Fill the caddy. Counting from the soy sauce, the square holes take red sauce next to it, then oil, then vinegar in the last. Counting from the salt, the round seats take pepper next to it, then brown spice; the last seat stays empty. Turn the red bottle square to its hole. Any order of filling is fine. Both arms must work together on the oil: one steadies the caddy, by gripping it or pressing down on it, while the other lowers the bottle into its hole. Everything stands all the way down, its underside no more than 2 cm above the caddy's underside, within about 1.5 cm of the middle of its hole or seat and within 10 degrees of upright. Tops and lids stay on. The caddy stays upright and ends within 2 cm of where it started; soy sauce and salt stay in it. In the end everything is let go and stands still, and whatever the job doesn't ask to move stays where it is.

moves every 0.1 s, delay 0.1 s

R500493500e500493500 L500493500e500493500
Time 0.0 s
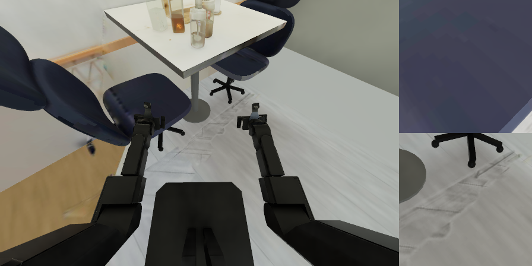C561 R574629347510553584599483499100e580606230 L438631348490554583599515503099e432606231

R503488498e501486499 L500487500e500486500
R503482498e501479499 L500480500e500479500
R502475499e501473499 L500474500e500473500
R502471498e501469499 L500470500e500469500
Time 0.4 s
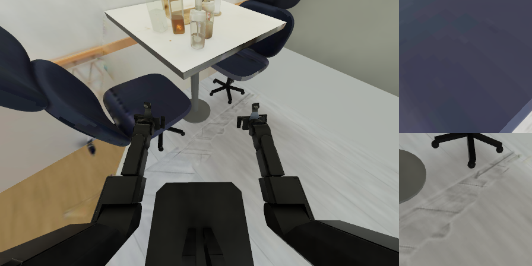C561 R574628347510553584599483499100e580606230 L438630348490554583599515503099e432606231

R502467498e502465499 L500466500e500465500
R502463499e501461499 L500461500e500461500
R502461499e500458499 L500457501e500457500
R503461500e500454499 L500457502e501454500
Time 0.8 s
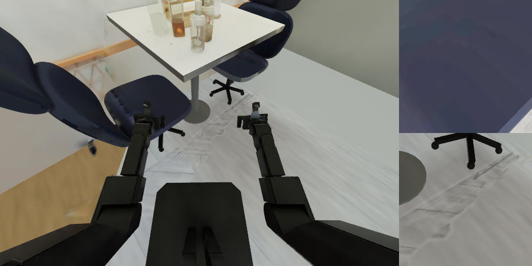C561 R574629349510554584599484499100e581608231 L439631349490555583599514503099e433609232

R503460500e500450499 L499458502e501450500
R502460500e498446499 L498458501e501446499
R501459501e496443499 L498458501e501442499
R502458501e496439498 L499458501e503438499
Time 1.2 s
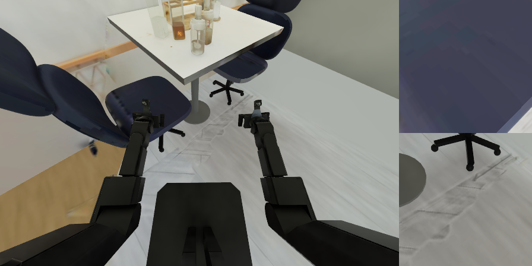C561 R574623349510554584599484499100e582606233 L438626348489555583599514504099e433607232

R502458501e495435498 L499458501e504435498
R502466500e494439497 L498463502e505438498
R501473500e492442496 L498470502e506441498
R501473499e492438496 L498469502e507438498
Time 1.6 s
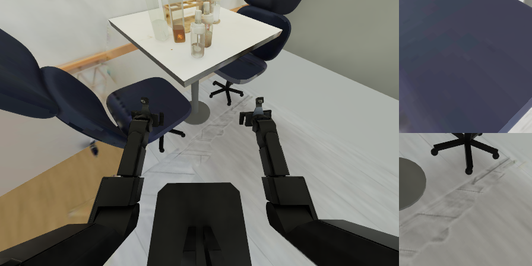C561 R573620351510553584599483499100e582605234 L437623350489555583599514504099e431606233

R501476499e492441496 L498472501e507441498
R501472499e492437496 L498468501e507437498
R502475499e492440496 L498471501e507440498
R502471499e492436496 L498467502e507436498
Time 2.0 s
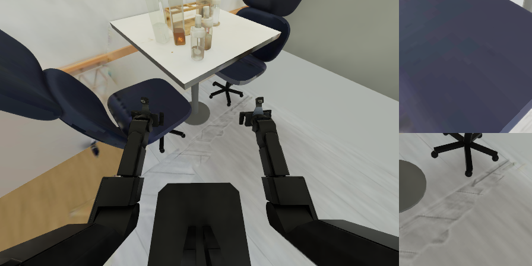C561 R575622346510553584599483499100e584608230 L440625346490555583599514503099e433608229

R502474499e492439496 L498470502e507439498
R502477500e492442496 L498472502e507442498
R502473499e492438496 L498469502e507438498
R502476499e492441496 L498472501e507441498
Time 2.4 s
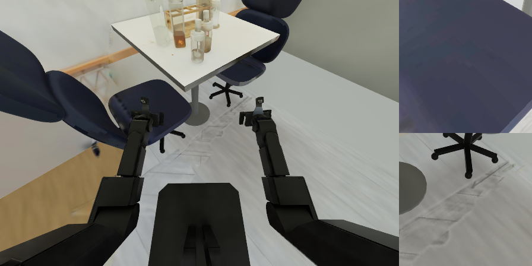C561 R573620346510553585599484499100e583606229 L438623344489555583599514504099e432606228

R502472499e492437496 L498468502e507437498
R502475499e491440496 L498471501e507440498
R502471499e492436496 L498467502e507436498
R502474499e492439496 L498470502e507439498
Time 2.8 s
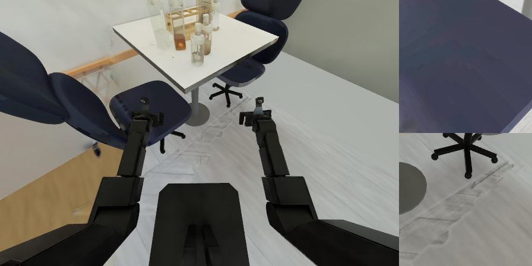C561 R571619350510553584599484499100e580605233 L436623348489555583599514504099e429606232

R502477500e492442496 L498472502e507442498
R502473499e491438496 L498469502e507438498
R502476498e491441496 L498472501e507441498
R502472499e491437496 L498468502e507437498
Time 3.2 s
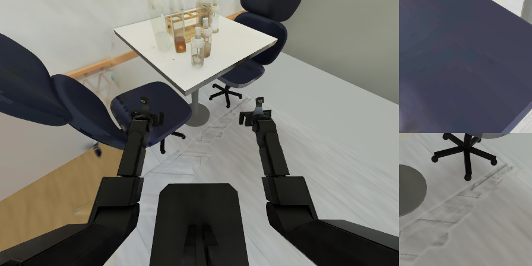C560 R571618350511553584599484498100e579604234 L436622350490555583599514503099e428604234

R502475499e491440496 L498472501e507440498
R502471499e491436496 L498467502e507436498
R502474499e491439496 L498470501e507439498
R502476500e491442496 L498472502e507442498
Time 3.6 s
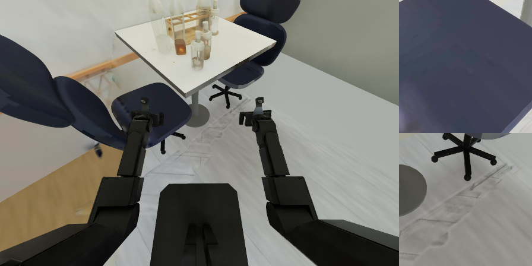C561 R574624347511553584599484498100e581609230 L438627347490555583599514502099e430610231

R502473499e491438496 L498469502e507438498
R502476499e492441496 L498472501e507441498
R502472499e491437496 L498468501e507437498
R502475499e491440496 L498471501e507440498
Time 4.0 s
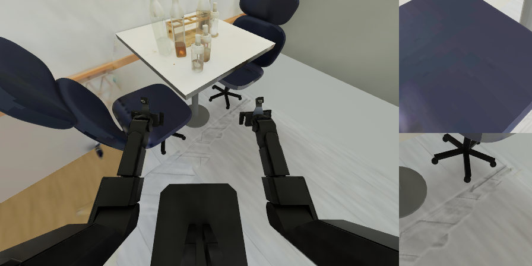C561 R575619348510553584599484498100e584605231 L440623347490555583599514503099e433605231

R502471499e491436496 L498467502e507436498
R503474499e491439496 L498470502e507439498
R502477500e491442496 L498472502e507442498
R502473499e491438496 L498469502e507438498
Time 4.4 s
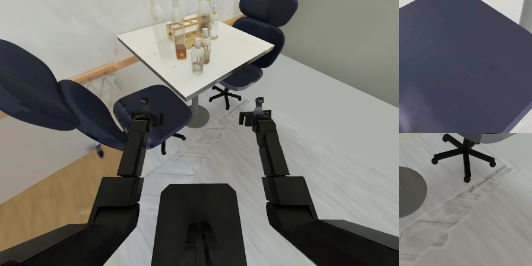C560 R574616355509553585599484499100e584601239 L439619354489555583599514504099e432602237

R502477498e492441496 L498472501e507441498
R502472499e491437496 L498468502e507437498
R502475499e491440496 L498472501e507440498
R502471499e491436496 L498467502e507436498
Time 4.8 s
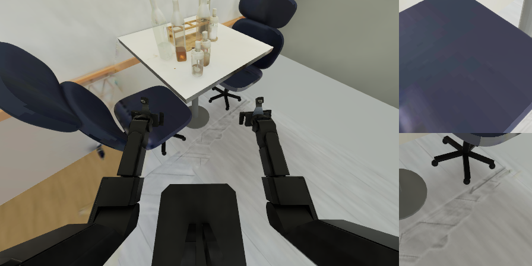C561 R575619348510553584599484498100e583605232 L439622348490555583599514503099e432605232

R502474499e491439496 L498470501e507439498
R502477500e491442496 L498473502e507442498
R502473499e491438496 L498469502e507438498
R503477499e492441496 L498472501e507441498
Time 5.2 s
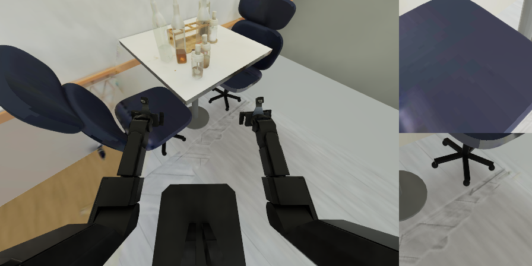C561 R573619349510553584599484499100e582605232 L438623348490555583599514503099e431606232

R502472499e491437496 L498468501e507437498
R502475499e491440496 L498471501e507440498
R502471499e491436496 L498467502e507436498
R502474499e491439496 L498470502e507439498
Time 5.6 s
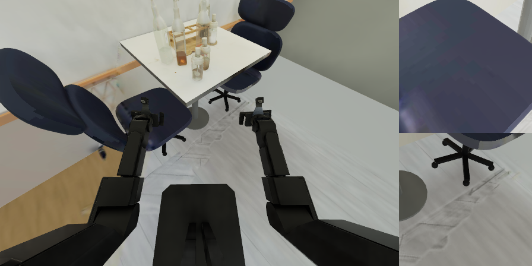C561 R573619351509553584599484500100e584605234 L438623348488555583599514505099e433606231

R502477499e491442496 L498473502e507442498
R502473499e491438496 L498469502e507438498
R502476498e492441496 L498472501e507441498
R502472499e491437496 L498468501e507437498
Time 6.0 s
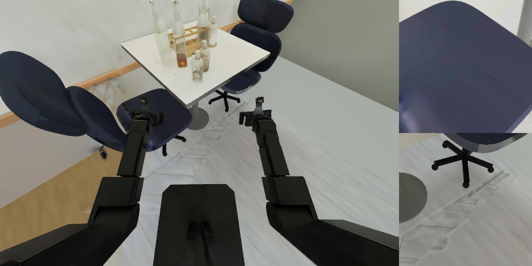C561 R576617346510553584599484499100e585603230 L440621345489555583599514504099e434603228

R502476499e491440496 L498472501e507440498
R502476499e491441496 L498472502e507441498
R502479499e491444496 L498476501e507444498
R503482499e491447496 L498478501e507447498
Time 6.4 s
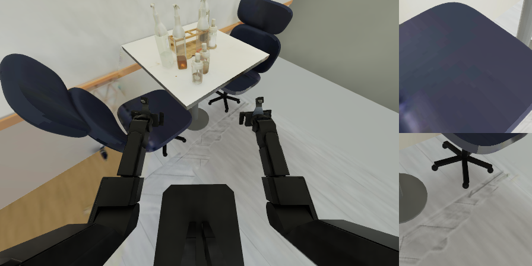C561 R574613351509552585599484500100e584599234 L439617349489554583599514504099e433600232

R503486498e492450496 L498482501e507450498
R503487498e493453496 L498484500e507453498
R502487497e493456496 L498485499e506455498
R501487497e493459496 L499484499e506458498
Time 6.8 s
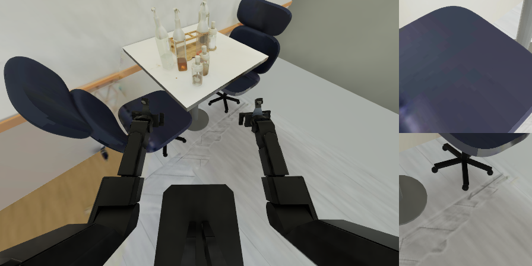C561 R572622350510552585599483499100e581605233 L437625350490554584599514503099e430606233

R500485498e493462497 L499484500e506461499
R500485498e494464497 L500484500e506464499
R502485498e496467497 L500484500e506467499
R502485498e497470498 L500483500e505470499
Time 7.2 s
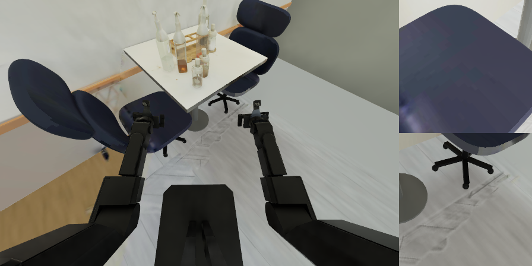C561 R572626347511553584599483498100e578606230 L436629348491554583599515502099e429606231

R501484499e497472498 L500483500e503472499
R500483500e497475499 L500483500e502475499
R500483500e498478500 L501483500e502478500
R501483500e499481500 L501483500e501481500
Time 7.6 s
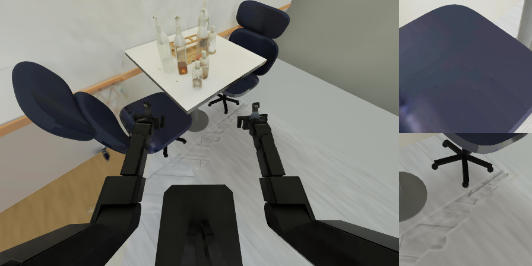C561 R575625350510554584599483499100e582603233 L439628350490555583599515503099e434603233

R501485500e500484500 L500485500e501484500
R500488500e500486500 L500488500e501487500
R500491500e500489500 L500490501e501490500
R500494501 L500494501
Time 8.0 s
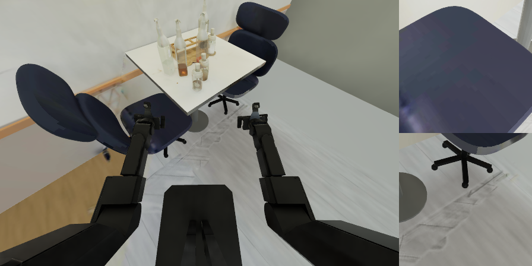C561 R574625347510554584599483500100e581603229 L438627346489555583599514503099e433604229

R500497501 L500496501
R499498501 L500497501
R499497501 L500497501
R500498501 L500497501
R500498501
hold
R500498501
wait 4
R499488500500499500494 L501489498500500500493
R497477500500498500494 L502478497501501500493
R487455500503492501500 L506457486505504500500
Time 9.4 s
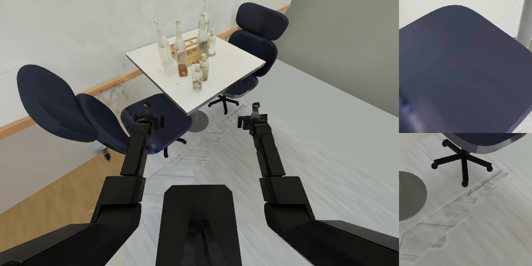C561 R570626349509555583599483501093e580605232 L435627348490555583599514503092e430606230

R481441498504486501500 L508447474506507500500
R475436497506480501500 L510444459508509499500
R468439496507476501500 L509442453510511500500
R466446496506475501500 L512444447511513500500
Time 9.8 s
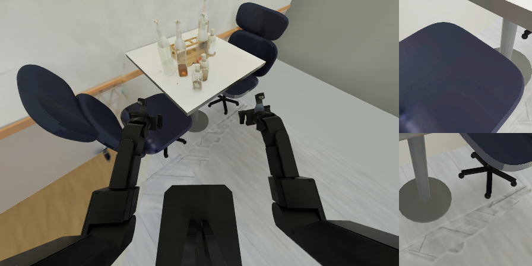C561 R560607346484552584596487526093e586603234 L441609335502548587599512492092e425604219

R465450495505475501500 L512447445510514499500
R466454495504476501500 L507446447506516499500
R465455495504476502500 L502443451504518499500
R466456495504476502500 L491444465502518502500
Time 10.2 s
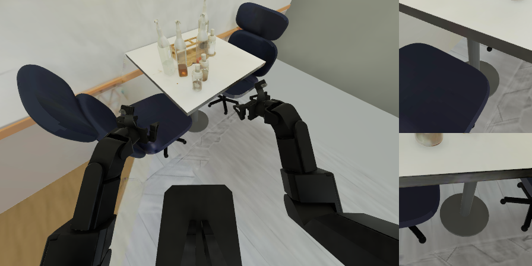C561 R545590343453547574581490558093e595597242 L446591315525541588595506470092e413597204

R466457494503475502500 L486452474498517504500
R467459495502475501500 L481459486495516506500
R467461496502476501500 L479462491494515507500
R468464497500477502500 L475460502494515508500
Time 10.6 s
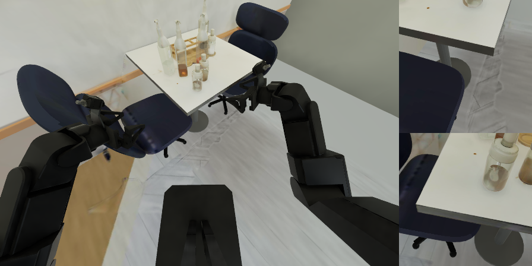C561 R529572339426542553555491583093e599589256 L441576306545549575585503447092e391581205

R468465496499476502500 L472460510493516508500
R469465497499476501500 L466459527494514508500
R469465498499477501500 L463459539494513507500
R468466498499477501500 L470465542495511505500
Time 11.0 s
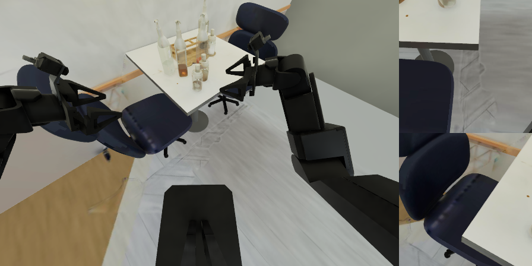C561 R516557335411539523522494597093e599579274 L434559311559558556567504426092e374561219

R466466497498476502500 L471472543495506504500
R463465497497476502500 L479476541495506500500
R463465498497476501500e482450548 L480475544497505500500
R466467498497477501500e482445545 L480472549497504499500
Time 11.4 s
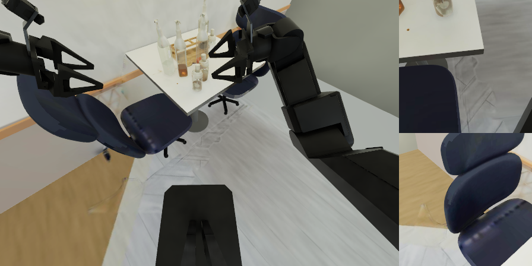C561 R502542330407534487485497599093e593564291 L426547326562563546557504418092e369547240

R470471500498480499500 L484472552497505497500e509477555
R476480501498485499500 L486474552498505496500e511472552
R480487502498489499500e485462521 L482477549497503498500
R491494503498495499500e498471511 L488484539497501497500
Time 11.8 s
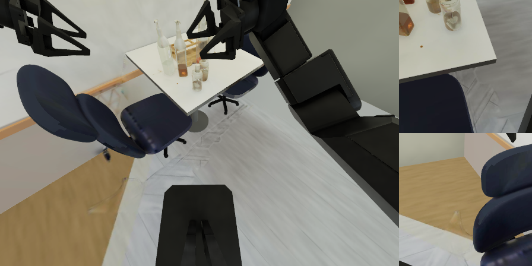C561 R492532328412531463461498592093e586548303 L421536344568562539548503412092e373539258

R498500505500500497500 L494490529498500496500
R502500503 L495497512498500498500e501483507
R503501503 L495502506497499499500e497485500
R502502502 L493501500
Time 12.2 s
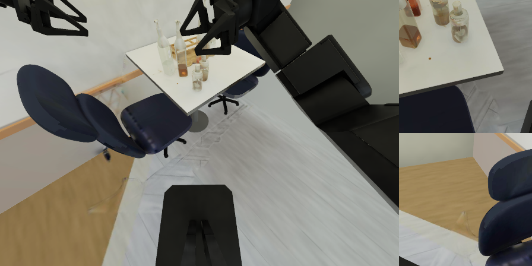C561 R491531328414534462460499592093e585543305 L422534351571561536546500411092e376536267

R502502503 L491498499
R502501502 L493498499
L493498499
L495498499
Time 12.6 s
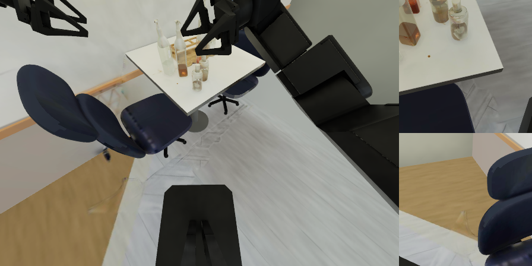C561 R491531329413534463460499592093e585543305 L420534351570561537547500412092e375534267

L498499500
hold
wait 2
Le495486495
Le491472492
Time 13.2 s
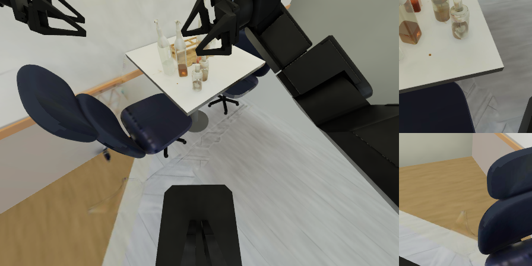C561 R491531329413534463460499592093e585543305 L420534351571560537547499412092e375531266

L496499499e490463490
L498499499e493468492
hold
hold
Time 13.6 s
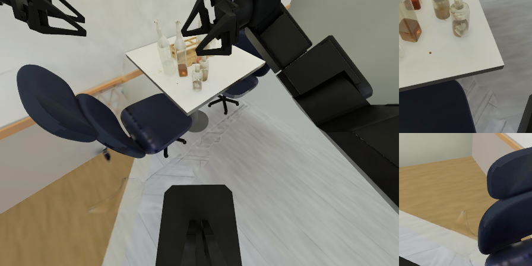C561 R491532329413534463460499592093e585543305 L420534351569563536547499412092e373523264

L499496500
L499497500
L499497500
L499497500
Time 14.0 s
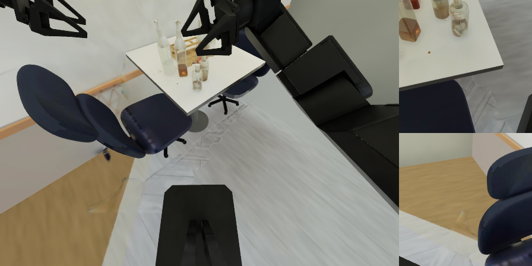C561 R491532329413534463460499592093e585543305 L420534351569562537547499412092e372522264

hold
hold
hold
hold
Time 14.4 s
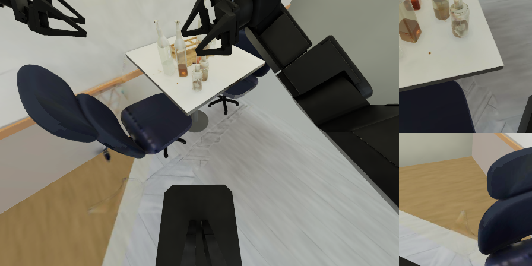C561 R491532329413534463460499592093e586542305 L419534351570562537547499412092e372521263

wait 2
Re506485501
Re511471502
R502501502501500497500e514461503
R501496503e510465503
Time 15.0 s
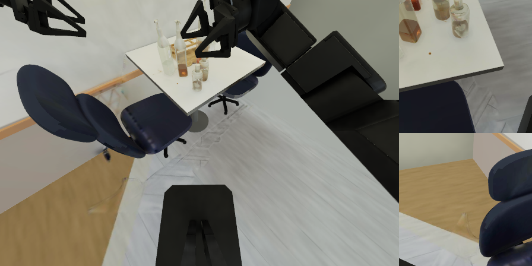C561 R491531328413532463460499592093e588538306 L419534351570562537547499412092e372521263

R501502502
R502504501
R502501501
hold
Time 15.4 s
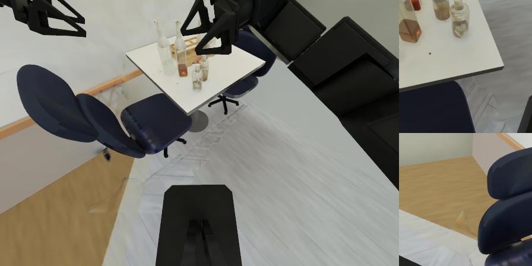C561 R491531329413533463460500592093e589532306 L419534351570562537547499412092e372521263

hold
R500497500
R500497500
hold
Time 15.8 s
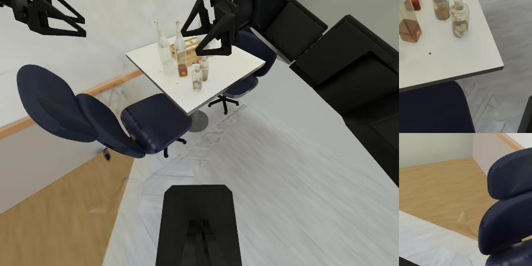C561 R491532329413533463460500592093e590531306 L419534351570562537547499412092e372521263

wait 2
B504498501
B509496502
B513494502
B517492502
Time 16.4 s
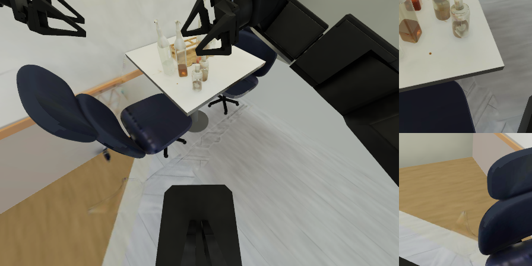C561 R492531330413533463460500592093e590531307 L419534352569562537547499412092e372521264

B519491503
B519491503
B519491503
B519491503
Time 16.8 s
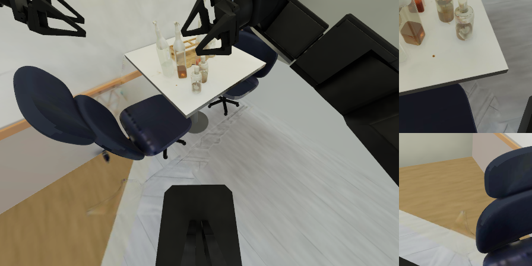C560 R494532331413533463461500592093e592531308 L422534354570562537547499412092e374522267

B519491503
B518491503
B518490503
B518490503
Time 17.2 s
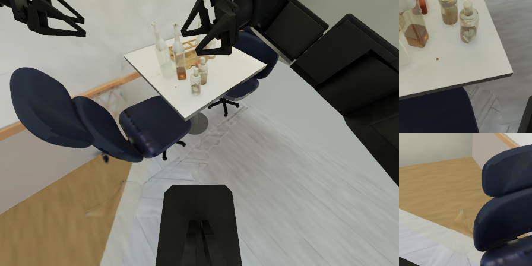C561 R494533330413533463460500592093e592533307 L422536352570562537547499412092e374523265

B519490503
B519491503
B519491503
B519491503
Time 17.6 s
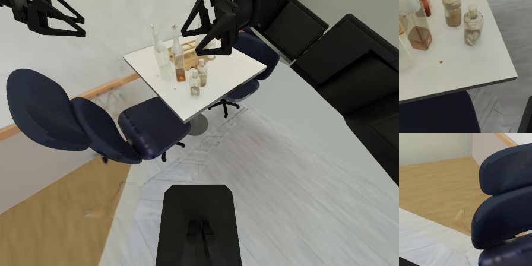C561 R494533332414533462459500591093e593532310 L421535353569562538549499413092e376522264

B519491503
B519491503
B519491503
B518491503
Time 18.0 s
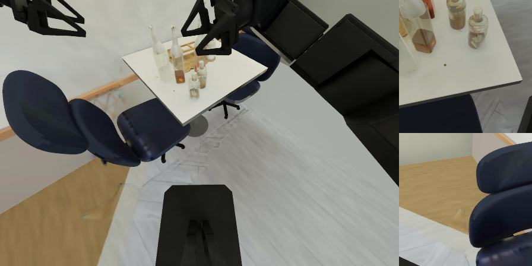C561 R494533330414533462460500592093e592532308 L421535352569562537548499412092e375523264

B518491503
B518491503
B518491503
B519490503
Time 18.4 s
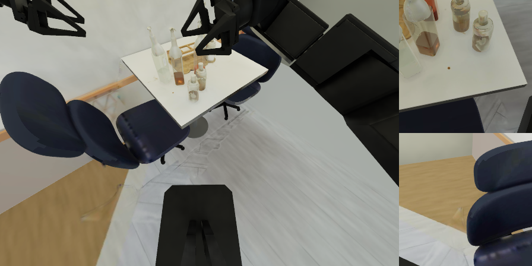C561 R495531329413533463460500592093e594531307 L423534351570562537547499412092e376521264

B519490503
B519490503
B519490503
B519491503
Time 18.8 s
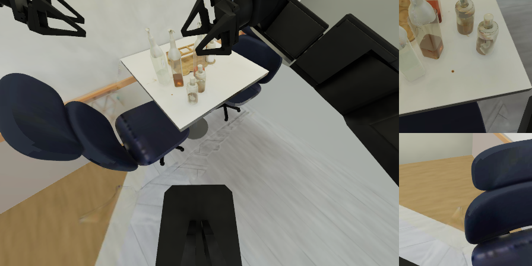C561 R494531330413533463460500592093e592530307 L421534352569562537547499412092e374521264

B519491503
B519491503
B519491502
B518491502
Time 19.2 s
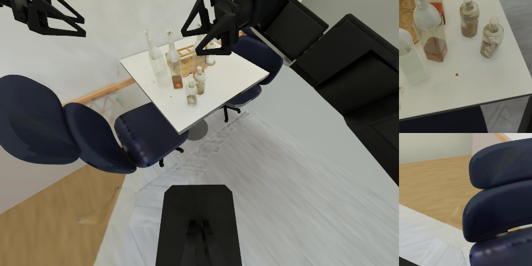C561 R494532330413533464462500592093e592531306 L422534353570562536546499411092e373522266

B518491503
B518491503
B518491503
B519491503
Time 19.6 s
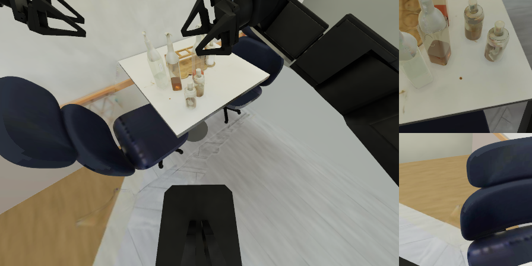C561 R494532335414533462460500592093e592531312 L421534356569562537548499412092e375521268

B519490503
B519490503
B519490503
B519491503
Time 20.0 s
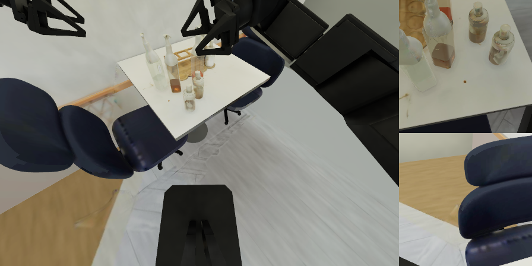C561 R495534331414533462460500592093e593533308 L423536352569562537548499412092e376524264

B519491503
B519491503
B518491503
B518491503
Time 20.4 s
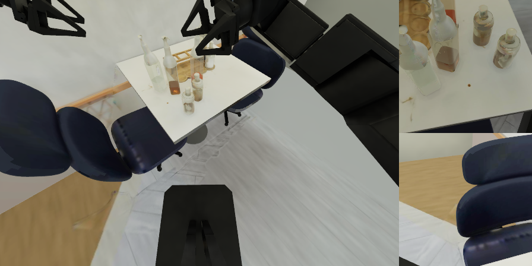C561 R495532331413533463460500592093e593531309 L423534353569562537548499412092e376522265

B518491503
B519491503
B519491503
B519490503
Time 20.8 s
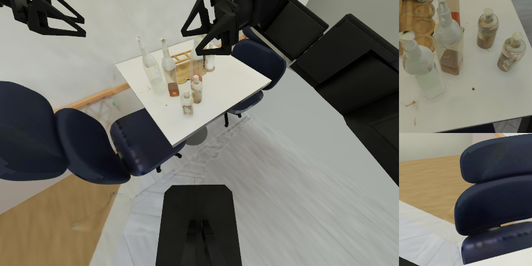C561 R500531334413533464462500592093e598530310 L428534358570562536546499411092e379521271

B519490503
B519490503
B518491503
B518491503
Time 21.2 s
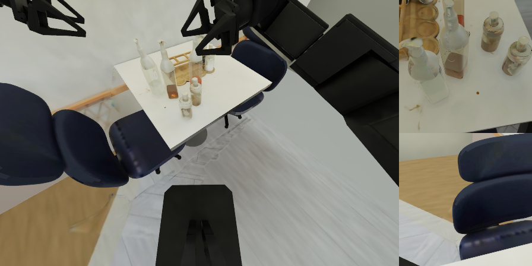C561 R490530333413533464461500592093e588529309 L418532356570562536546499411092e369520269

B518491503
B518491503
B519491503
B519491503
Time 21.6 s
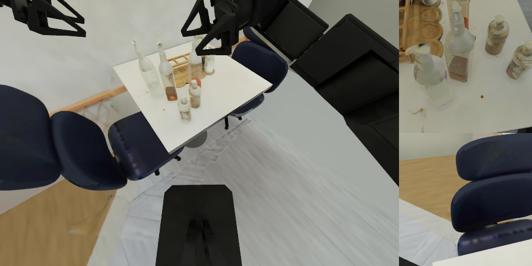C561 R494532332414533462460500592093e592531310 L421534353569562537548499412092e375522265

B519491503
B519490503
B519490503
B519490503
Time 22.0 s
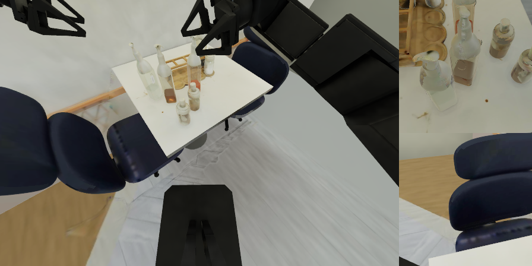C560 R495531331413533464462500592093e593530307 L423534354570562536546499411092e375521267

B519491503
B519491503
B518491503
B518491503
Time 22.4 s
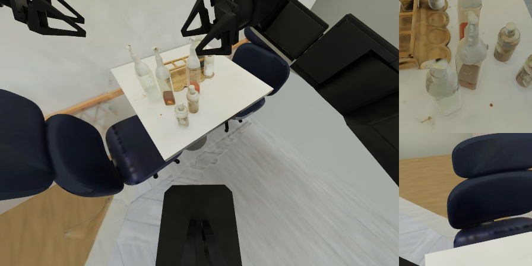C561 R493532329414533462460500592093e591531307 L420534351569562537548499412092e374522263

B518491503
B518491503
B519490503
B519490503
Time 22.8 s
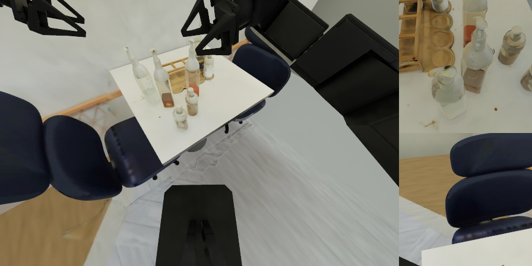C561 R496535328413533463460500592093e594534306 L424537350570562537547499412092e376525263

B519490503
B519491503
B519491503
B518491503
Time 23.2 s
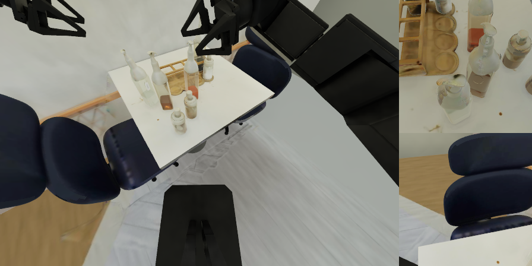C561 R493530330413533463460500592093e592529308 L421532352570562537547499412092e374520265

B518491503
B518491502
B518491503
B519490503
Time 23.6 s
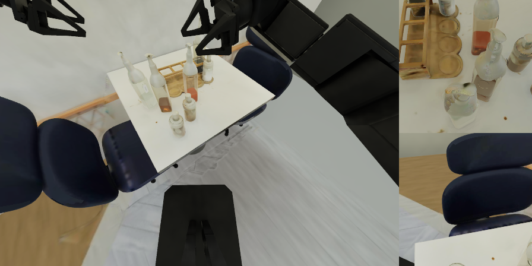C560 R492532332414533461459500591093e591531311 L419535353569562538549499413092e374522264

B519490503
B519490503
B519490503
B519491503
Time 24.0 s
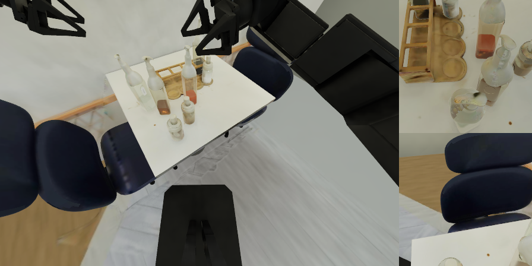C561 R496533330413533463461500592093e594532307 L424535352570562537547499412092e376523265

B519491503
B518491503
B518491503
B518491503
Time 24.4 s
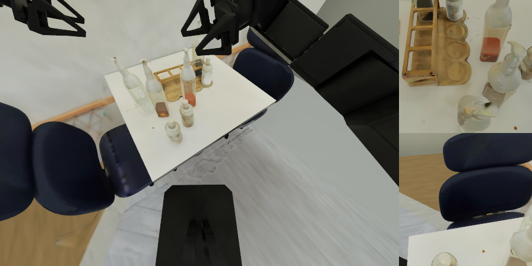C561 R496532329413533463461500592093e594531306 L424535352570562537547499412092e376522264

B518491503
B519491503
B519490503
B519490503
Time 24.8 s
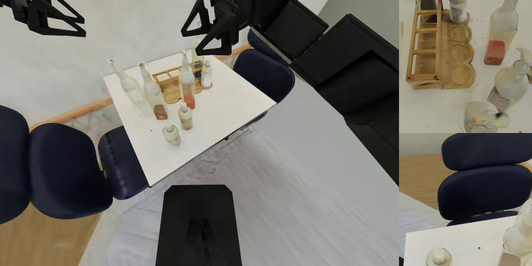C562 R496533332414533462459500591093e595532310 L424535353569562538548499412092e378522265

B519490503
B519490503
B519491503
B518491503
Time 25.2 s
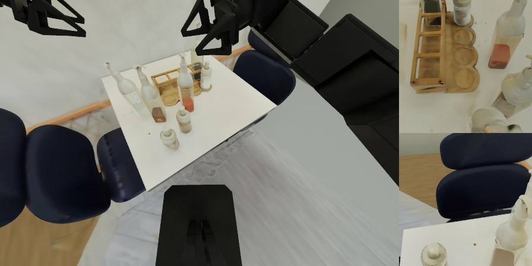C561 R494532331414533462459500591093e592531310 L421534353569562538548499413092e375521264

B518491503
B518491503
B518491503
B519491503
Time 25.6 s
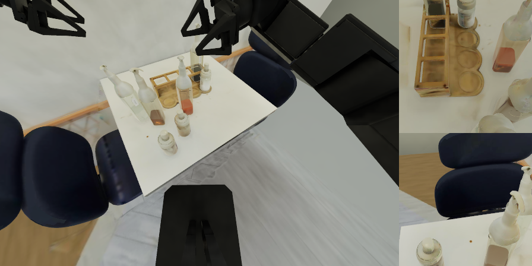C561 R495533329413533463461500592093e594533306 L423536352570562537547499412092e376523264

B519490503
B519490503
B519490503
B519491503
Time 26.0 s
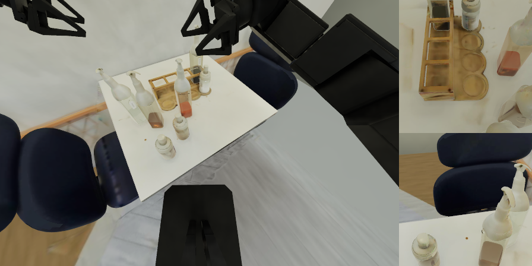C561 R494532331413533463460500592093e593531308 L422534353569562537547499412092e375522265

B519491503
B518491503
B518491503
B518490503
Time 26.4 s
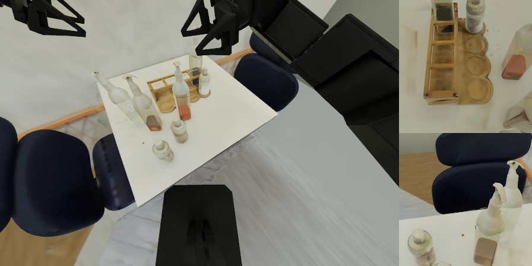C561 R495532330413533463460500592093e593532308 L423535352569562537547499412092e376522265

B518490502
B519490503
B519491503
B519491503
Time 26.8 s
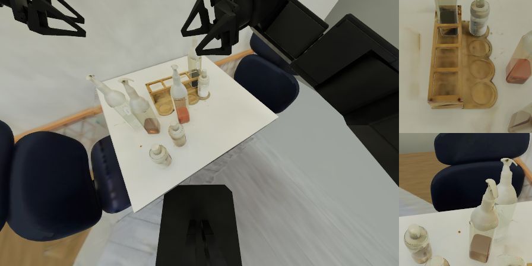C561 R497532333413533463460500592093e595531310 L425534354569562537548499412092e378521267

B519491503
B518491503
B518491503
B518490503
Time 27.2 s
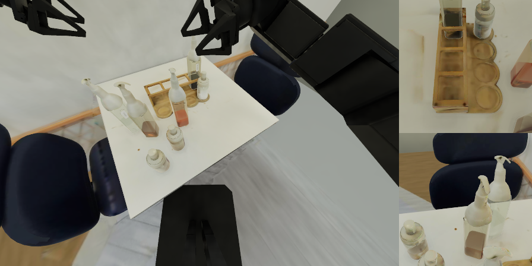C561 R493534332414533462460500592093e591533310 L420536354569562537548499412092e374524266

B519490503
B519490503
B519491503
B519491503
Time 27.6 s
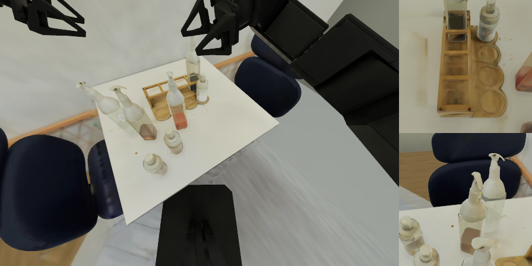C561 R493534333413533463460500592093e591533310 L421536355570562537547499412092e373524267

B518491503
B518491503
B518490503
B518490503
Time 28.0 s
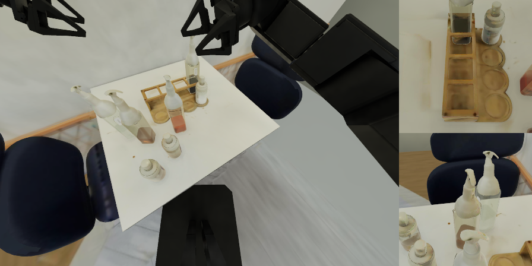C560 R496532330413533464462500592093e594531306 L424534354570562536546499411092e376522267

B519490503
B514493502
B510495501
B506497500
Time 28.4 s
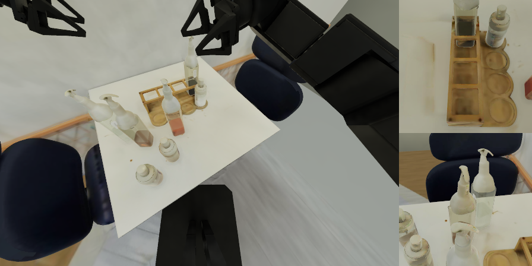C561 R494532330413533463460500592093e592532306 L422535352570562537547499412092e374522263

hold
hold
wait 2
R500511499500501499500
R500522498501502499500
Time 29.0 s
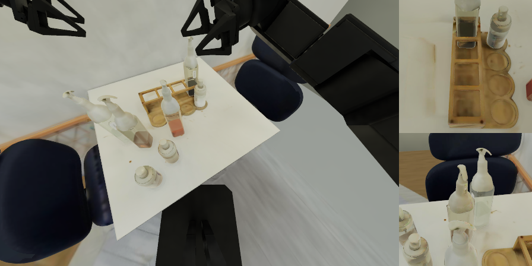C561 R494533329414535464461499592093e592534305 L421535351570562537547499412092e374522263

R502543495500503499500
R503556494499504500500
R505564494498503501500
R504566494
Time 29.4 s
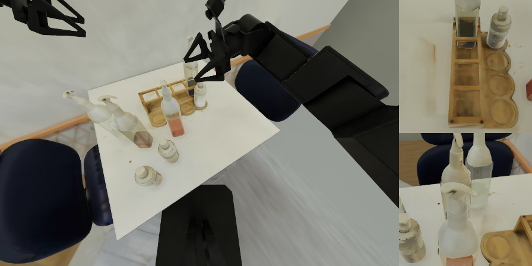C561 R494556327413537468464499593093e592548301 L421535351570562537547499412092e374522263

R504563499
R502560502497499502500
R501542504497499502500
R500527507496501502500
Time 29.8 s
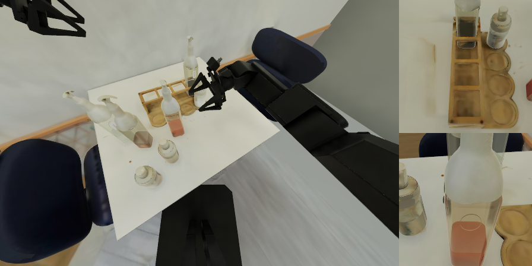C561 R496580326414537465462499592093e589564296 L421535351570562537547499412092e374522263

R502511506
R500501505
R499499502
hold
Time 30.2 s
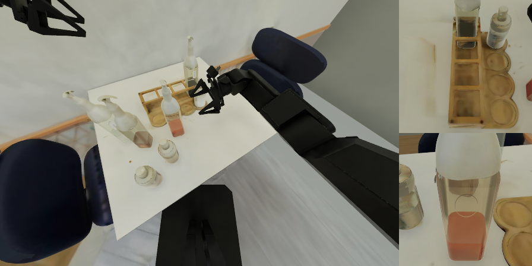C561 R497583327414536465462500593093e586567295 L421535351570562537547499412092e374522263

hold
hold
hold
hold
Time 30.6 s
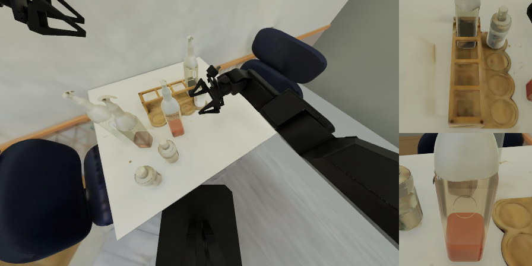C561 R496583327413535465463500593093e585568294 L421535351570562537547499412092e374522263

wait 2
R492502494500499500500
R485504490501498500500
R472504486
R464499486502498501500
R461497484503498501500
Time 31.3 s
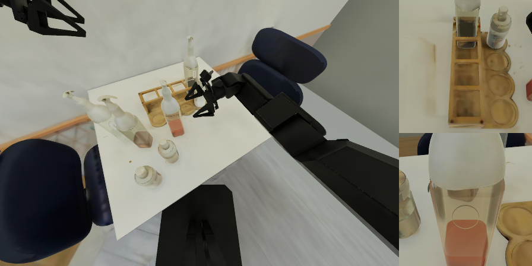C561 R488586324414536464462500592093e581571294 L421535351570562537547499412092e374522263

R462497484e482506501
R472500485500499501500e489503500
R482504486
R490502492500499500492
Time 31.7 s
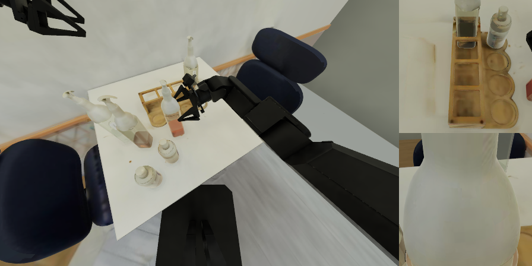C561 R476586320413535465463499593093e574574294 L421535351570562537547499412092e374522263

R495500493500499501492
R499498497500500500488e505493503
R500498498501500500493e506491504
R502501496502498498488
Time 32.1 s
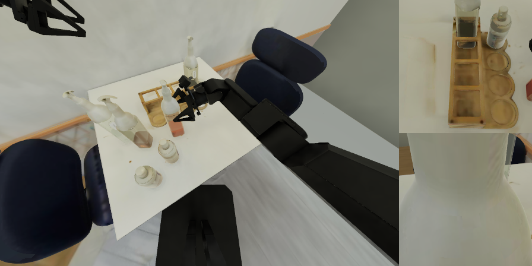C561 R473587318413532464462501592077e573575293 L421535351570562537547499412092e374522263

R504497502502499499492
R501496501501500500473
R500498500500500500478
R500500498500499500488
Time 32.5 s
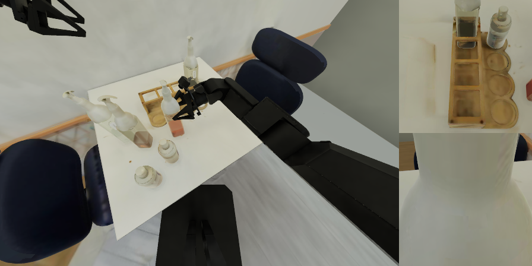C561 R474586318413534464462499593058e574574294 L421535351570562537547499412092e374522263

R500500499500500499489
R500500499500500499489e505492504
Re505491505
R501493502
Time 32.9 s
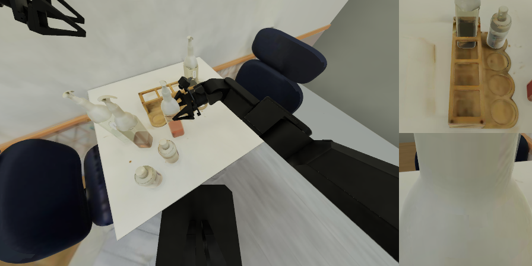C561 R475586318413534464461500592058e575572295 L421535351570562537547499412092e374522263

R501486504500501500490
R501472504
R501461502
R498459501503499503490
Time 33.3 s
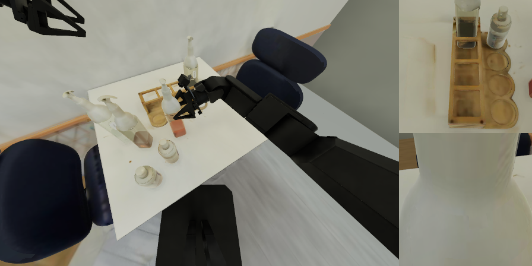C561 R476582319414536464463503593058e577568297 L421535351570562537547499412092e374522263

R496465500503499503490
R495478497500499503490
R497487497
R497489500
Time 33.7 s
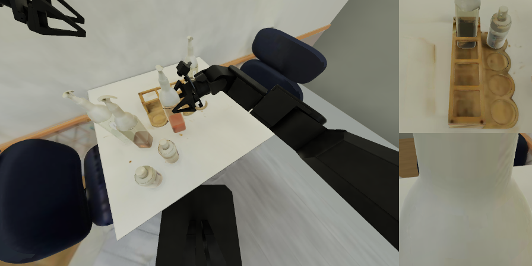C561 R476576318414537464462501592058e579564299 L421535351570562537547499412092e374522263

R497488501
R498489501
R498489501
R498490500
R498493500
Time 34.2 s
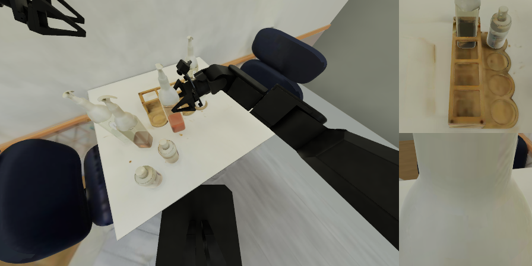C561 R475574319414535464462501592058e579564299 L421535351570562537547499412092e374522263

R499496499
hold
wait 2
R499497504500504501490
R499495509501508501490
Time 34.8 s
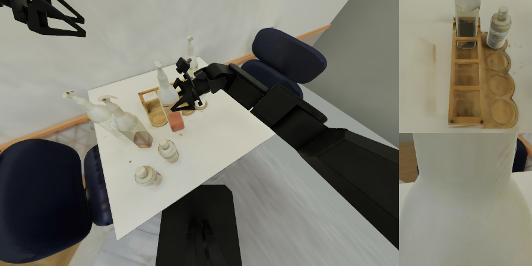C561 R474573319413535466464501593058e579564299 L421535351570562537547499412092e374522263

R498493515502515502490
R499491521502520503490
R499487522502522505490
R497484523503523505490
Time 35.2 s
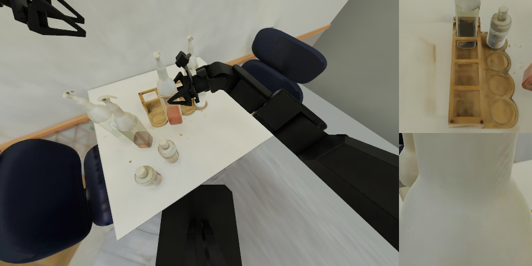C561 R473571329406533492491498600058e581569295 L421535351570562537547499412092e374522263

R497484524504523504490
R495483522504523504490
R493482521504523504490
R491482519505522504490
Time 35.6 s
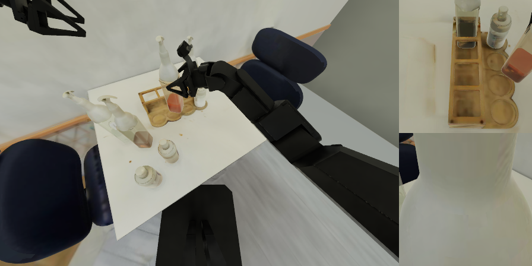C561 R473567342409530529528493596057e579576290 L421535351570562537547499412092e374522263

R491482520505522504490
R491483522504523503490
R490484521504523502490
R488484520504523502490
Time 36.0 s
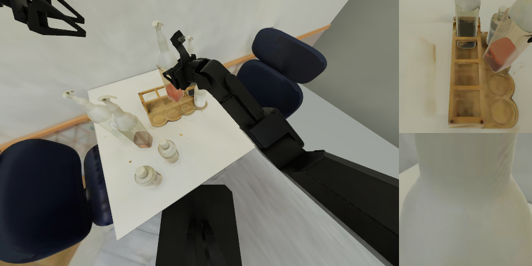C561 R472562354425526561561488579057e569581288 L421535351570562537547499412092e374522263

R487486519504522502490
R484489519504522501490
R489502525503521499490e465492509
R492511529502518498490e472487511
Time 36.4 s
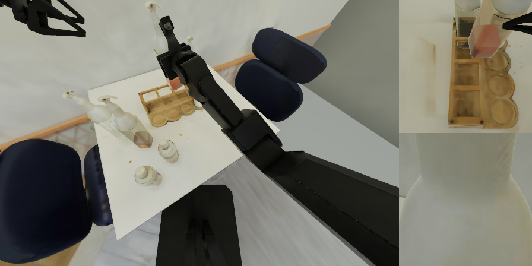C561 R470557364450519584584488553057e556582289 L421535351570562537547499412092e374522263

R501517527502510496490
R504518520
R505511510
R506504506e506495504
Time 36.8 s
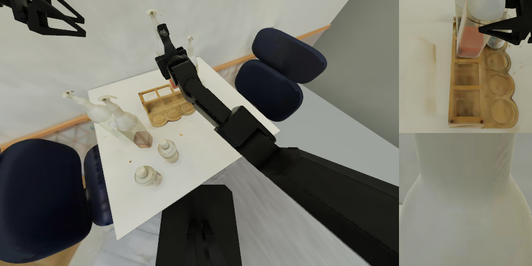C561 R469563371457519588587484546057e552580291 L421535351570562537547499412092e374522263

R503500502e505495504
R501496502502500497490
R500497501
R499495501
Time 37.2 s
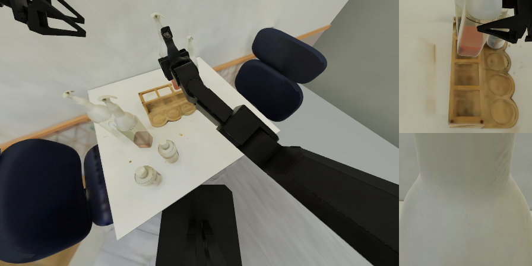C561 R471564371457520588588484546057e554580292 L421535351570562537547499412092e374522263

R499496501
R499498500
hold
hold
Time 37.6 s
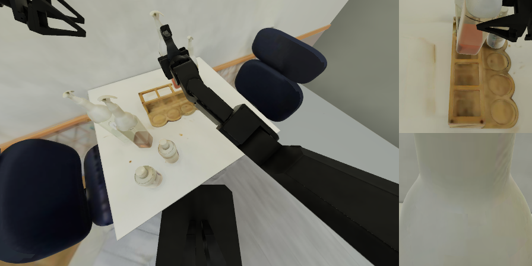C561 R471563372458519589588483545057e554579292 L421535351570562537547499412092e374522263

hold
R499503501500499501490
R499505503
R500509502
R501511500
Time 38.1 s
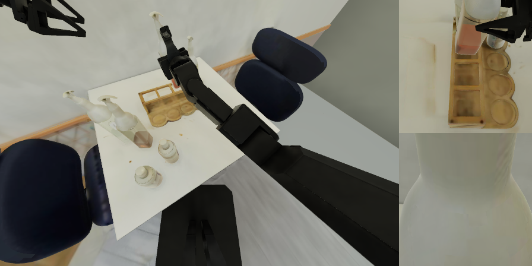C561 R471564372457518589587482546057e554579292 L421535351570562537547499412092e374522263

R500510495e505499500
R500511492e506499500
R498507491
R500501492
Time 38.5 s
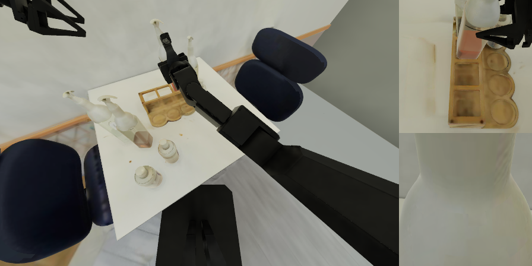C561 R469568370457520588587483546057e554579292 L421535351570562537547499412092e374522263

R502502493
R502506493
R503510498498500502490
R505512502495500502490e506497502
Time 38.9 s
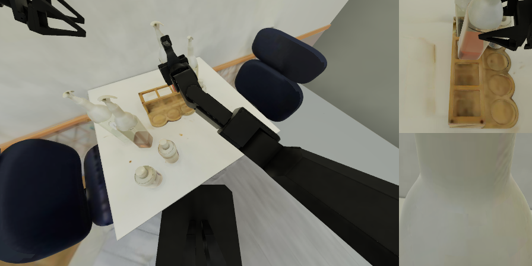C561 R470568370457518588587484546057e555580292 L421535351570562537547499412092e374522263

R505518509492500503490e505494504
R505518515491500503490
R505521517489501504490
R504520516489501505490
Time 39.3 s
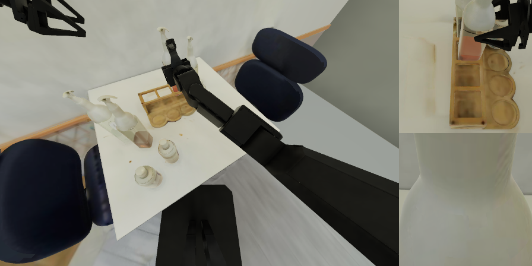C561 R471576374455527585588494548057e556579293 L421535351570562537547499412092e374522263

R502519512492501504490
R501519509494501503490e499496503
R499518503496500502490e501497502
R500517500
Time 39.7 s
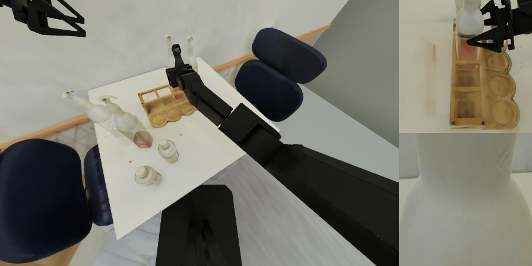C561 R472583377455533583588502547057e555578293 L421535351570562537547499412092e374522263

R503508501500500499490
R506504502500500498490
R506503502
R505502502
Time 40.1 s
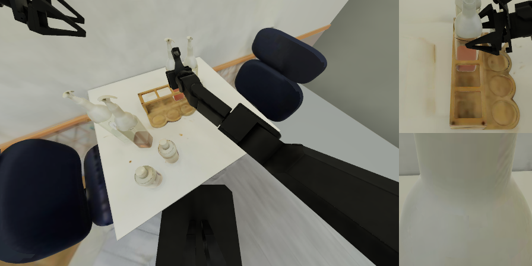C561 R471584377454532583588501548057e555578293 L421535351570562537547499412092e374522263

R504501502
R504501502
R504501501
R503501501
R502501501
hold
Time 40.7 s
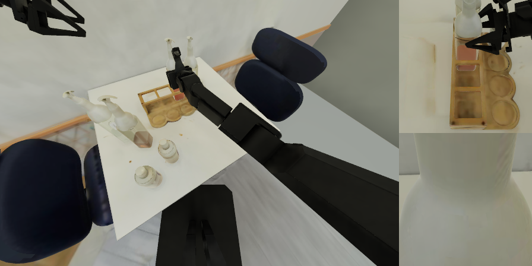C561 R472584378455532583588500548057e555578293 L421535351570562537547499412092e374522263

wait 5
R501501500499500500518 L500499500500500500507
R501501500499500500518 L500499500500500500507
R501501499499500500514 L500499500500500500505
R500505498
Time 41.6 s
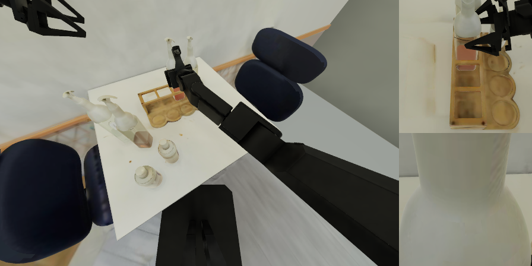C561 R472583378455532583588500548073e555577294 L421535351570562537547499412098e374522263

R500505498
R500503498
R500502498
R505500490500500500500 L500508500501500499500
R510497481501500499500 L500517500
R514489471 L500539498500500498500
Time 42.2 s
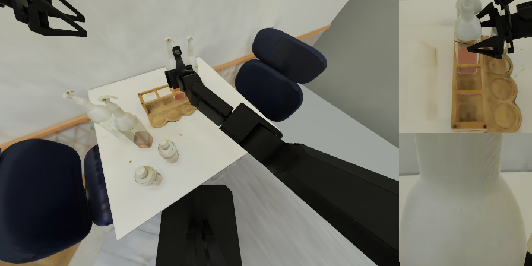C561 R475583376456532584588499547074e558579292 L422536351570560538547501412099e374524263

R513482465 L499553498500500497500
R515483450502496501500 L498563496500500496500
R519489438501494501500 L497564498501499495500
R522505433500494502500 L497564499500499494500
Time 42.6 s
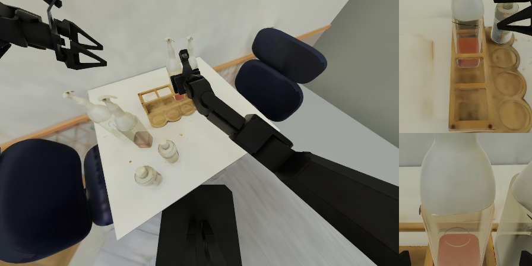C561 R483581359455534582587499549074e569585284 L421559351573555541547503412099e375534261

R520513435500494502500 L501565500500499494500
R518517433498493501520e538514462 L503560501500499494500
R520517432497493500520 L502555499500499494500
R515514430498492499511 L500546501501499495500
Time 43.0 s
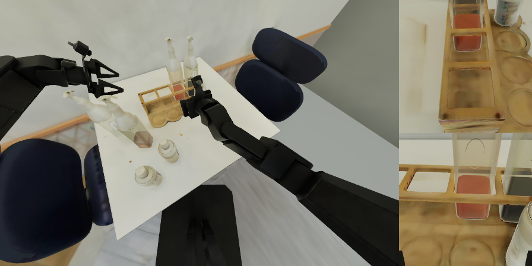C561 R493589335449536578584500555092e584592269 L422583350576550542547502412099e378546260

R509514428499492499500 L500539501500499495500
R498515425499491501500 L500527501500498496500
R494515426500491502500 L500520501500498497500
R488515426500491502500 L501511499e501500502
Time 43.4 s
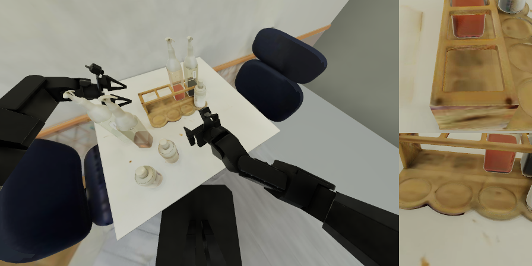C561 R496597308442537573578499563093e594596254 L421594351577546543547502412099e381554261

R486515427500491502500 L502505500e500496503
R484514431499492502500 L501505497
R485515434499493502500 L498499499
R487510450500494502500 L497497500
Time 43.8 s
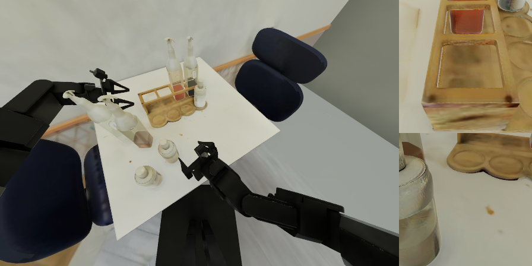C561 R491603282434533567571499570093e596600239 L423596350578545543548500412099e381554261

R491509463499495501500 L497497500
R496503484 L497498500
R499502495
R500502499
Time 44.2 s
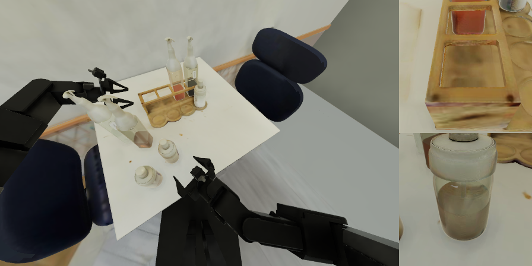C561 R488604273431533564568501573093e596601233 L422596351578545543548501412099e381554261

R500502499
hold
R500502499
hold
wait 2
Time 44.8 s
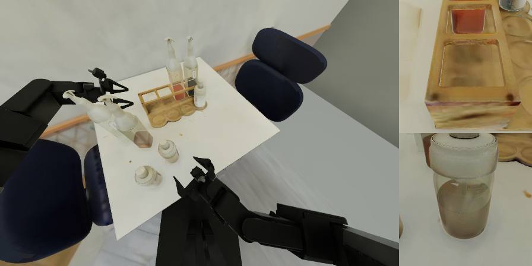C561 R488605272431533564568500573093e595601234 L422596350578546543548501412099e381554261

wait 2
R495499506501501500500
R490498513
R483501520
R477500525
R474502528
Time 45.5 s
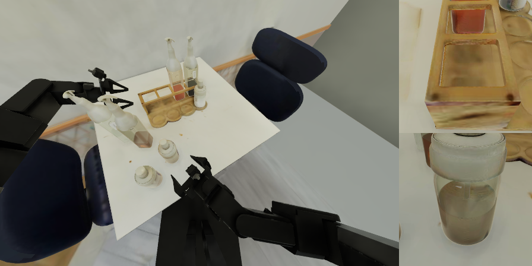C561 R483607276431534564568500574093e590603236 L422596350578546543548501412099e381554261

R473503530
R473500530
R476499529
R483499521
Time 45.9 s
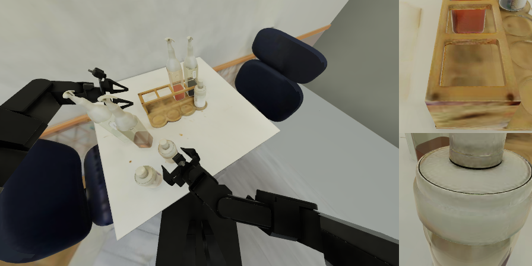C561 R473609285431533564568500574093e581605243 L422596350578546543548501412099e381554261

R488499516
R493499508499500500493
R496496507500501501493
R497493506500501501488
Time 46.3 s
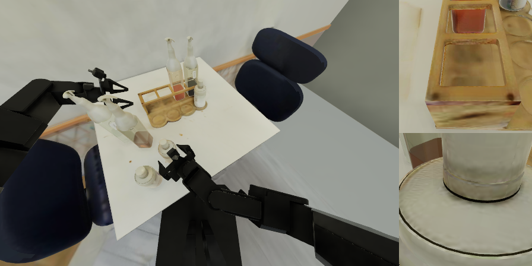C561 R471610287431534564568499574085e578605245 L422596350578546543548501412099e381554261

R497494506500501501492
R497493506500501502488
R498494506501501501492
R499495505500500501473
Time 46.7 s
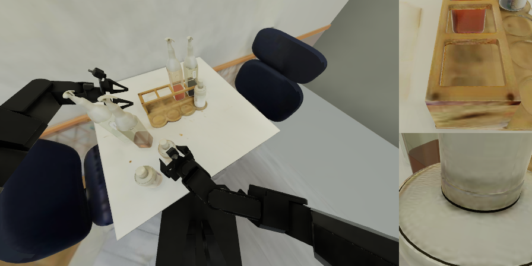C561 R470610288431534564568500573069e577605245 L422596350578546543548501412099e381554261

R499497503500500500478
R499497502500500500488
R499497500501500501488
R499498500501500501488
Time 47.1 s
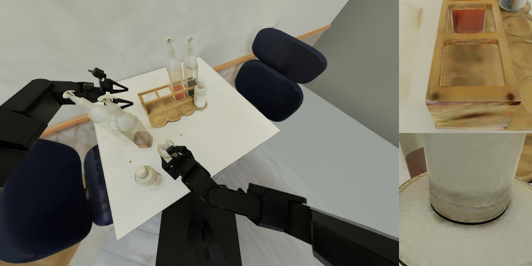C561 R470609289431534564568500573059e577605246 L422596350578546543548501412099e381554261

R499498500
R500495498500500500490
R501491496499499499490
R501481497
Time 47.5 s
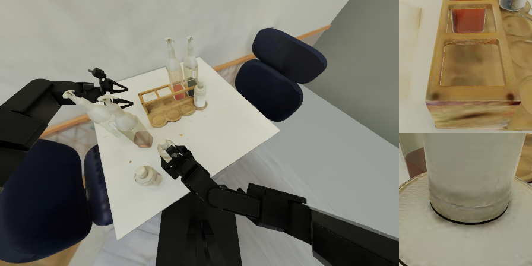C561 R470609288432536564568500573059e577605246 L422596350578546543548501412099e381554261

R500471498
R499469499503500503490
R497470499503499504490
R497481498501499503490
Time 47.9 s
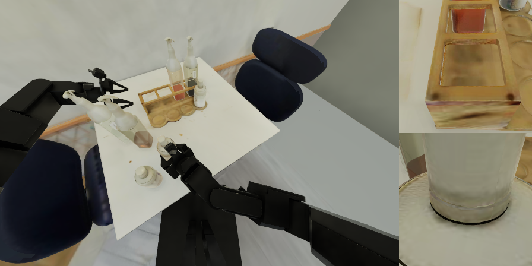C561 R471603288433537564568499573059e576605248 L422596350578546543548501412099e381554261

R498486499502499503490
R498490497
R499491497
R499491498
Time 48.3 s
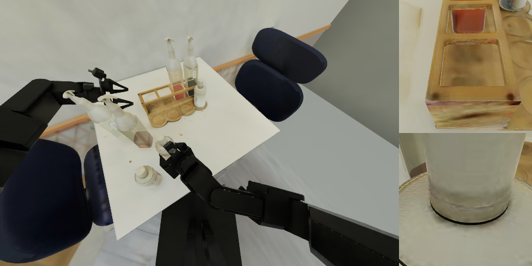C561 R471602289432537564568499573059e576605248 L422596350578546543548501412099e381554261

R499491498
R499493499
R500496499
R500497500
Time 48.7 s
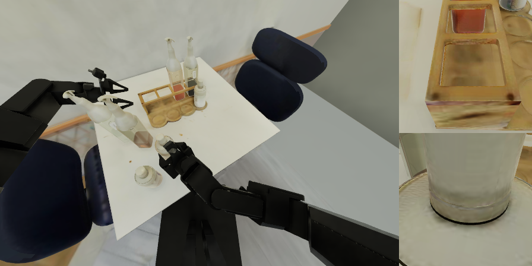C561 R471600288431535564568500573059e576605248 L422596350578546543548501412099e381554261

hold
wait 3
R503503509500502499490
R505506518500503498490
R508507534499505498490
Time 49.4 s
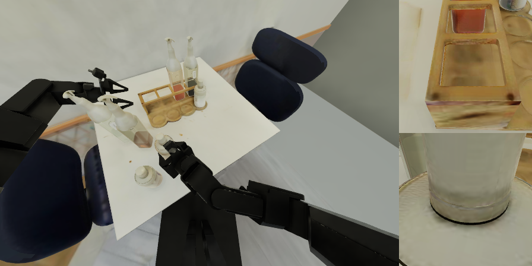C561 R471600290432534564568499573059e576604250 L422596350578546543548501412099e381554261

R512505549499507499490
R516503560500509499490
R517503562500510499490
R517504563500510498490
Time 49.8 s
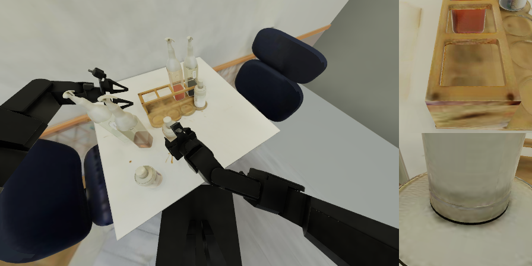C561 R476600310438534571575500566059e576601258 L422596350578546543548501412099e381554261

R515504563499510499490
R516503564499510499490
R517504564499510499490
R517505564499510499490
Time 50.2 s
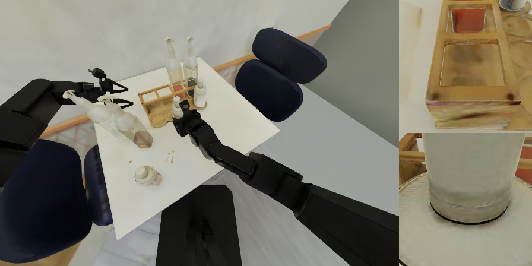C561 R481600334447534577582500557059e575597267 L422596350578546543548501412099e381554261

R517506564499510499490
R509514553499507499490
R504522544499505498490
R499532521496503498490
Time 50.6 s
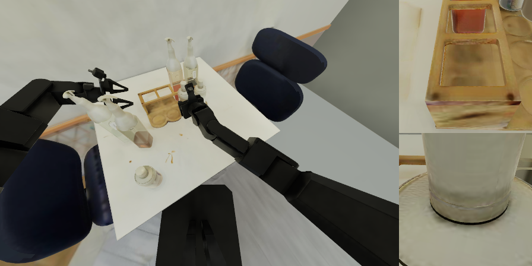C561 R483602354453533582587499550059e571593274 L422596350578546543548501412099e381554261

R499535505495502498490
R500528498496501499490
R500524497496500500490
R500510501498500501490
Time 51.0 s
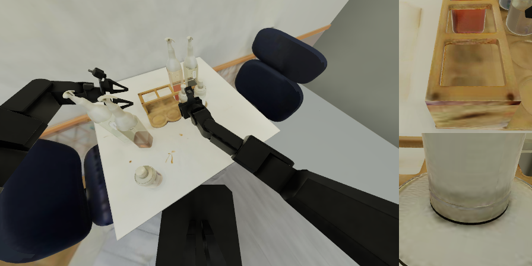C561 R483608356454534582587499549059e569593275 L422596350578546543548501412099e381554261

R503501504499502500490
R504502504
R503504503
R502504502
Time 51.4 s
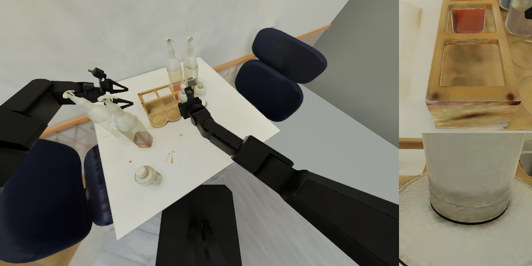C561 R483608356454534582587499549059e568593275 L422596350578546543548501412099e381554261

R502504502
R502504502
R502504502
R502503502
R502503501
R502503501
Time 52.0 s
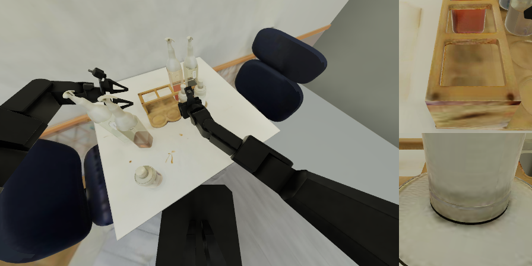C561 R483608357455534583588500548059e568593275 L422596350578546543548501412099e381554261

R502503501
R502503500
R502503500
R502503500
R502502500
R502502500
R501502499
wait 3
R500500500500500500517
R500500500500500500517
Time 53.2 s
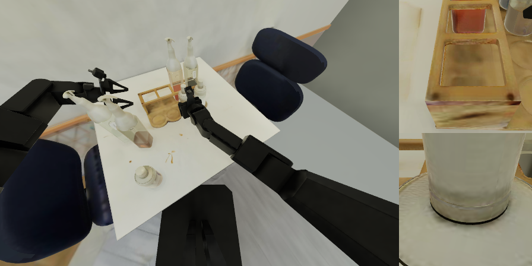C561 R483608357455534583588499548061e568593275 L422596350578546543548501412099e381554261

R500499500500500500514
R498495499
R498495499
R498496499
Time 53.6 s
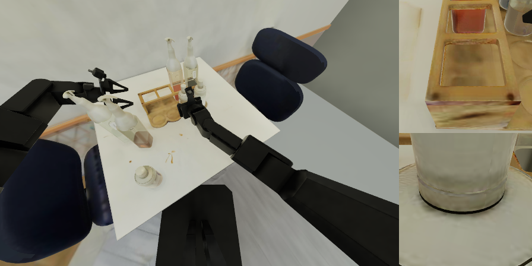C561 R483609357456535583588499548074e569594274 L422596350578546543548501412099e381554261

R498496499
R504493490
R511491482501499500500
R516488470
R521489464
R505480456501490501500
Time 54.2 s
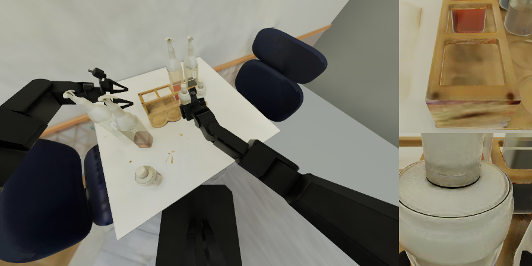C561 R490605349457534583589499546074e575594271 L422596350578546543548501412099e381554261

R489473451500480501500
R480473458499476501500
R476476466500476501500
R475476472501476500500
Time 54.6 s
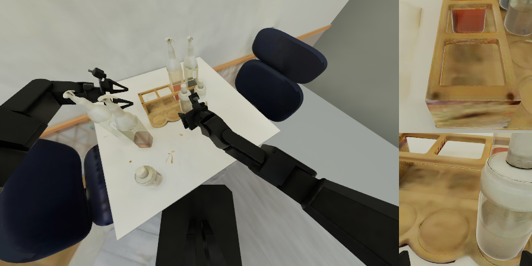C561 R483598332433535565570501571074e585592270 L422596350578546543548501412099e381554261

R476477471501476499500
R478478471501476499519
R478479471501476499519
R479480472501476499511
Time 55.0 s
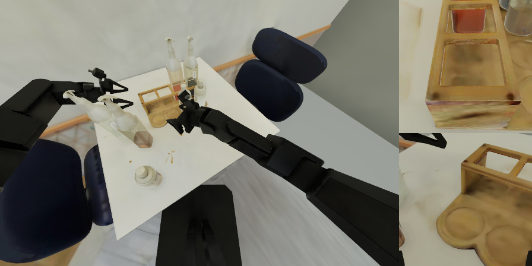C561 R473589319414535538541501591092e587586277 L422596350578546543548501412099e381554261

R479480471501476499500
R480483475501478498500
R480486477500480498500
R483491485500485498500
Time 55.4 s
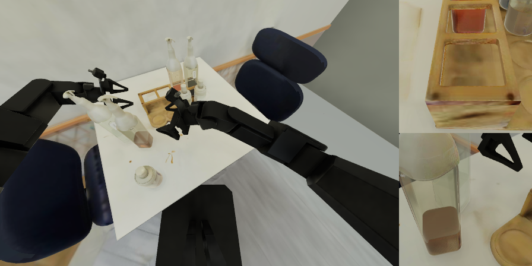C561 R466581307407536508509500600093e586579286 L422596350578546543548501412099e381554261

R488494490500490499500
R495500497500496499500
R498502500
R498503500
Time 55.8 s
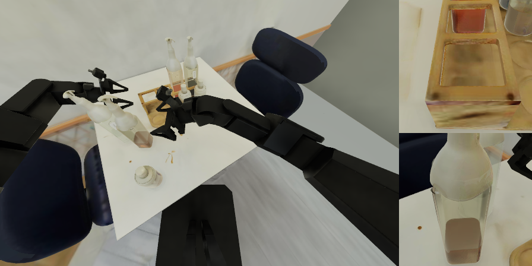C561 R463579304407536501500499600093e583576289 L422596350578546543548501412099e381554261

R498502500
R498502500
R498502500
R499501501
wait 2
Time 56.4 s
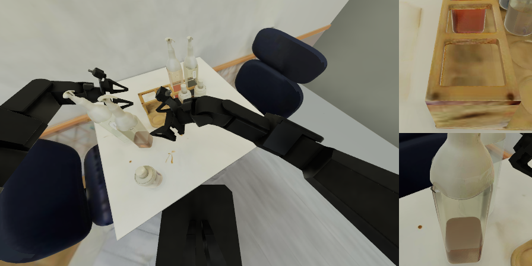C561 R463580304407537500500500600093e582576290 L422596350578546543548501412099e381554261

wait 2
R493502500 L504504500499501500500
R486504499500499500500 L509509499
R474507499 L513516502
R466508501 L520522503498501500500
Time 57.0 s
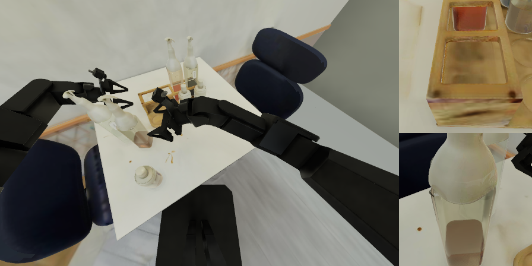C561 R458582304407537499499499600093e577576291 L422597351577547544548502412099e382555262

R461507501499499500500 L527522506
R461505502 L526523505
R471503504 L520516504
R480502503 L515510504499500499500
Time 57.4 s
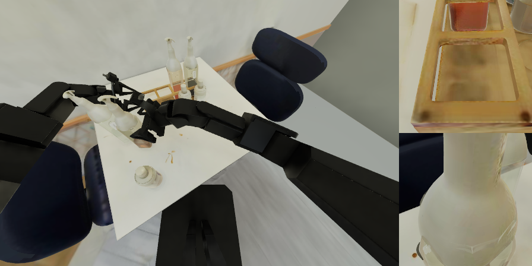C561 R443583303407537497497501600093e565577293 L429603354578547543548501412099e385558265

R491502502500501499492 L510505502
R498502503500501499492 L507505499
R500499501501500500488 L506504499
R500499502501500500493 L507504498
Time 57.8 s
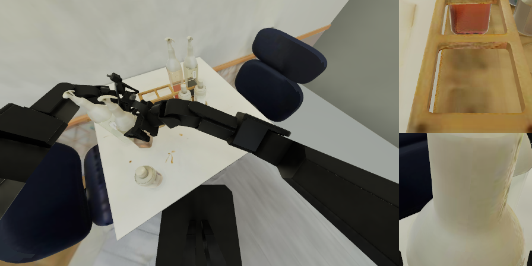C561 R441584303407537498498501600081e561577294 L430603355577546544548501413099e386558266

R500500502500500500488 L506504498499501500476
R500500501500500500492 L507504498499501499476
R500499500500500500473 L505503499500500499487
R500499500500500500478 L505503499500500500490
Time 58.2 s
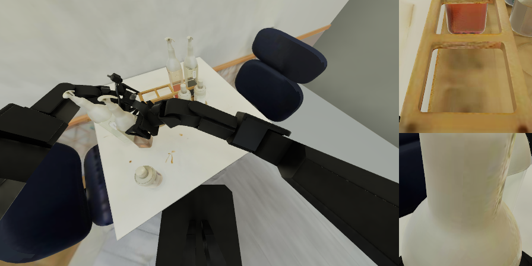C561 R441584304407538498498500600064e561577294 L431604355577546543548501412086e386559266

R500499500500500500483 L504504499499500500490
R500499500500500500483 L503503499499500500490
R499499500500500500483 L503503499
L503503499
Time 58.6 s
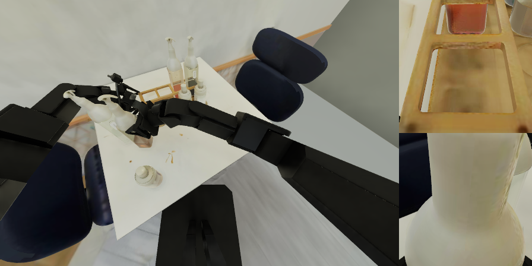C561 R441584304407538498498500600064e561577294 L431603355578546543548501412086e386559266

R500492500 L503503499
R500485500 L503503499
R500472500 L503503499
R500460497 L502503499
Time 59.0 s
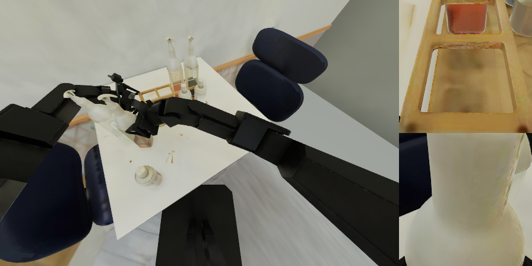C561 R441584304409542498499502600064e561575295 L431603355578546543548501412086e386559266

R498456497502499504490 L503503499
R496455497503498506490e498485511 L502502499
R496468496501498506490e498489508 L502503499
R497479496502499504490 L502503499
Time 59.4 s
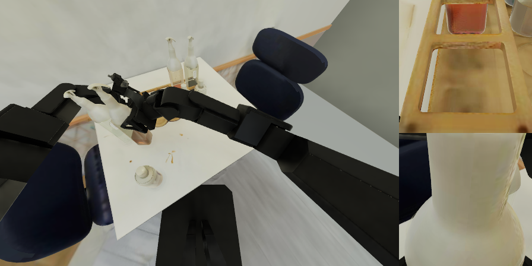C561 R441574305409541498499501600064e561573297 L431603355578546543548501412086e386559266

R498487495501499503490 L502502499
R498487494501498503490 L502502499
R498486494501498503490 L502503499
R498486494501498503490 L502503499
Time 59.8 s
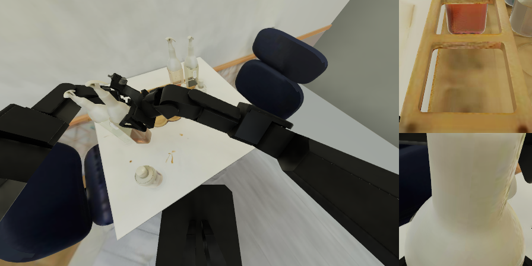C561 R441574304409541499499501600064e561572298 L431604355578546543548501412086e386559266

R498487496501499503490 L502502499
R499490499 L502502499
R500493500 L502503499
R500496501 L502503499
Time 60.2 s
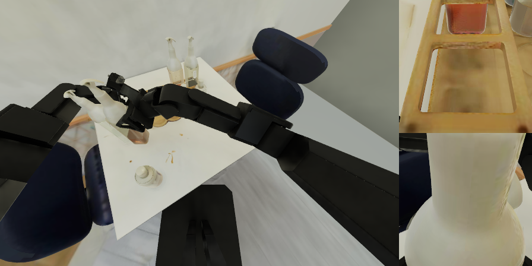C561 R441572303408539498498500600064e560571298 L431604355578546543548501412086e386559266

R500498501 L502502499
L502502499
L502503499
L502503499
L502503499
R502493506500504501490 L502502499
R504488512501507501490 L502502499
R509477520503513502490 L502503498
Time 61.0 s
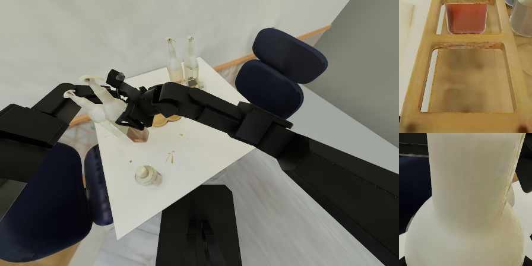C561 R441569306407537503503500600064e561571298 L431604355578546543548501412086e386559266

R512472526503519502490 L502503499
R514467529504521503490 L502503499
R513469528505521503490 L502502499
R510475528505522503490 L502502499
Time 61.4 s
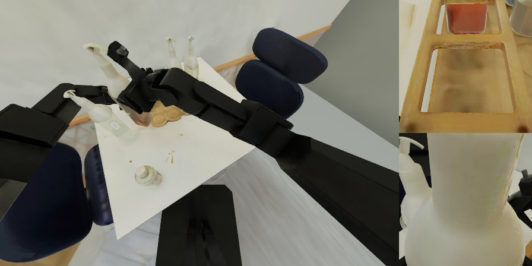C561 R447558320413534534534495594064e560572298 L431604355577546543548501412086e386559266

R510479529505522502490 L502503499
R509487532504522501490e486493505 L502503499
R509492537505523500490e485490506 L502502499
R508502545505523497490 L502502499
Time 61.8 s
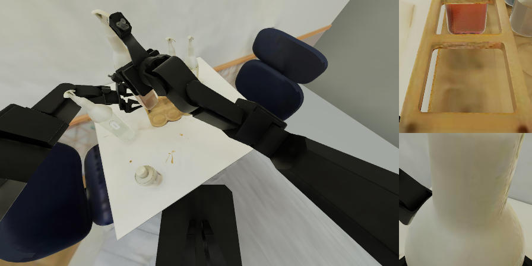C561 R451550334428527564564490576064e554571298 L431604355577546543548501412086e386559266

R507511551503524497490 L502503499
R506524554503523496490 L502503499
R505530553502520496490 L502502499
R504532540500514495490e486493503 L502502499
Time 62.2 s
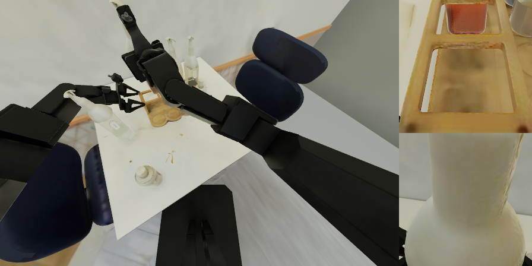C561 R453554354451523584584487553064e547569300 L431604355577546543548501412086e386559266

R503528528500510496490e491493503 L502503499
R502515514501504496490 L502503499
R499507504500501497490 L502502499
L502502499
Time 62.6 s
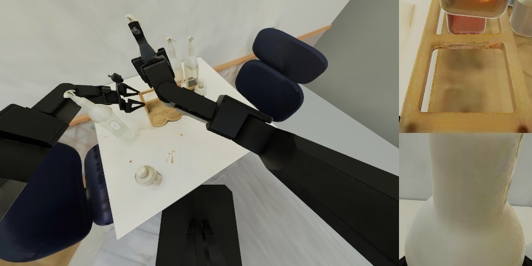C561 R455560361459525588588486545064e544568300 L431604355578546543548501412086e386559266

L502503499
L502503499
L502502499
L502502499
L502503499
L502503499
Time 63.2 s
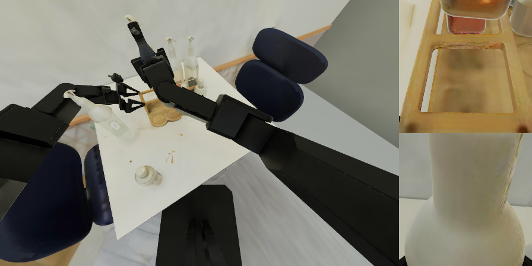C561 R454561361459525588588485546064e544567300 L431604355577546543548501412086e386559266

L502502499
L502502499
L502503499
L502503498
L502502499
R502503501 L502503499
R503507501502501500490 L502503499
R503510501 L502502499
R503516499 L502502499
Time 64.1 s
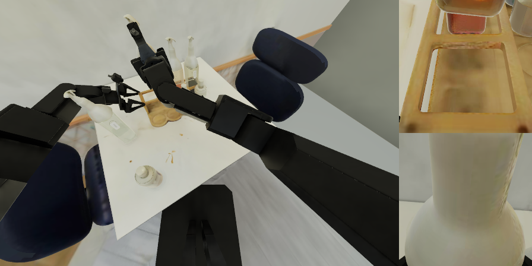C561 R454561361459522588588484545064e544567300 L431604355577546543548501412086e386559266

R503515496e504500500 L502503499
R502512494e505498501 L502503499
R501506493 L502502499
R501503492 L502502499
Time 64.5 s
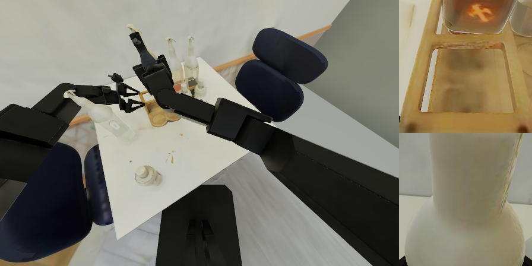C561 R454565359460523588588484545064e544568300 L431604355577546543548501412086e386559266

R502505493 L502503499
R502509493 L502503499
R504513497496499501490 L502502499
R505516501495499501490 L502502499
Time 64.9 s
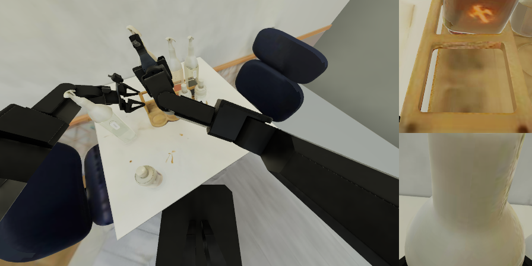C561 R454565358459523589588484545064e544568299 L431604355577546543548501412086e386559266

R507521508491500503490 L502502499
R510527515488501504490e506502499 L502503499
R509531516486502505490e504502499 L502503498
R506530514488501504490 L502502499
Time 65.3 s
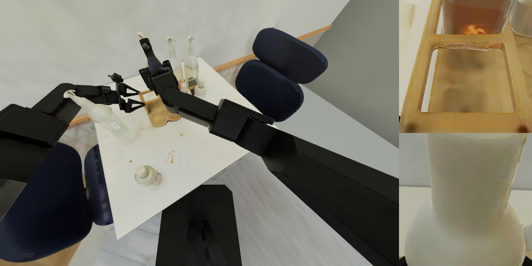C561 R456574363458532585588493546064e546569299 L431604355577546543548501412086e386559266

R503523510491501504490 L502503498
R503522507493501503490 L502503499
R500520503495500502490 L502503498
R501517501497501501490 L502502499
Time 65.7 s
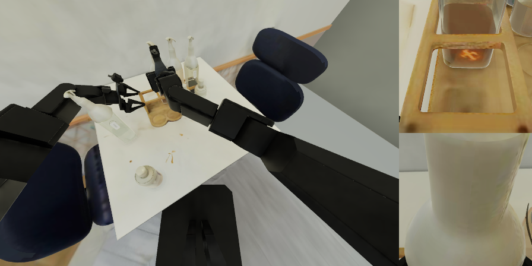C561 R457581367457538582588500547064e546570298 L431604355577546543548501412086e386559266

R501508500499501500490 L502503499
R500502500500500500490e502494504 L502503498
R501502500e502494504 L502502499
R502501501 L502503499
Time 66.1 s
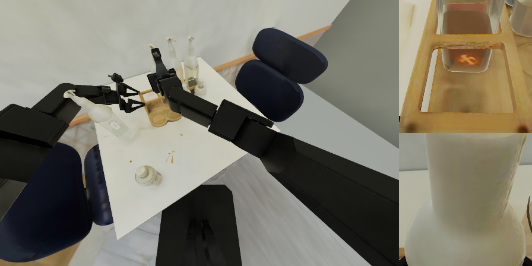C561 R456582367457537582588500547064e546570298 L431604355577546543548501412086e386559266

R503503500 L502503499
R504503501 L502502499
R504503501 L502502499
R504503501 L502502499
R503502500 L502503499
R502502500 L502503498
L502502499
L502503498
L502503498
L502503499
L502503499
R500501499499500500514 L502502499500501500514
R500501499499500500509 L502502499500500500514
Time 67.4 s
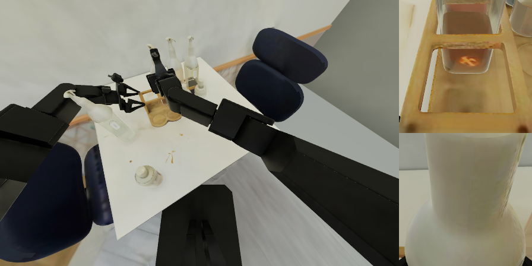C561 R456582367457537582588499547064e546569299 L431604355577546543548501412088e386559266

R500500499499500500507 L501502498499500499512
L498497498
L495495501
L495495502
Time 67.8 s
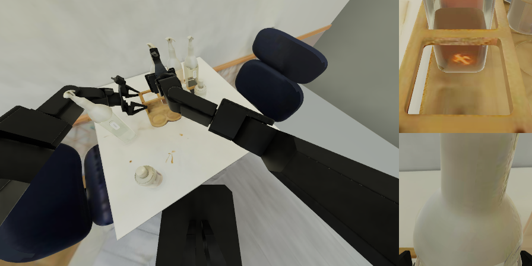C561 R456582367456536582588500547072e546569299 L433606354578546542548500412099e387560266

L496497501
R505499492500500499500 L486487497501500501500
R510497484501499498500 L475477494502500501500
R513491475 L465475486502500501500
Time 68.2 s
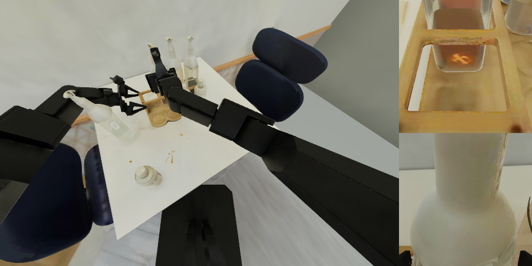C561 R459580365457536583589499546072e549570299 L429604352578547542548499412099e385558264

R513491467 L465478479500500501500
R519485459501495501500 L461478470501498499500
R529481455502492502500 L454479462503496498500
R545487462503490503500 L450485455502495498500
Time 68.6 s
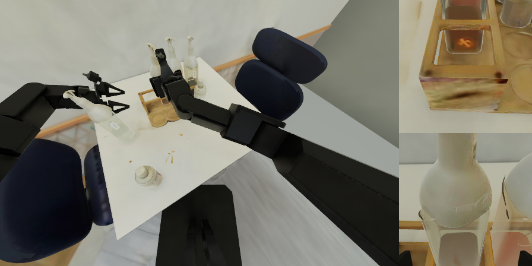C561 R468576353455536581587498549072e562572296 L413596342577544545551499414099e376550253

R551493468504488505500 L454486456503495498500e476470455
R556498468503489505522 L467486455504494496493e479467453
R559495467503490504522 L475490450503493497493
R557492464503489503513e574488464 L494493451502495496500
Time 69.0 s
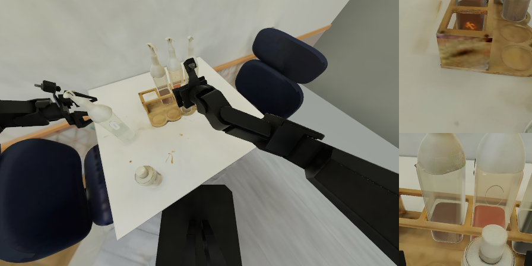C561 R490576341440530574578500563092e590573287 L396591325573536558562500421092e368539235

R556491464503490503500 L507491457503496497500
R557492465503491503500 L517488463504497497500
R557494465502491503500 L520491462502498497500
R555495468502492502500 L523490464502497496500
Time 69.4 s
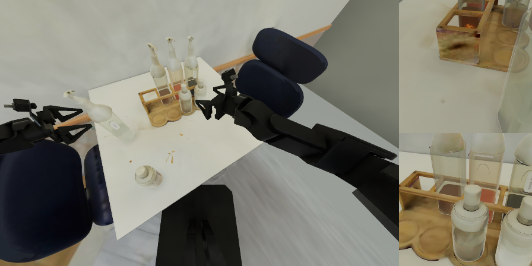C561 R512573327428524565567501574093e617565271 L395588312567528569571502430092e365521227

R552495472502493502500 L524492464501497497500
R537497479501495501500 L527497460498498497500
R528500487501497500500 L528497460499496495500
R511499493 L525497467499497496500
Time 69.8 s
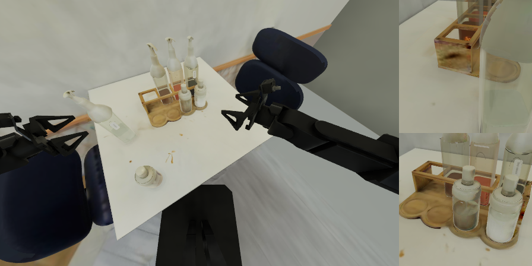C561 R529572318422520559560499580093e633553257 L400585301560521577578505438092e367503234

R505502498 L522498473498499496500
L514497487499499497500
L509498493
L505497497
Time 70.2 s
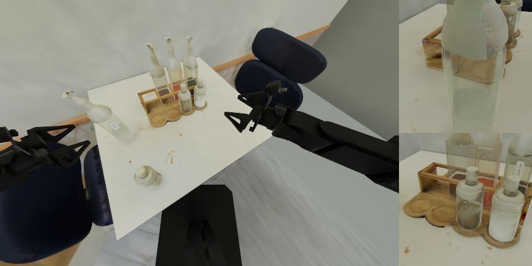C561 R529572318421520558560500580093e635551255 L404584295559520579580502440092e368499236

L504498498
L504498498
L504498498
L503499498
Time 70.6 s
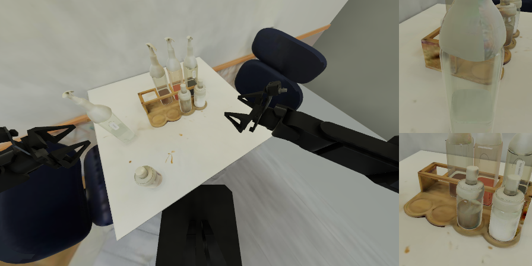C561 R529572318421520558560500580093e635551255 L405584294559520578580501440092e368499237

L502499499
hold
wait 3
L503500508501500500500
L506501516503500500500
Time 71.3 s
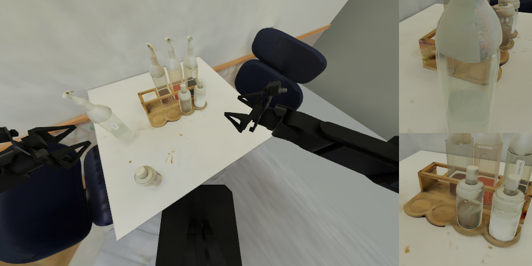C561 R529572318421520559560500580093e635551255 L405585294559522578580501439092e368501236

L514501527504500498500
L520505531503500498500
L520499537505499499500
L519496539505498499500
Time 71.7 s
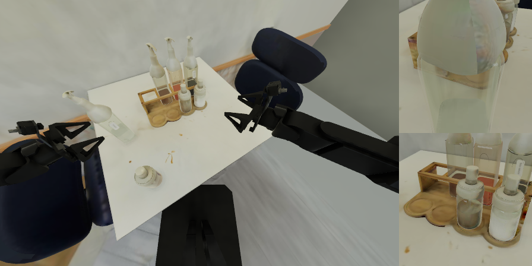C561 R529572318422520559560500580093e635551255 L413588303560523577579500438092e366511230

L515495530504499498500
L510495522504499498500
L502498512502499501492
L498495509503498500492
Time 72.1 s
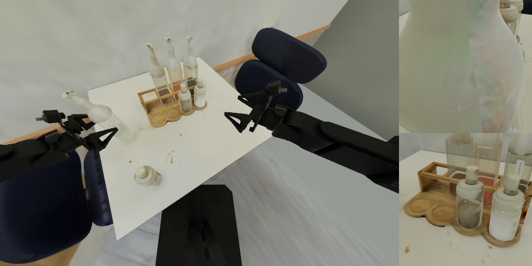C561 R529572318421520559560500580093e635551255 L419588310561521577578499438089e365522226

L497496507502499500488
L498497506502499500492
L497496507502499500488
L497496506502499500492
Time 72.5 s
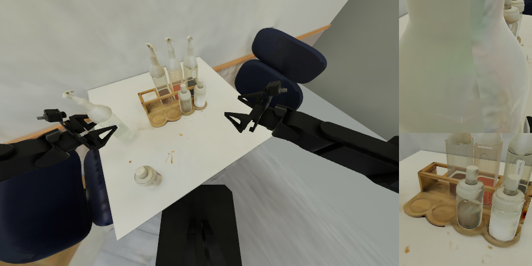C561 R529572318421520559560500580093e635551255 L419588311561520577579500438072e365522226

L497498505502499500473
L498499503501499500477
L499499502500499500487
L499499501500500500488
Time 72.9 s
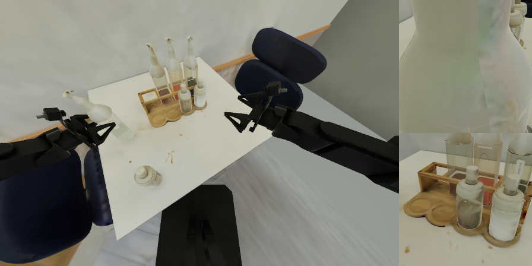C561 R529572318421520559560500580093e635551255 L419587311560519577579500439057e365523225

L500499501500500500488
L499499502
L501493499
L501488496499500500490
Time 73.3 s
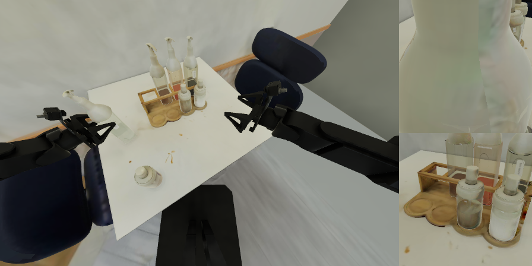C561 R529572318421520559560500580093e635551255 L418587312559520578580500440057e365521226

L503475494
L508462494500504500490
L512461497501505500490
L512469497501504500490
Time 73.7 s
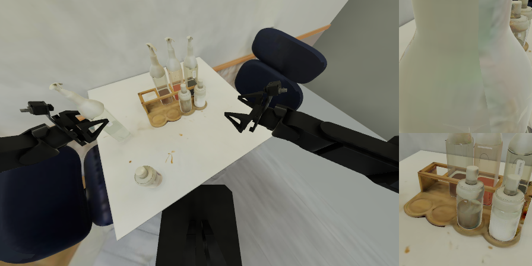C561 R529572318421520559560500580093e635551255 L416579311558522578580500440057e365512228

L510481497
L509489497
L508493497
L508493497
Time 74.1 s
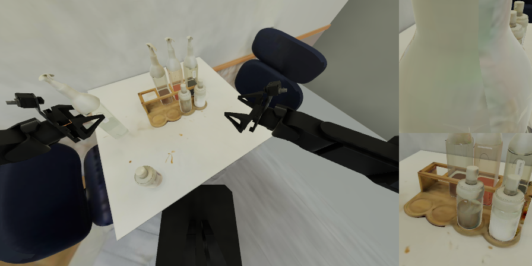C561 R529572318421520559560500580093e635551255 L417576311559522578580501440057e366506229

L508493497
L508492498
L506493499
L503495500
L502496501
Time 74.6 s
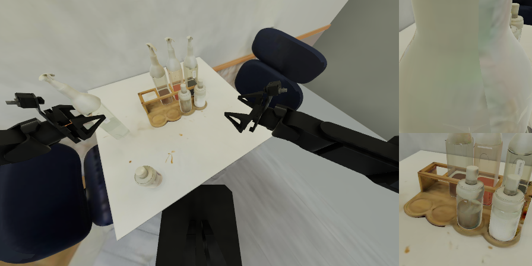C561 R529572318422520559560500580093e635551255 L419576311560522577579500439057e366506230

L501496501
L500496501
L500497501
L500498501
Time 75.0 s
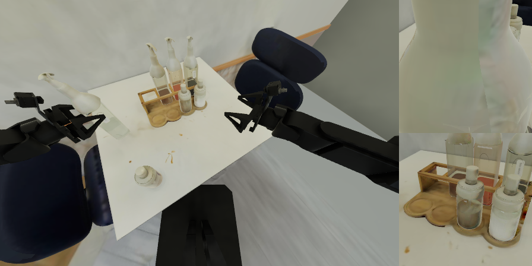C561 R529572318422520559560500580093e635551255 L419575311560521577579500438057e366505230

hold
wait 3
L504495507501501499490
L507492514502503499490
L510484529506506499490
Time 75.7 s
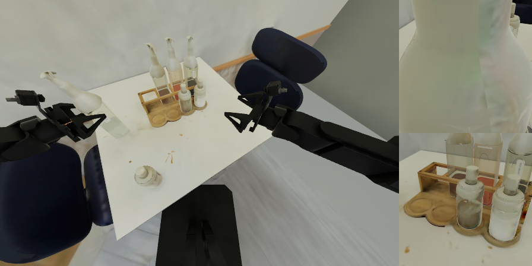C561 R529572318422520559560500580093e635551255 L422573312564521574576499435057e366512228

L509483539507507499490
L507476550510505496490
L507474553510506497490
L510473556510508497490
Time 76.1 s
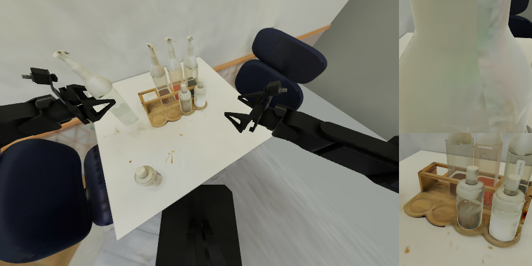C561 R529572318421520558560500580093e635551255 L429565327575514565565506424057e367535230

L513477558508509497490
L515492558506508496490
L516505556504509496490
L510518542499506497490
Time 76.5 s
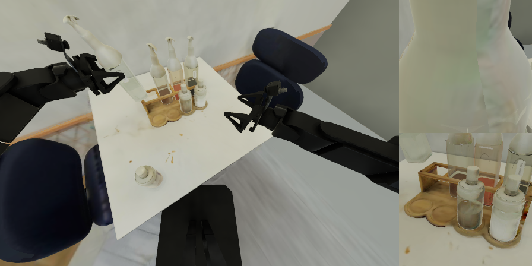C561 R529572318422520559560500580093e635551255 L438559346586506551550515414057e375551248

L505521532498502498490
L499515514
L499506508498499498490
L501501503
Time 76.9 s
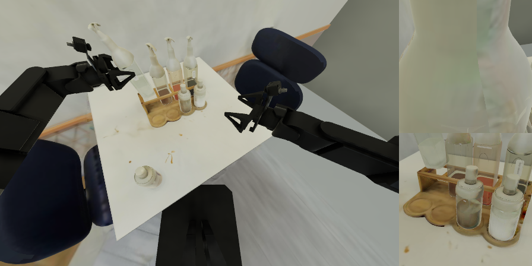C561 R529572318422520559560500580093e635551255 L438564353587506549548514413057e380555259

L502500502
L502501502
L502501502
L502500502
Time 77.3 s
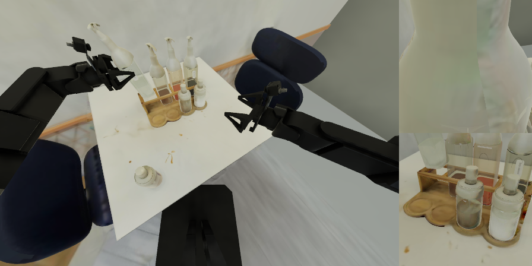C561 R529572318422520559560500580093e635551255 L438564353587505549548513413057e380556259

L502500501
hold
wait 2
L500498499
L501497499501500501490
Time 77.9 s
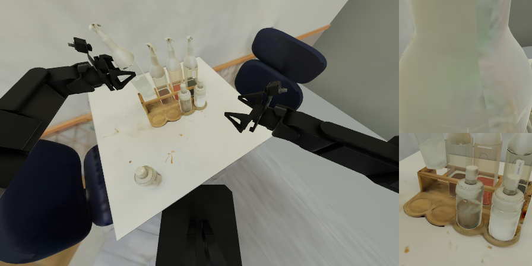C561 R529572318422520559560500580093e635551255 L439564354587505549548512413057e381556259

L501502499
L501505498
L502506497
L501509497
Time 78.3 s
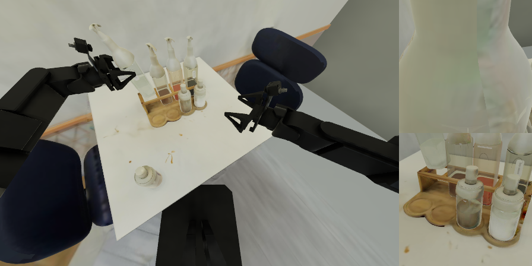C561 R529572318422520559560500580093e635551255 L439565354587505549548514414057e381556259

L500510494
L498509492
L497507490
L497504489
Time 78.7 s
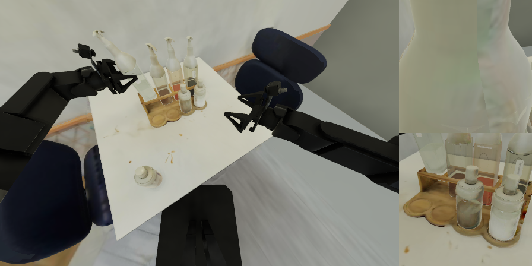C561 R529572318422520559560500580093e635551255 L439568353587504550549513414057e381557258

L498504489
L499507489
L501512494498501503490
L503514497496501503490
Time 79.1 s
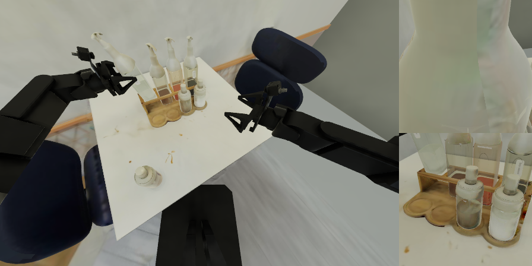C561 R529572318422520559560500580093e635551255 L438569352586504550550514414057e381558257

L505520504493501504490
L507523511490501504490
L508528514488501504490
L505528513488501504490
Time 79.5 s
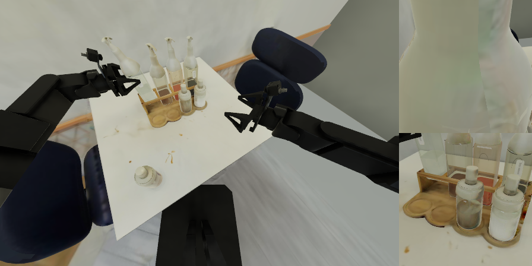C561 R529572318422520559560500580093e635551255 L440576356586514549548507413057e383558261

L502524510492501503490
L500522507495500502490
L498522502496499501490
L498522498497500501490
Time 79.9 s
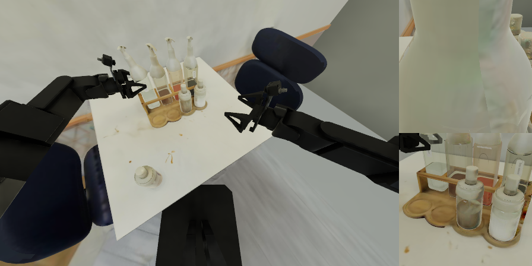C561 R529572318422520559560500580093e635551255 L441584359586520547548501412057e386558266

L498511499
L499503501499499501490
L499501500
L500502499
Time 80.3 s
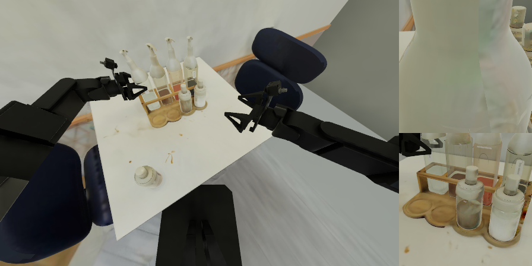C561 R529572318422520559560500580093e635551255 L441585359586520547548500412057e387559267

L500502498
L500502497
L500502498
L500502497
L500502498
L500502497
L500501498
L500501498
hold
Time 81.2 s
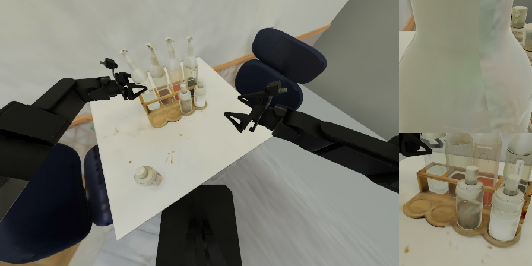C561 R529572318422520559560500580093e635551255 L441585359586520547548500412057e387559267

hold
L500501499500500500532
L500500499500500500532
L500502499499500501524
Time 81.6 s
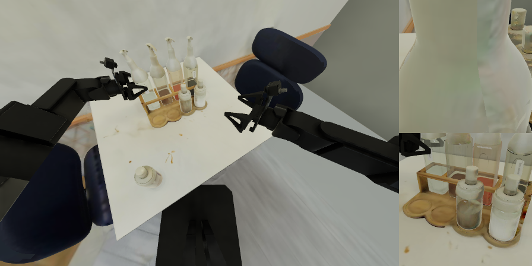C561 R529572318422520559560500580093e635551255 L441584359586519547548501412083e387559267

L499503500499500501505
L499503500
L498503500
L498503500
L489494495
L478486491501500500500
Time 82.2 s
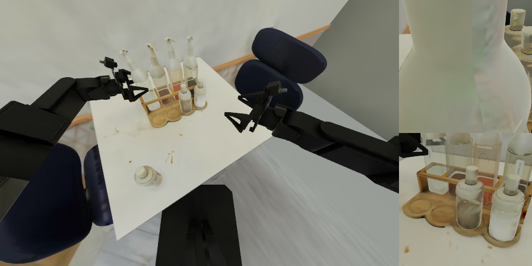C561 R529572318422520559560500580093e635551255 L441584359586519546547501412088e385558265

L464480485
L460479481
L472486466500497502500
L484497453499495504500
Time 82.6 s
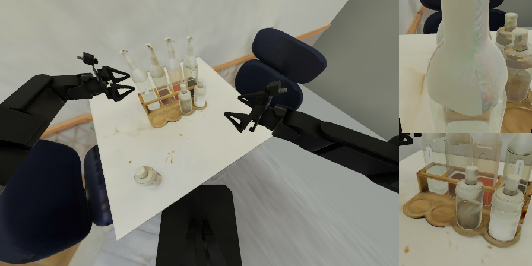C561 R529572318422520559560500580093e635551255 L427577353584518551552502414088e379553256

L503515435496497506500
L514519435496497504500
L521516431497499503500
L519512432498498503500
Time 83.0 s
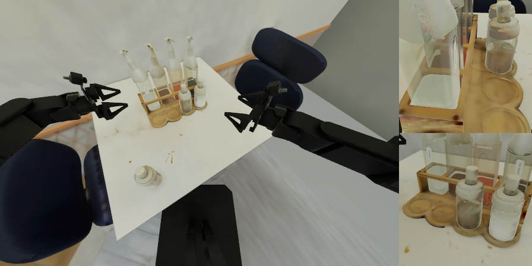C561 R529572318422520559560500580093e635551255 L427586330577527558560500420088e370545236

L516508433498498503500
L516508434498499503500
L516510435498499502500
L515512435497499501500
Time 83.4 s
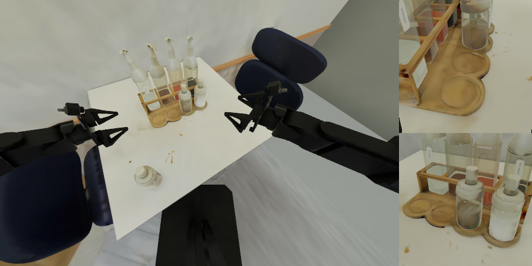C561 R529572318422520559560500580093e635551255 L429591306570530565567502426088e365529225

L516512436497498500500
L517513436497498500500
L521515431495497499500
L522515431495495498500
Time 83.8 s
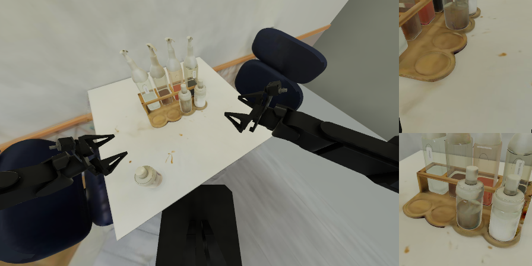C561 R529572318422520559560500580093e635551255 L432597284564531571573505432088e365519228

L526513429495494498500
L527514429495492497500
L529512432495490495500
L526512438496490496500
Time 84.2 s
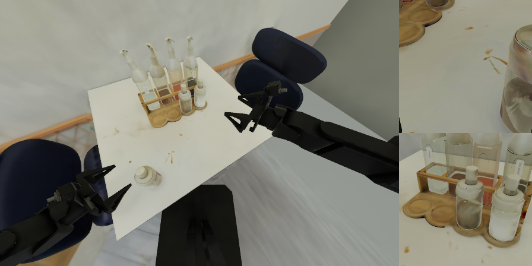C561 R529572318422520559560500580093e635551255 L440603258556533576579504439088e365527223

L521508454497492497500
L515507467496493497500e506525476
L508501484498497498500e503511492
L505499495
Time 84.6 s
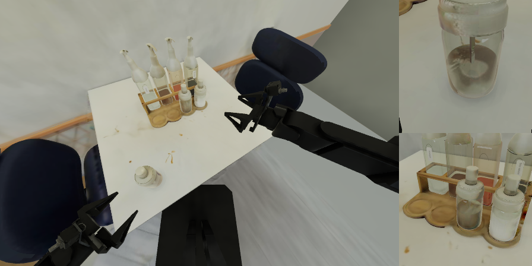C561 R529572318422520559560500580093e635551255 L446606243551536578584500446088e367538212

L502496504
L501497504
L501497504
L501497504
L501497503
L501497502
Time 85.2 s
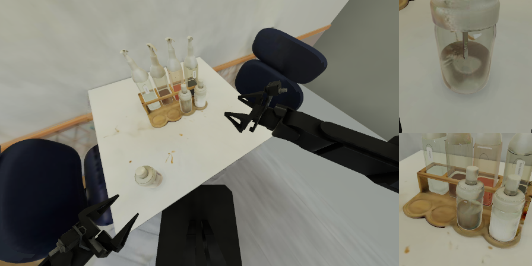C561 R529572318422520559560500580093e635551255 L446606244551535579584500446088e367539212

L501498501
L501498501
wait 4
L503500507501500500500
L506500515503500500500
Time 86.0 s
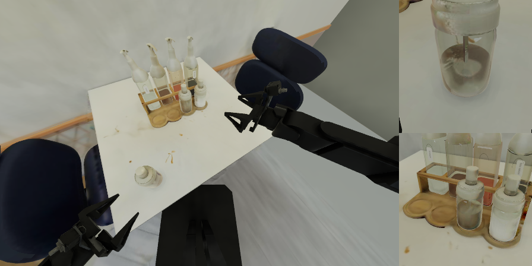C561 R529572318422520559560500580093e635551255 L447606245551535579584500446088e367540212

L511501523503500500500
L514504525
L518502529
L520501531
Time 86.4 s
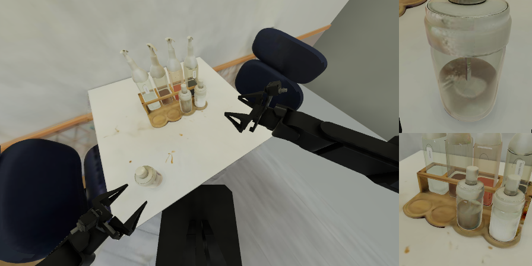C561 R529572318422520559560500580093e635551255 L452608254551534579584501446088e369545210

L519499530
L517498528
L513499519
L509499512
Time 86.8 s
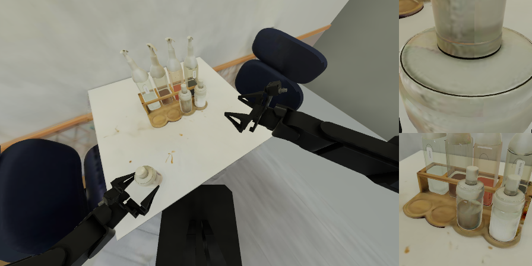C561 R529572318422520559560500580093e635551255 L459608265551532580584501446088e372553210

L504501503
hold
L500501499499500501488
L500501499499500501488
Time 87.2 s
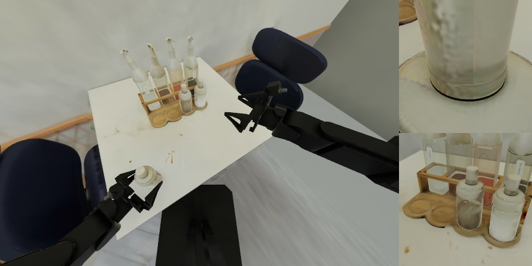C561 R529572318422520559560500580093e635551255 L460608266551533580584501446083e373556210

L501500499499500500485
L501500499500500500493
L501499500500500500473
L500500500499500500477
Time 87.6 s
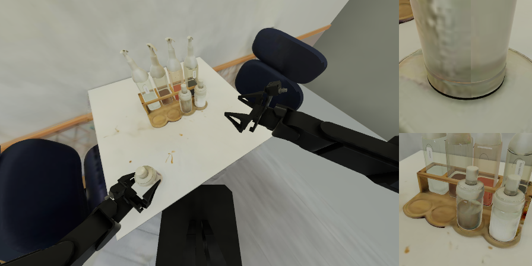C561 R529572318422520559560500580093e635551255 L460608266551532580584501446059e373556210

L500500500499500500487
L500500500500500500487
L500500500500500500487
L500500501
L500496498
L500491496499500500490
L500482495
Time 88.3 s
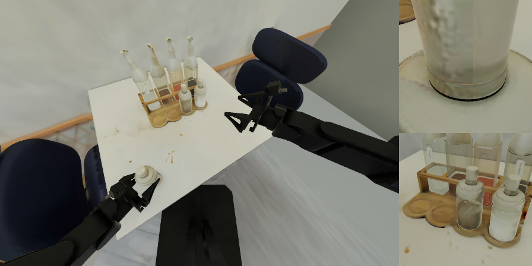C561 R529572318422520559560500580093e635551255 L460608267550534580585501447058e373555210

L501473496
L502473496
L503477497
L502486497
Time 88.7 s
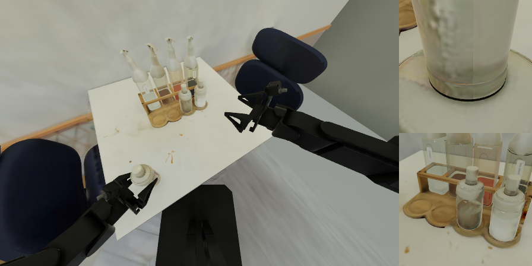C561 R529572318422520559560500580093e635551255 L461601266550534580585500447058e371552211

L501491498
L500495498
L500495498
L500495498
L500495498
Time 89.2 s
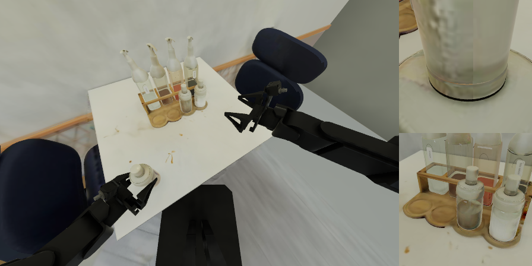C561 R529572318422520559560500580093e635551255 L461600266550534579584500446058e371552211

L500496499
L500497500
L500498500
L499498501
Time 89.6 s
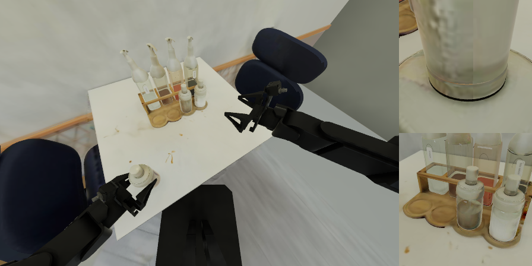C561 R529572318422520559560500580093e635551255 L461599265551534579584500446058e371551211

L499498501
hold
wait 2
L500502510
L501504520500499500490
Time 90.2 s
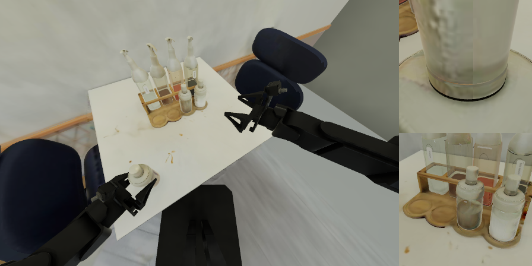C561 R529572318422520559560500580093e635551255 L461600265551535578584499446058e371551212

L502501539
L502501552502498501490
L503498562503497501490
L503497566504497500490
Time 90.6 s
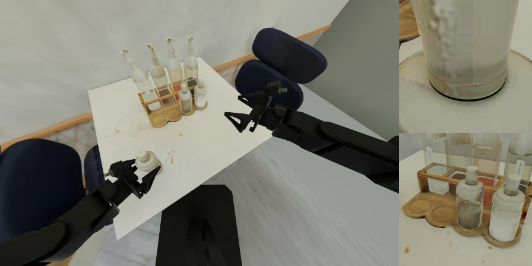C561 R529572318422520559560500580093e635551255 L462600281550537578584499446058e373557217

L505497568504498499490
L502499569503497501490
L501499570503497501490
L503499569502497500490
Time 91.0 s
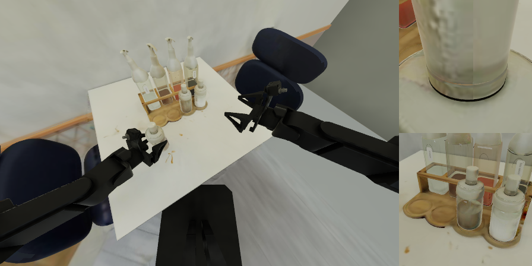C561 R529572318422520559560500580093e635551255 L465599305551535579584500446058e378566228

L502500569502497501490
L503500569501497500490
L503503568
L505505567
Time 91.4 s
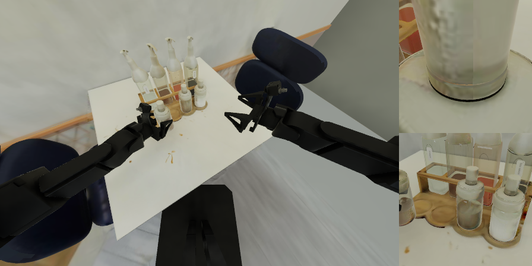C561 R529572318422520559560500580093e635551255 L468598329550534580585500447058e385573242

L507513557
L509519548
L507526526
L504527512
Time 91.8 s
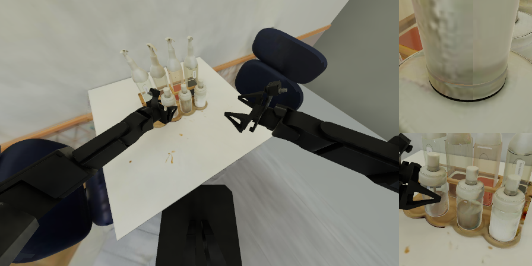C561 R529572318422520559560500580093e635551255 L470604346549533581586500448058e392577252

L501523503
L501521501498499501490
L500509503
L499500505500500500490
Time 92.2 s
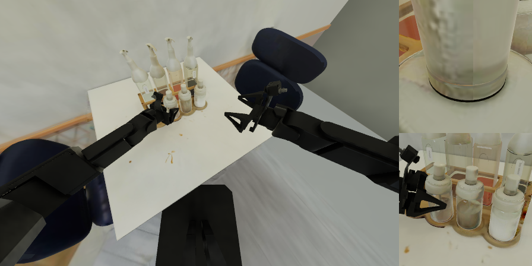C561 R529572318422520559560500580093e635551255 L470607347549532581586501448058e394578253

L499499505
L498503503
L498503503
L498503503
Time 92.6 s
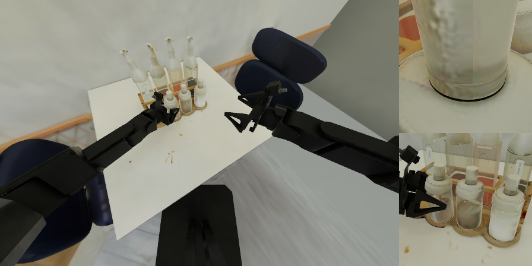C561 R529572318422520559560500580093e635551255 L471607347549532581585501448058e394578253

L498503504
L498503504
L498503503
L498503503
L499503502
L500502501
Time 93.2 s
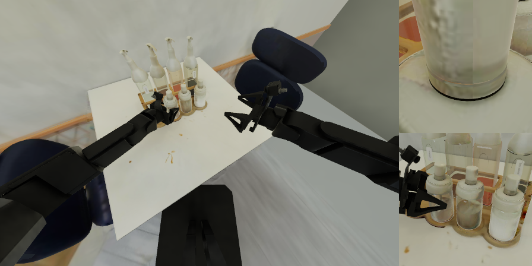C561 R529572318422520559560500580093e635551255 L470607347549532581585502448058e394578254

hold
hold
hold
L500501500499499500524
L500501500500500500524
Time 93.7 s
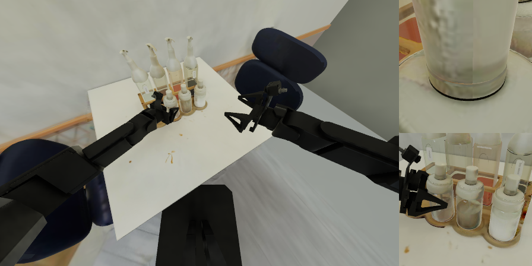C561 R529572318422520559560500580093e635551255 L470607348548532581586501449063e394578254

L501499499500500500519
L501498498
L502496498
L502496499
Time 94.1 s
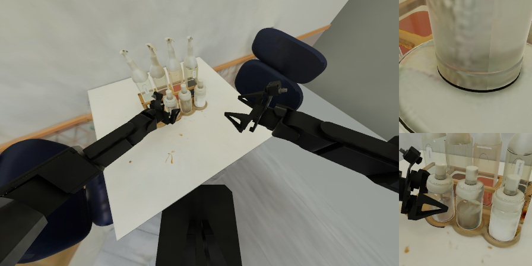C561 R529572318422520559560500580093e635551255 L469608348548533582586501449081e394578254

L502496499
L494490491502500500500
L487484484
L478484471
L472484465
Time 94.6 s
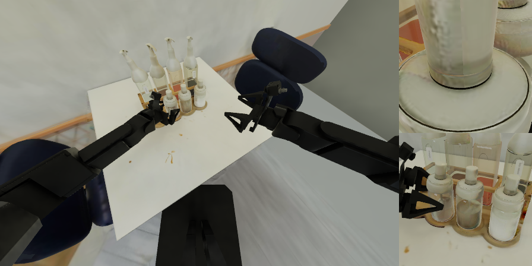C561 R529572318422520559560500580093e635551255 L466604343548532582586502449081e389575249

L474477458
L477468456
L484473465
L491484474500502500500
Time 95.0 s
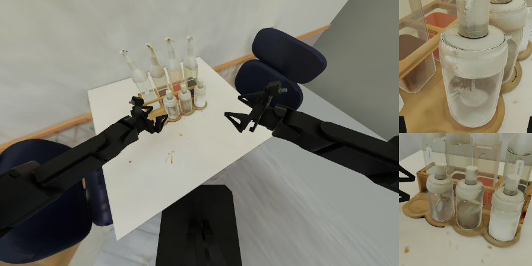C561 R529572318422520559560500580093e635551255 L457596328547532582586503449081e380567239

L497495487
L496498494
L496497500
L497498499
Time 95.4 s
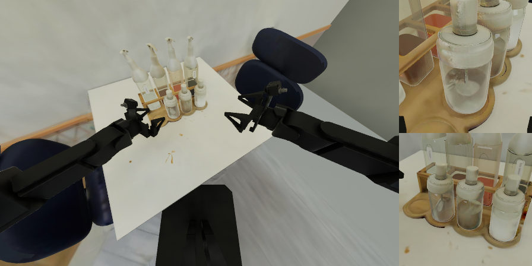C561 R529572318422520559560500580093e635551255 L457595325549532581586501448081e377564236

L497498499
L497498499
L497499499
hold
hold
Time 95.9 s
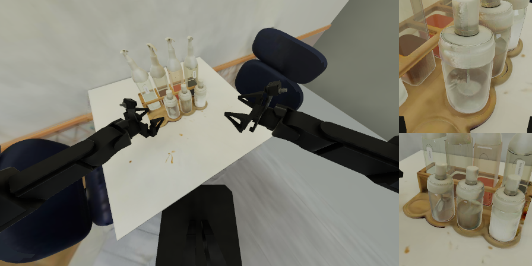C561 R529572318422520559560500580093e635551255 L456595325548533581586501449081e377563235

hold
hold
hold
hold
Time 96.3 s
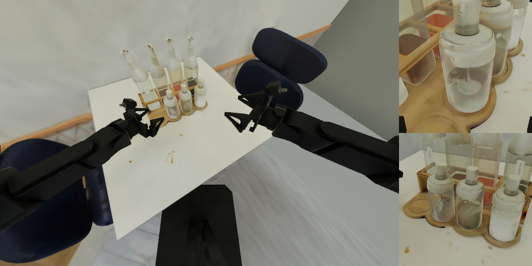C561 R529572318422520559560500580093e635551255 L456595325548533581586501449081e377563235

hold
hold
hold
hold
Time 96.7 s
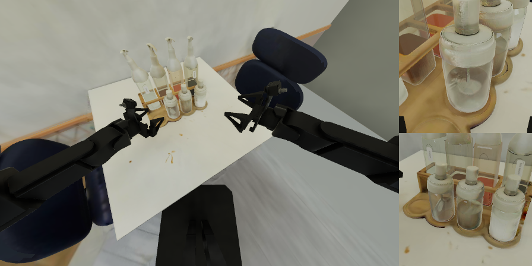C561 R529572318422520559560500580093e635551255 L456595325548533581586501449081e377563235

hold
hold
hold
hold
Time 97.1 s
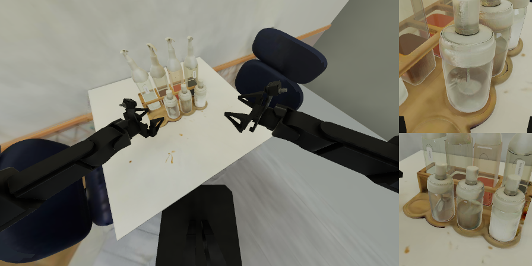C561 R529572318422520559560500580093e635551255 L456595325548533581586501449081e377563235

done
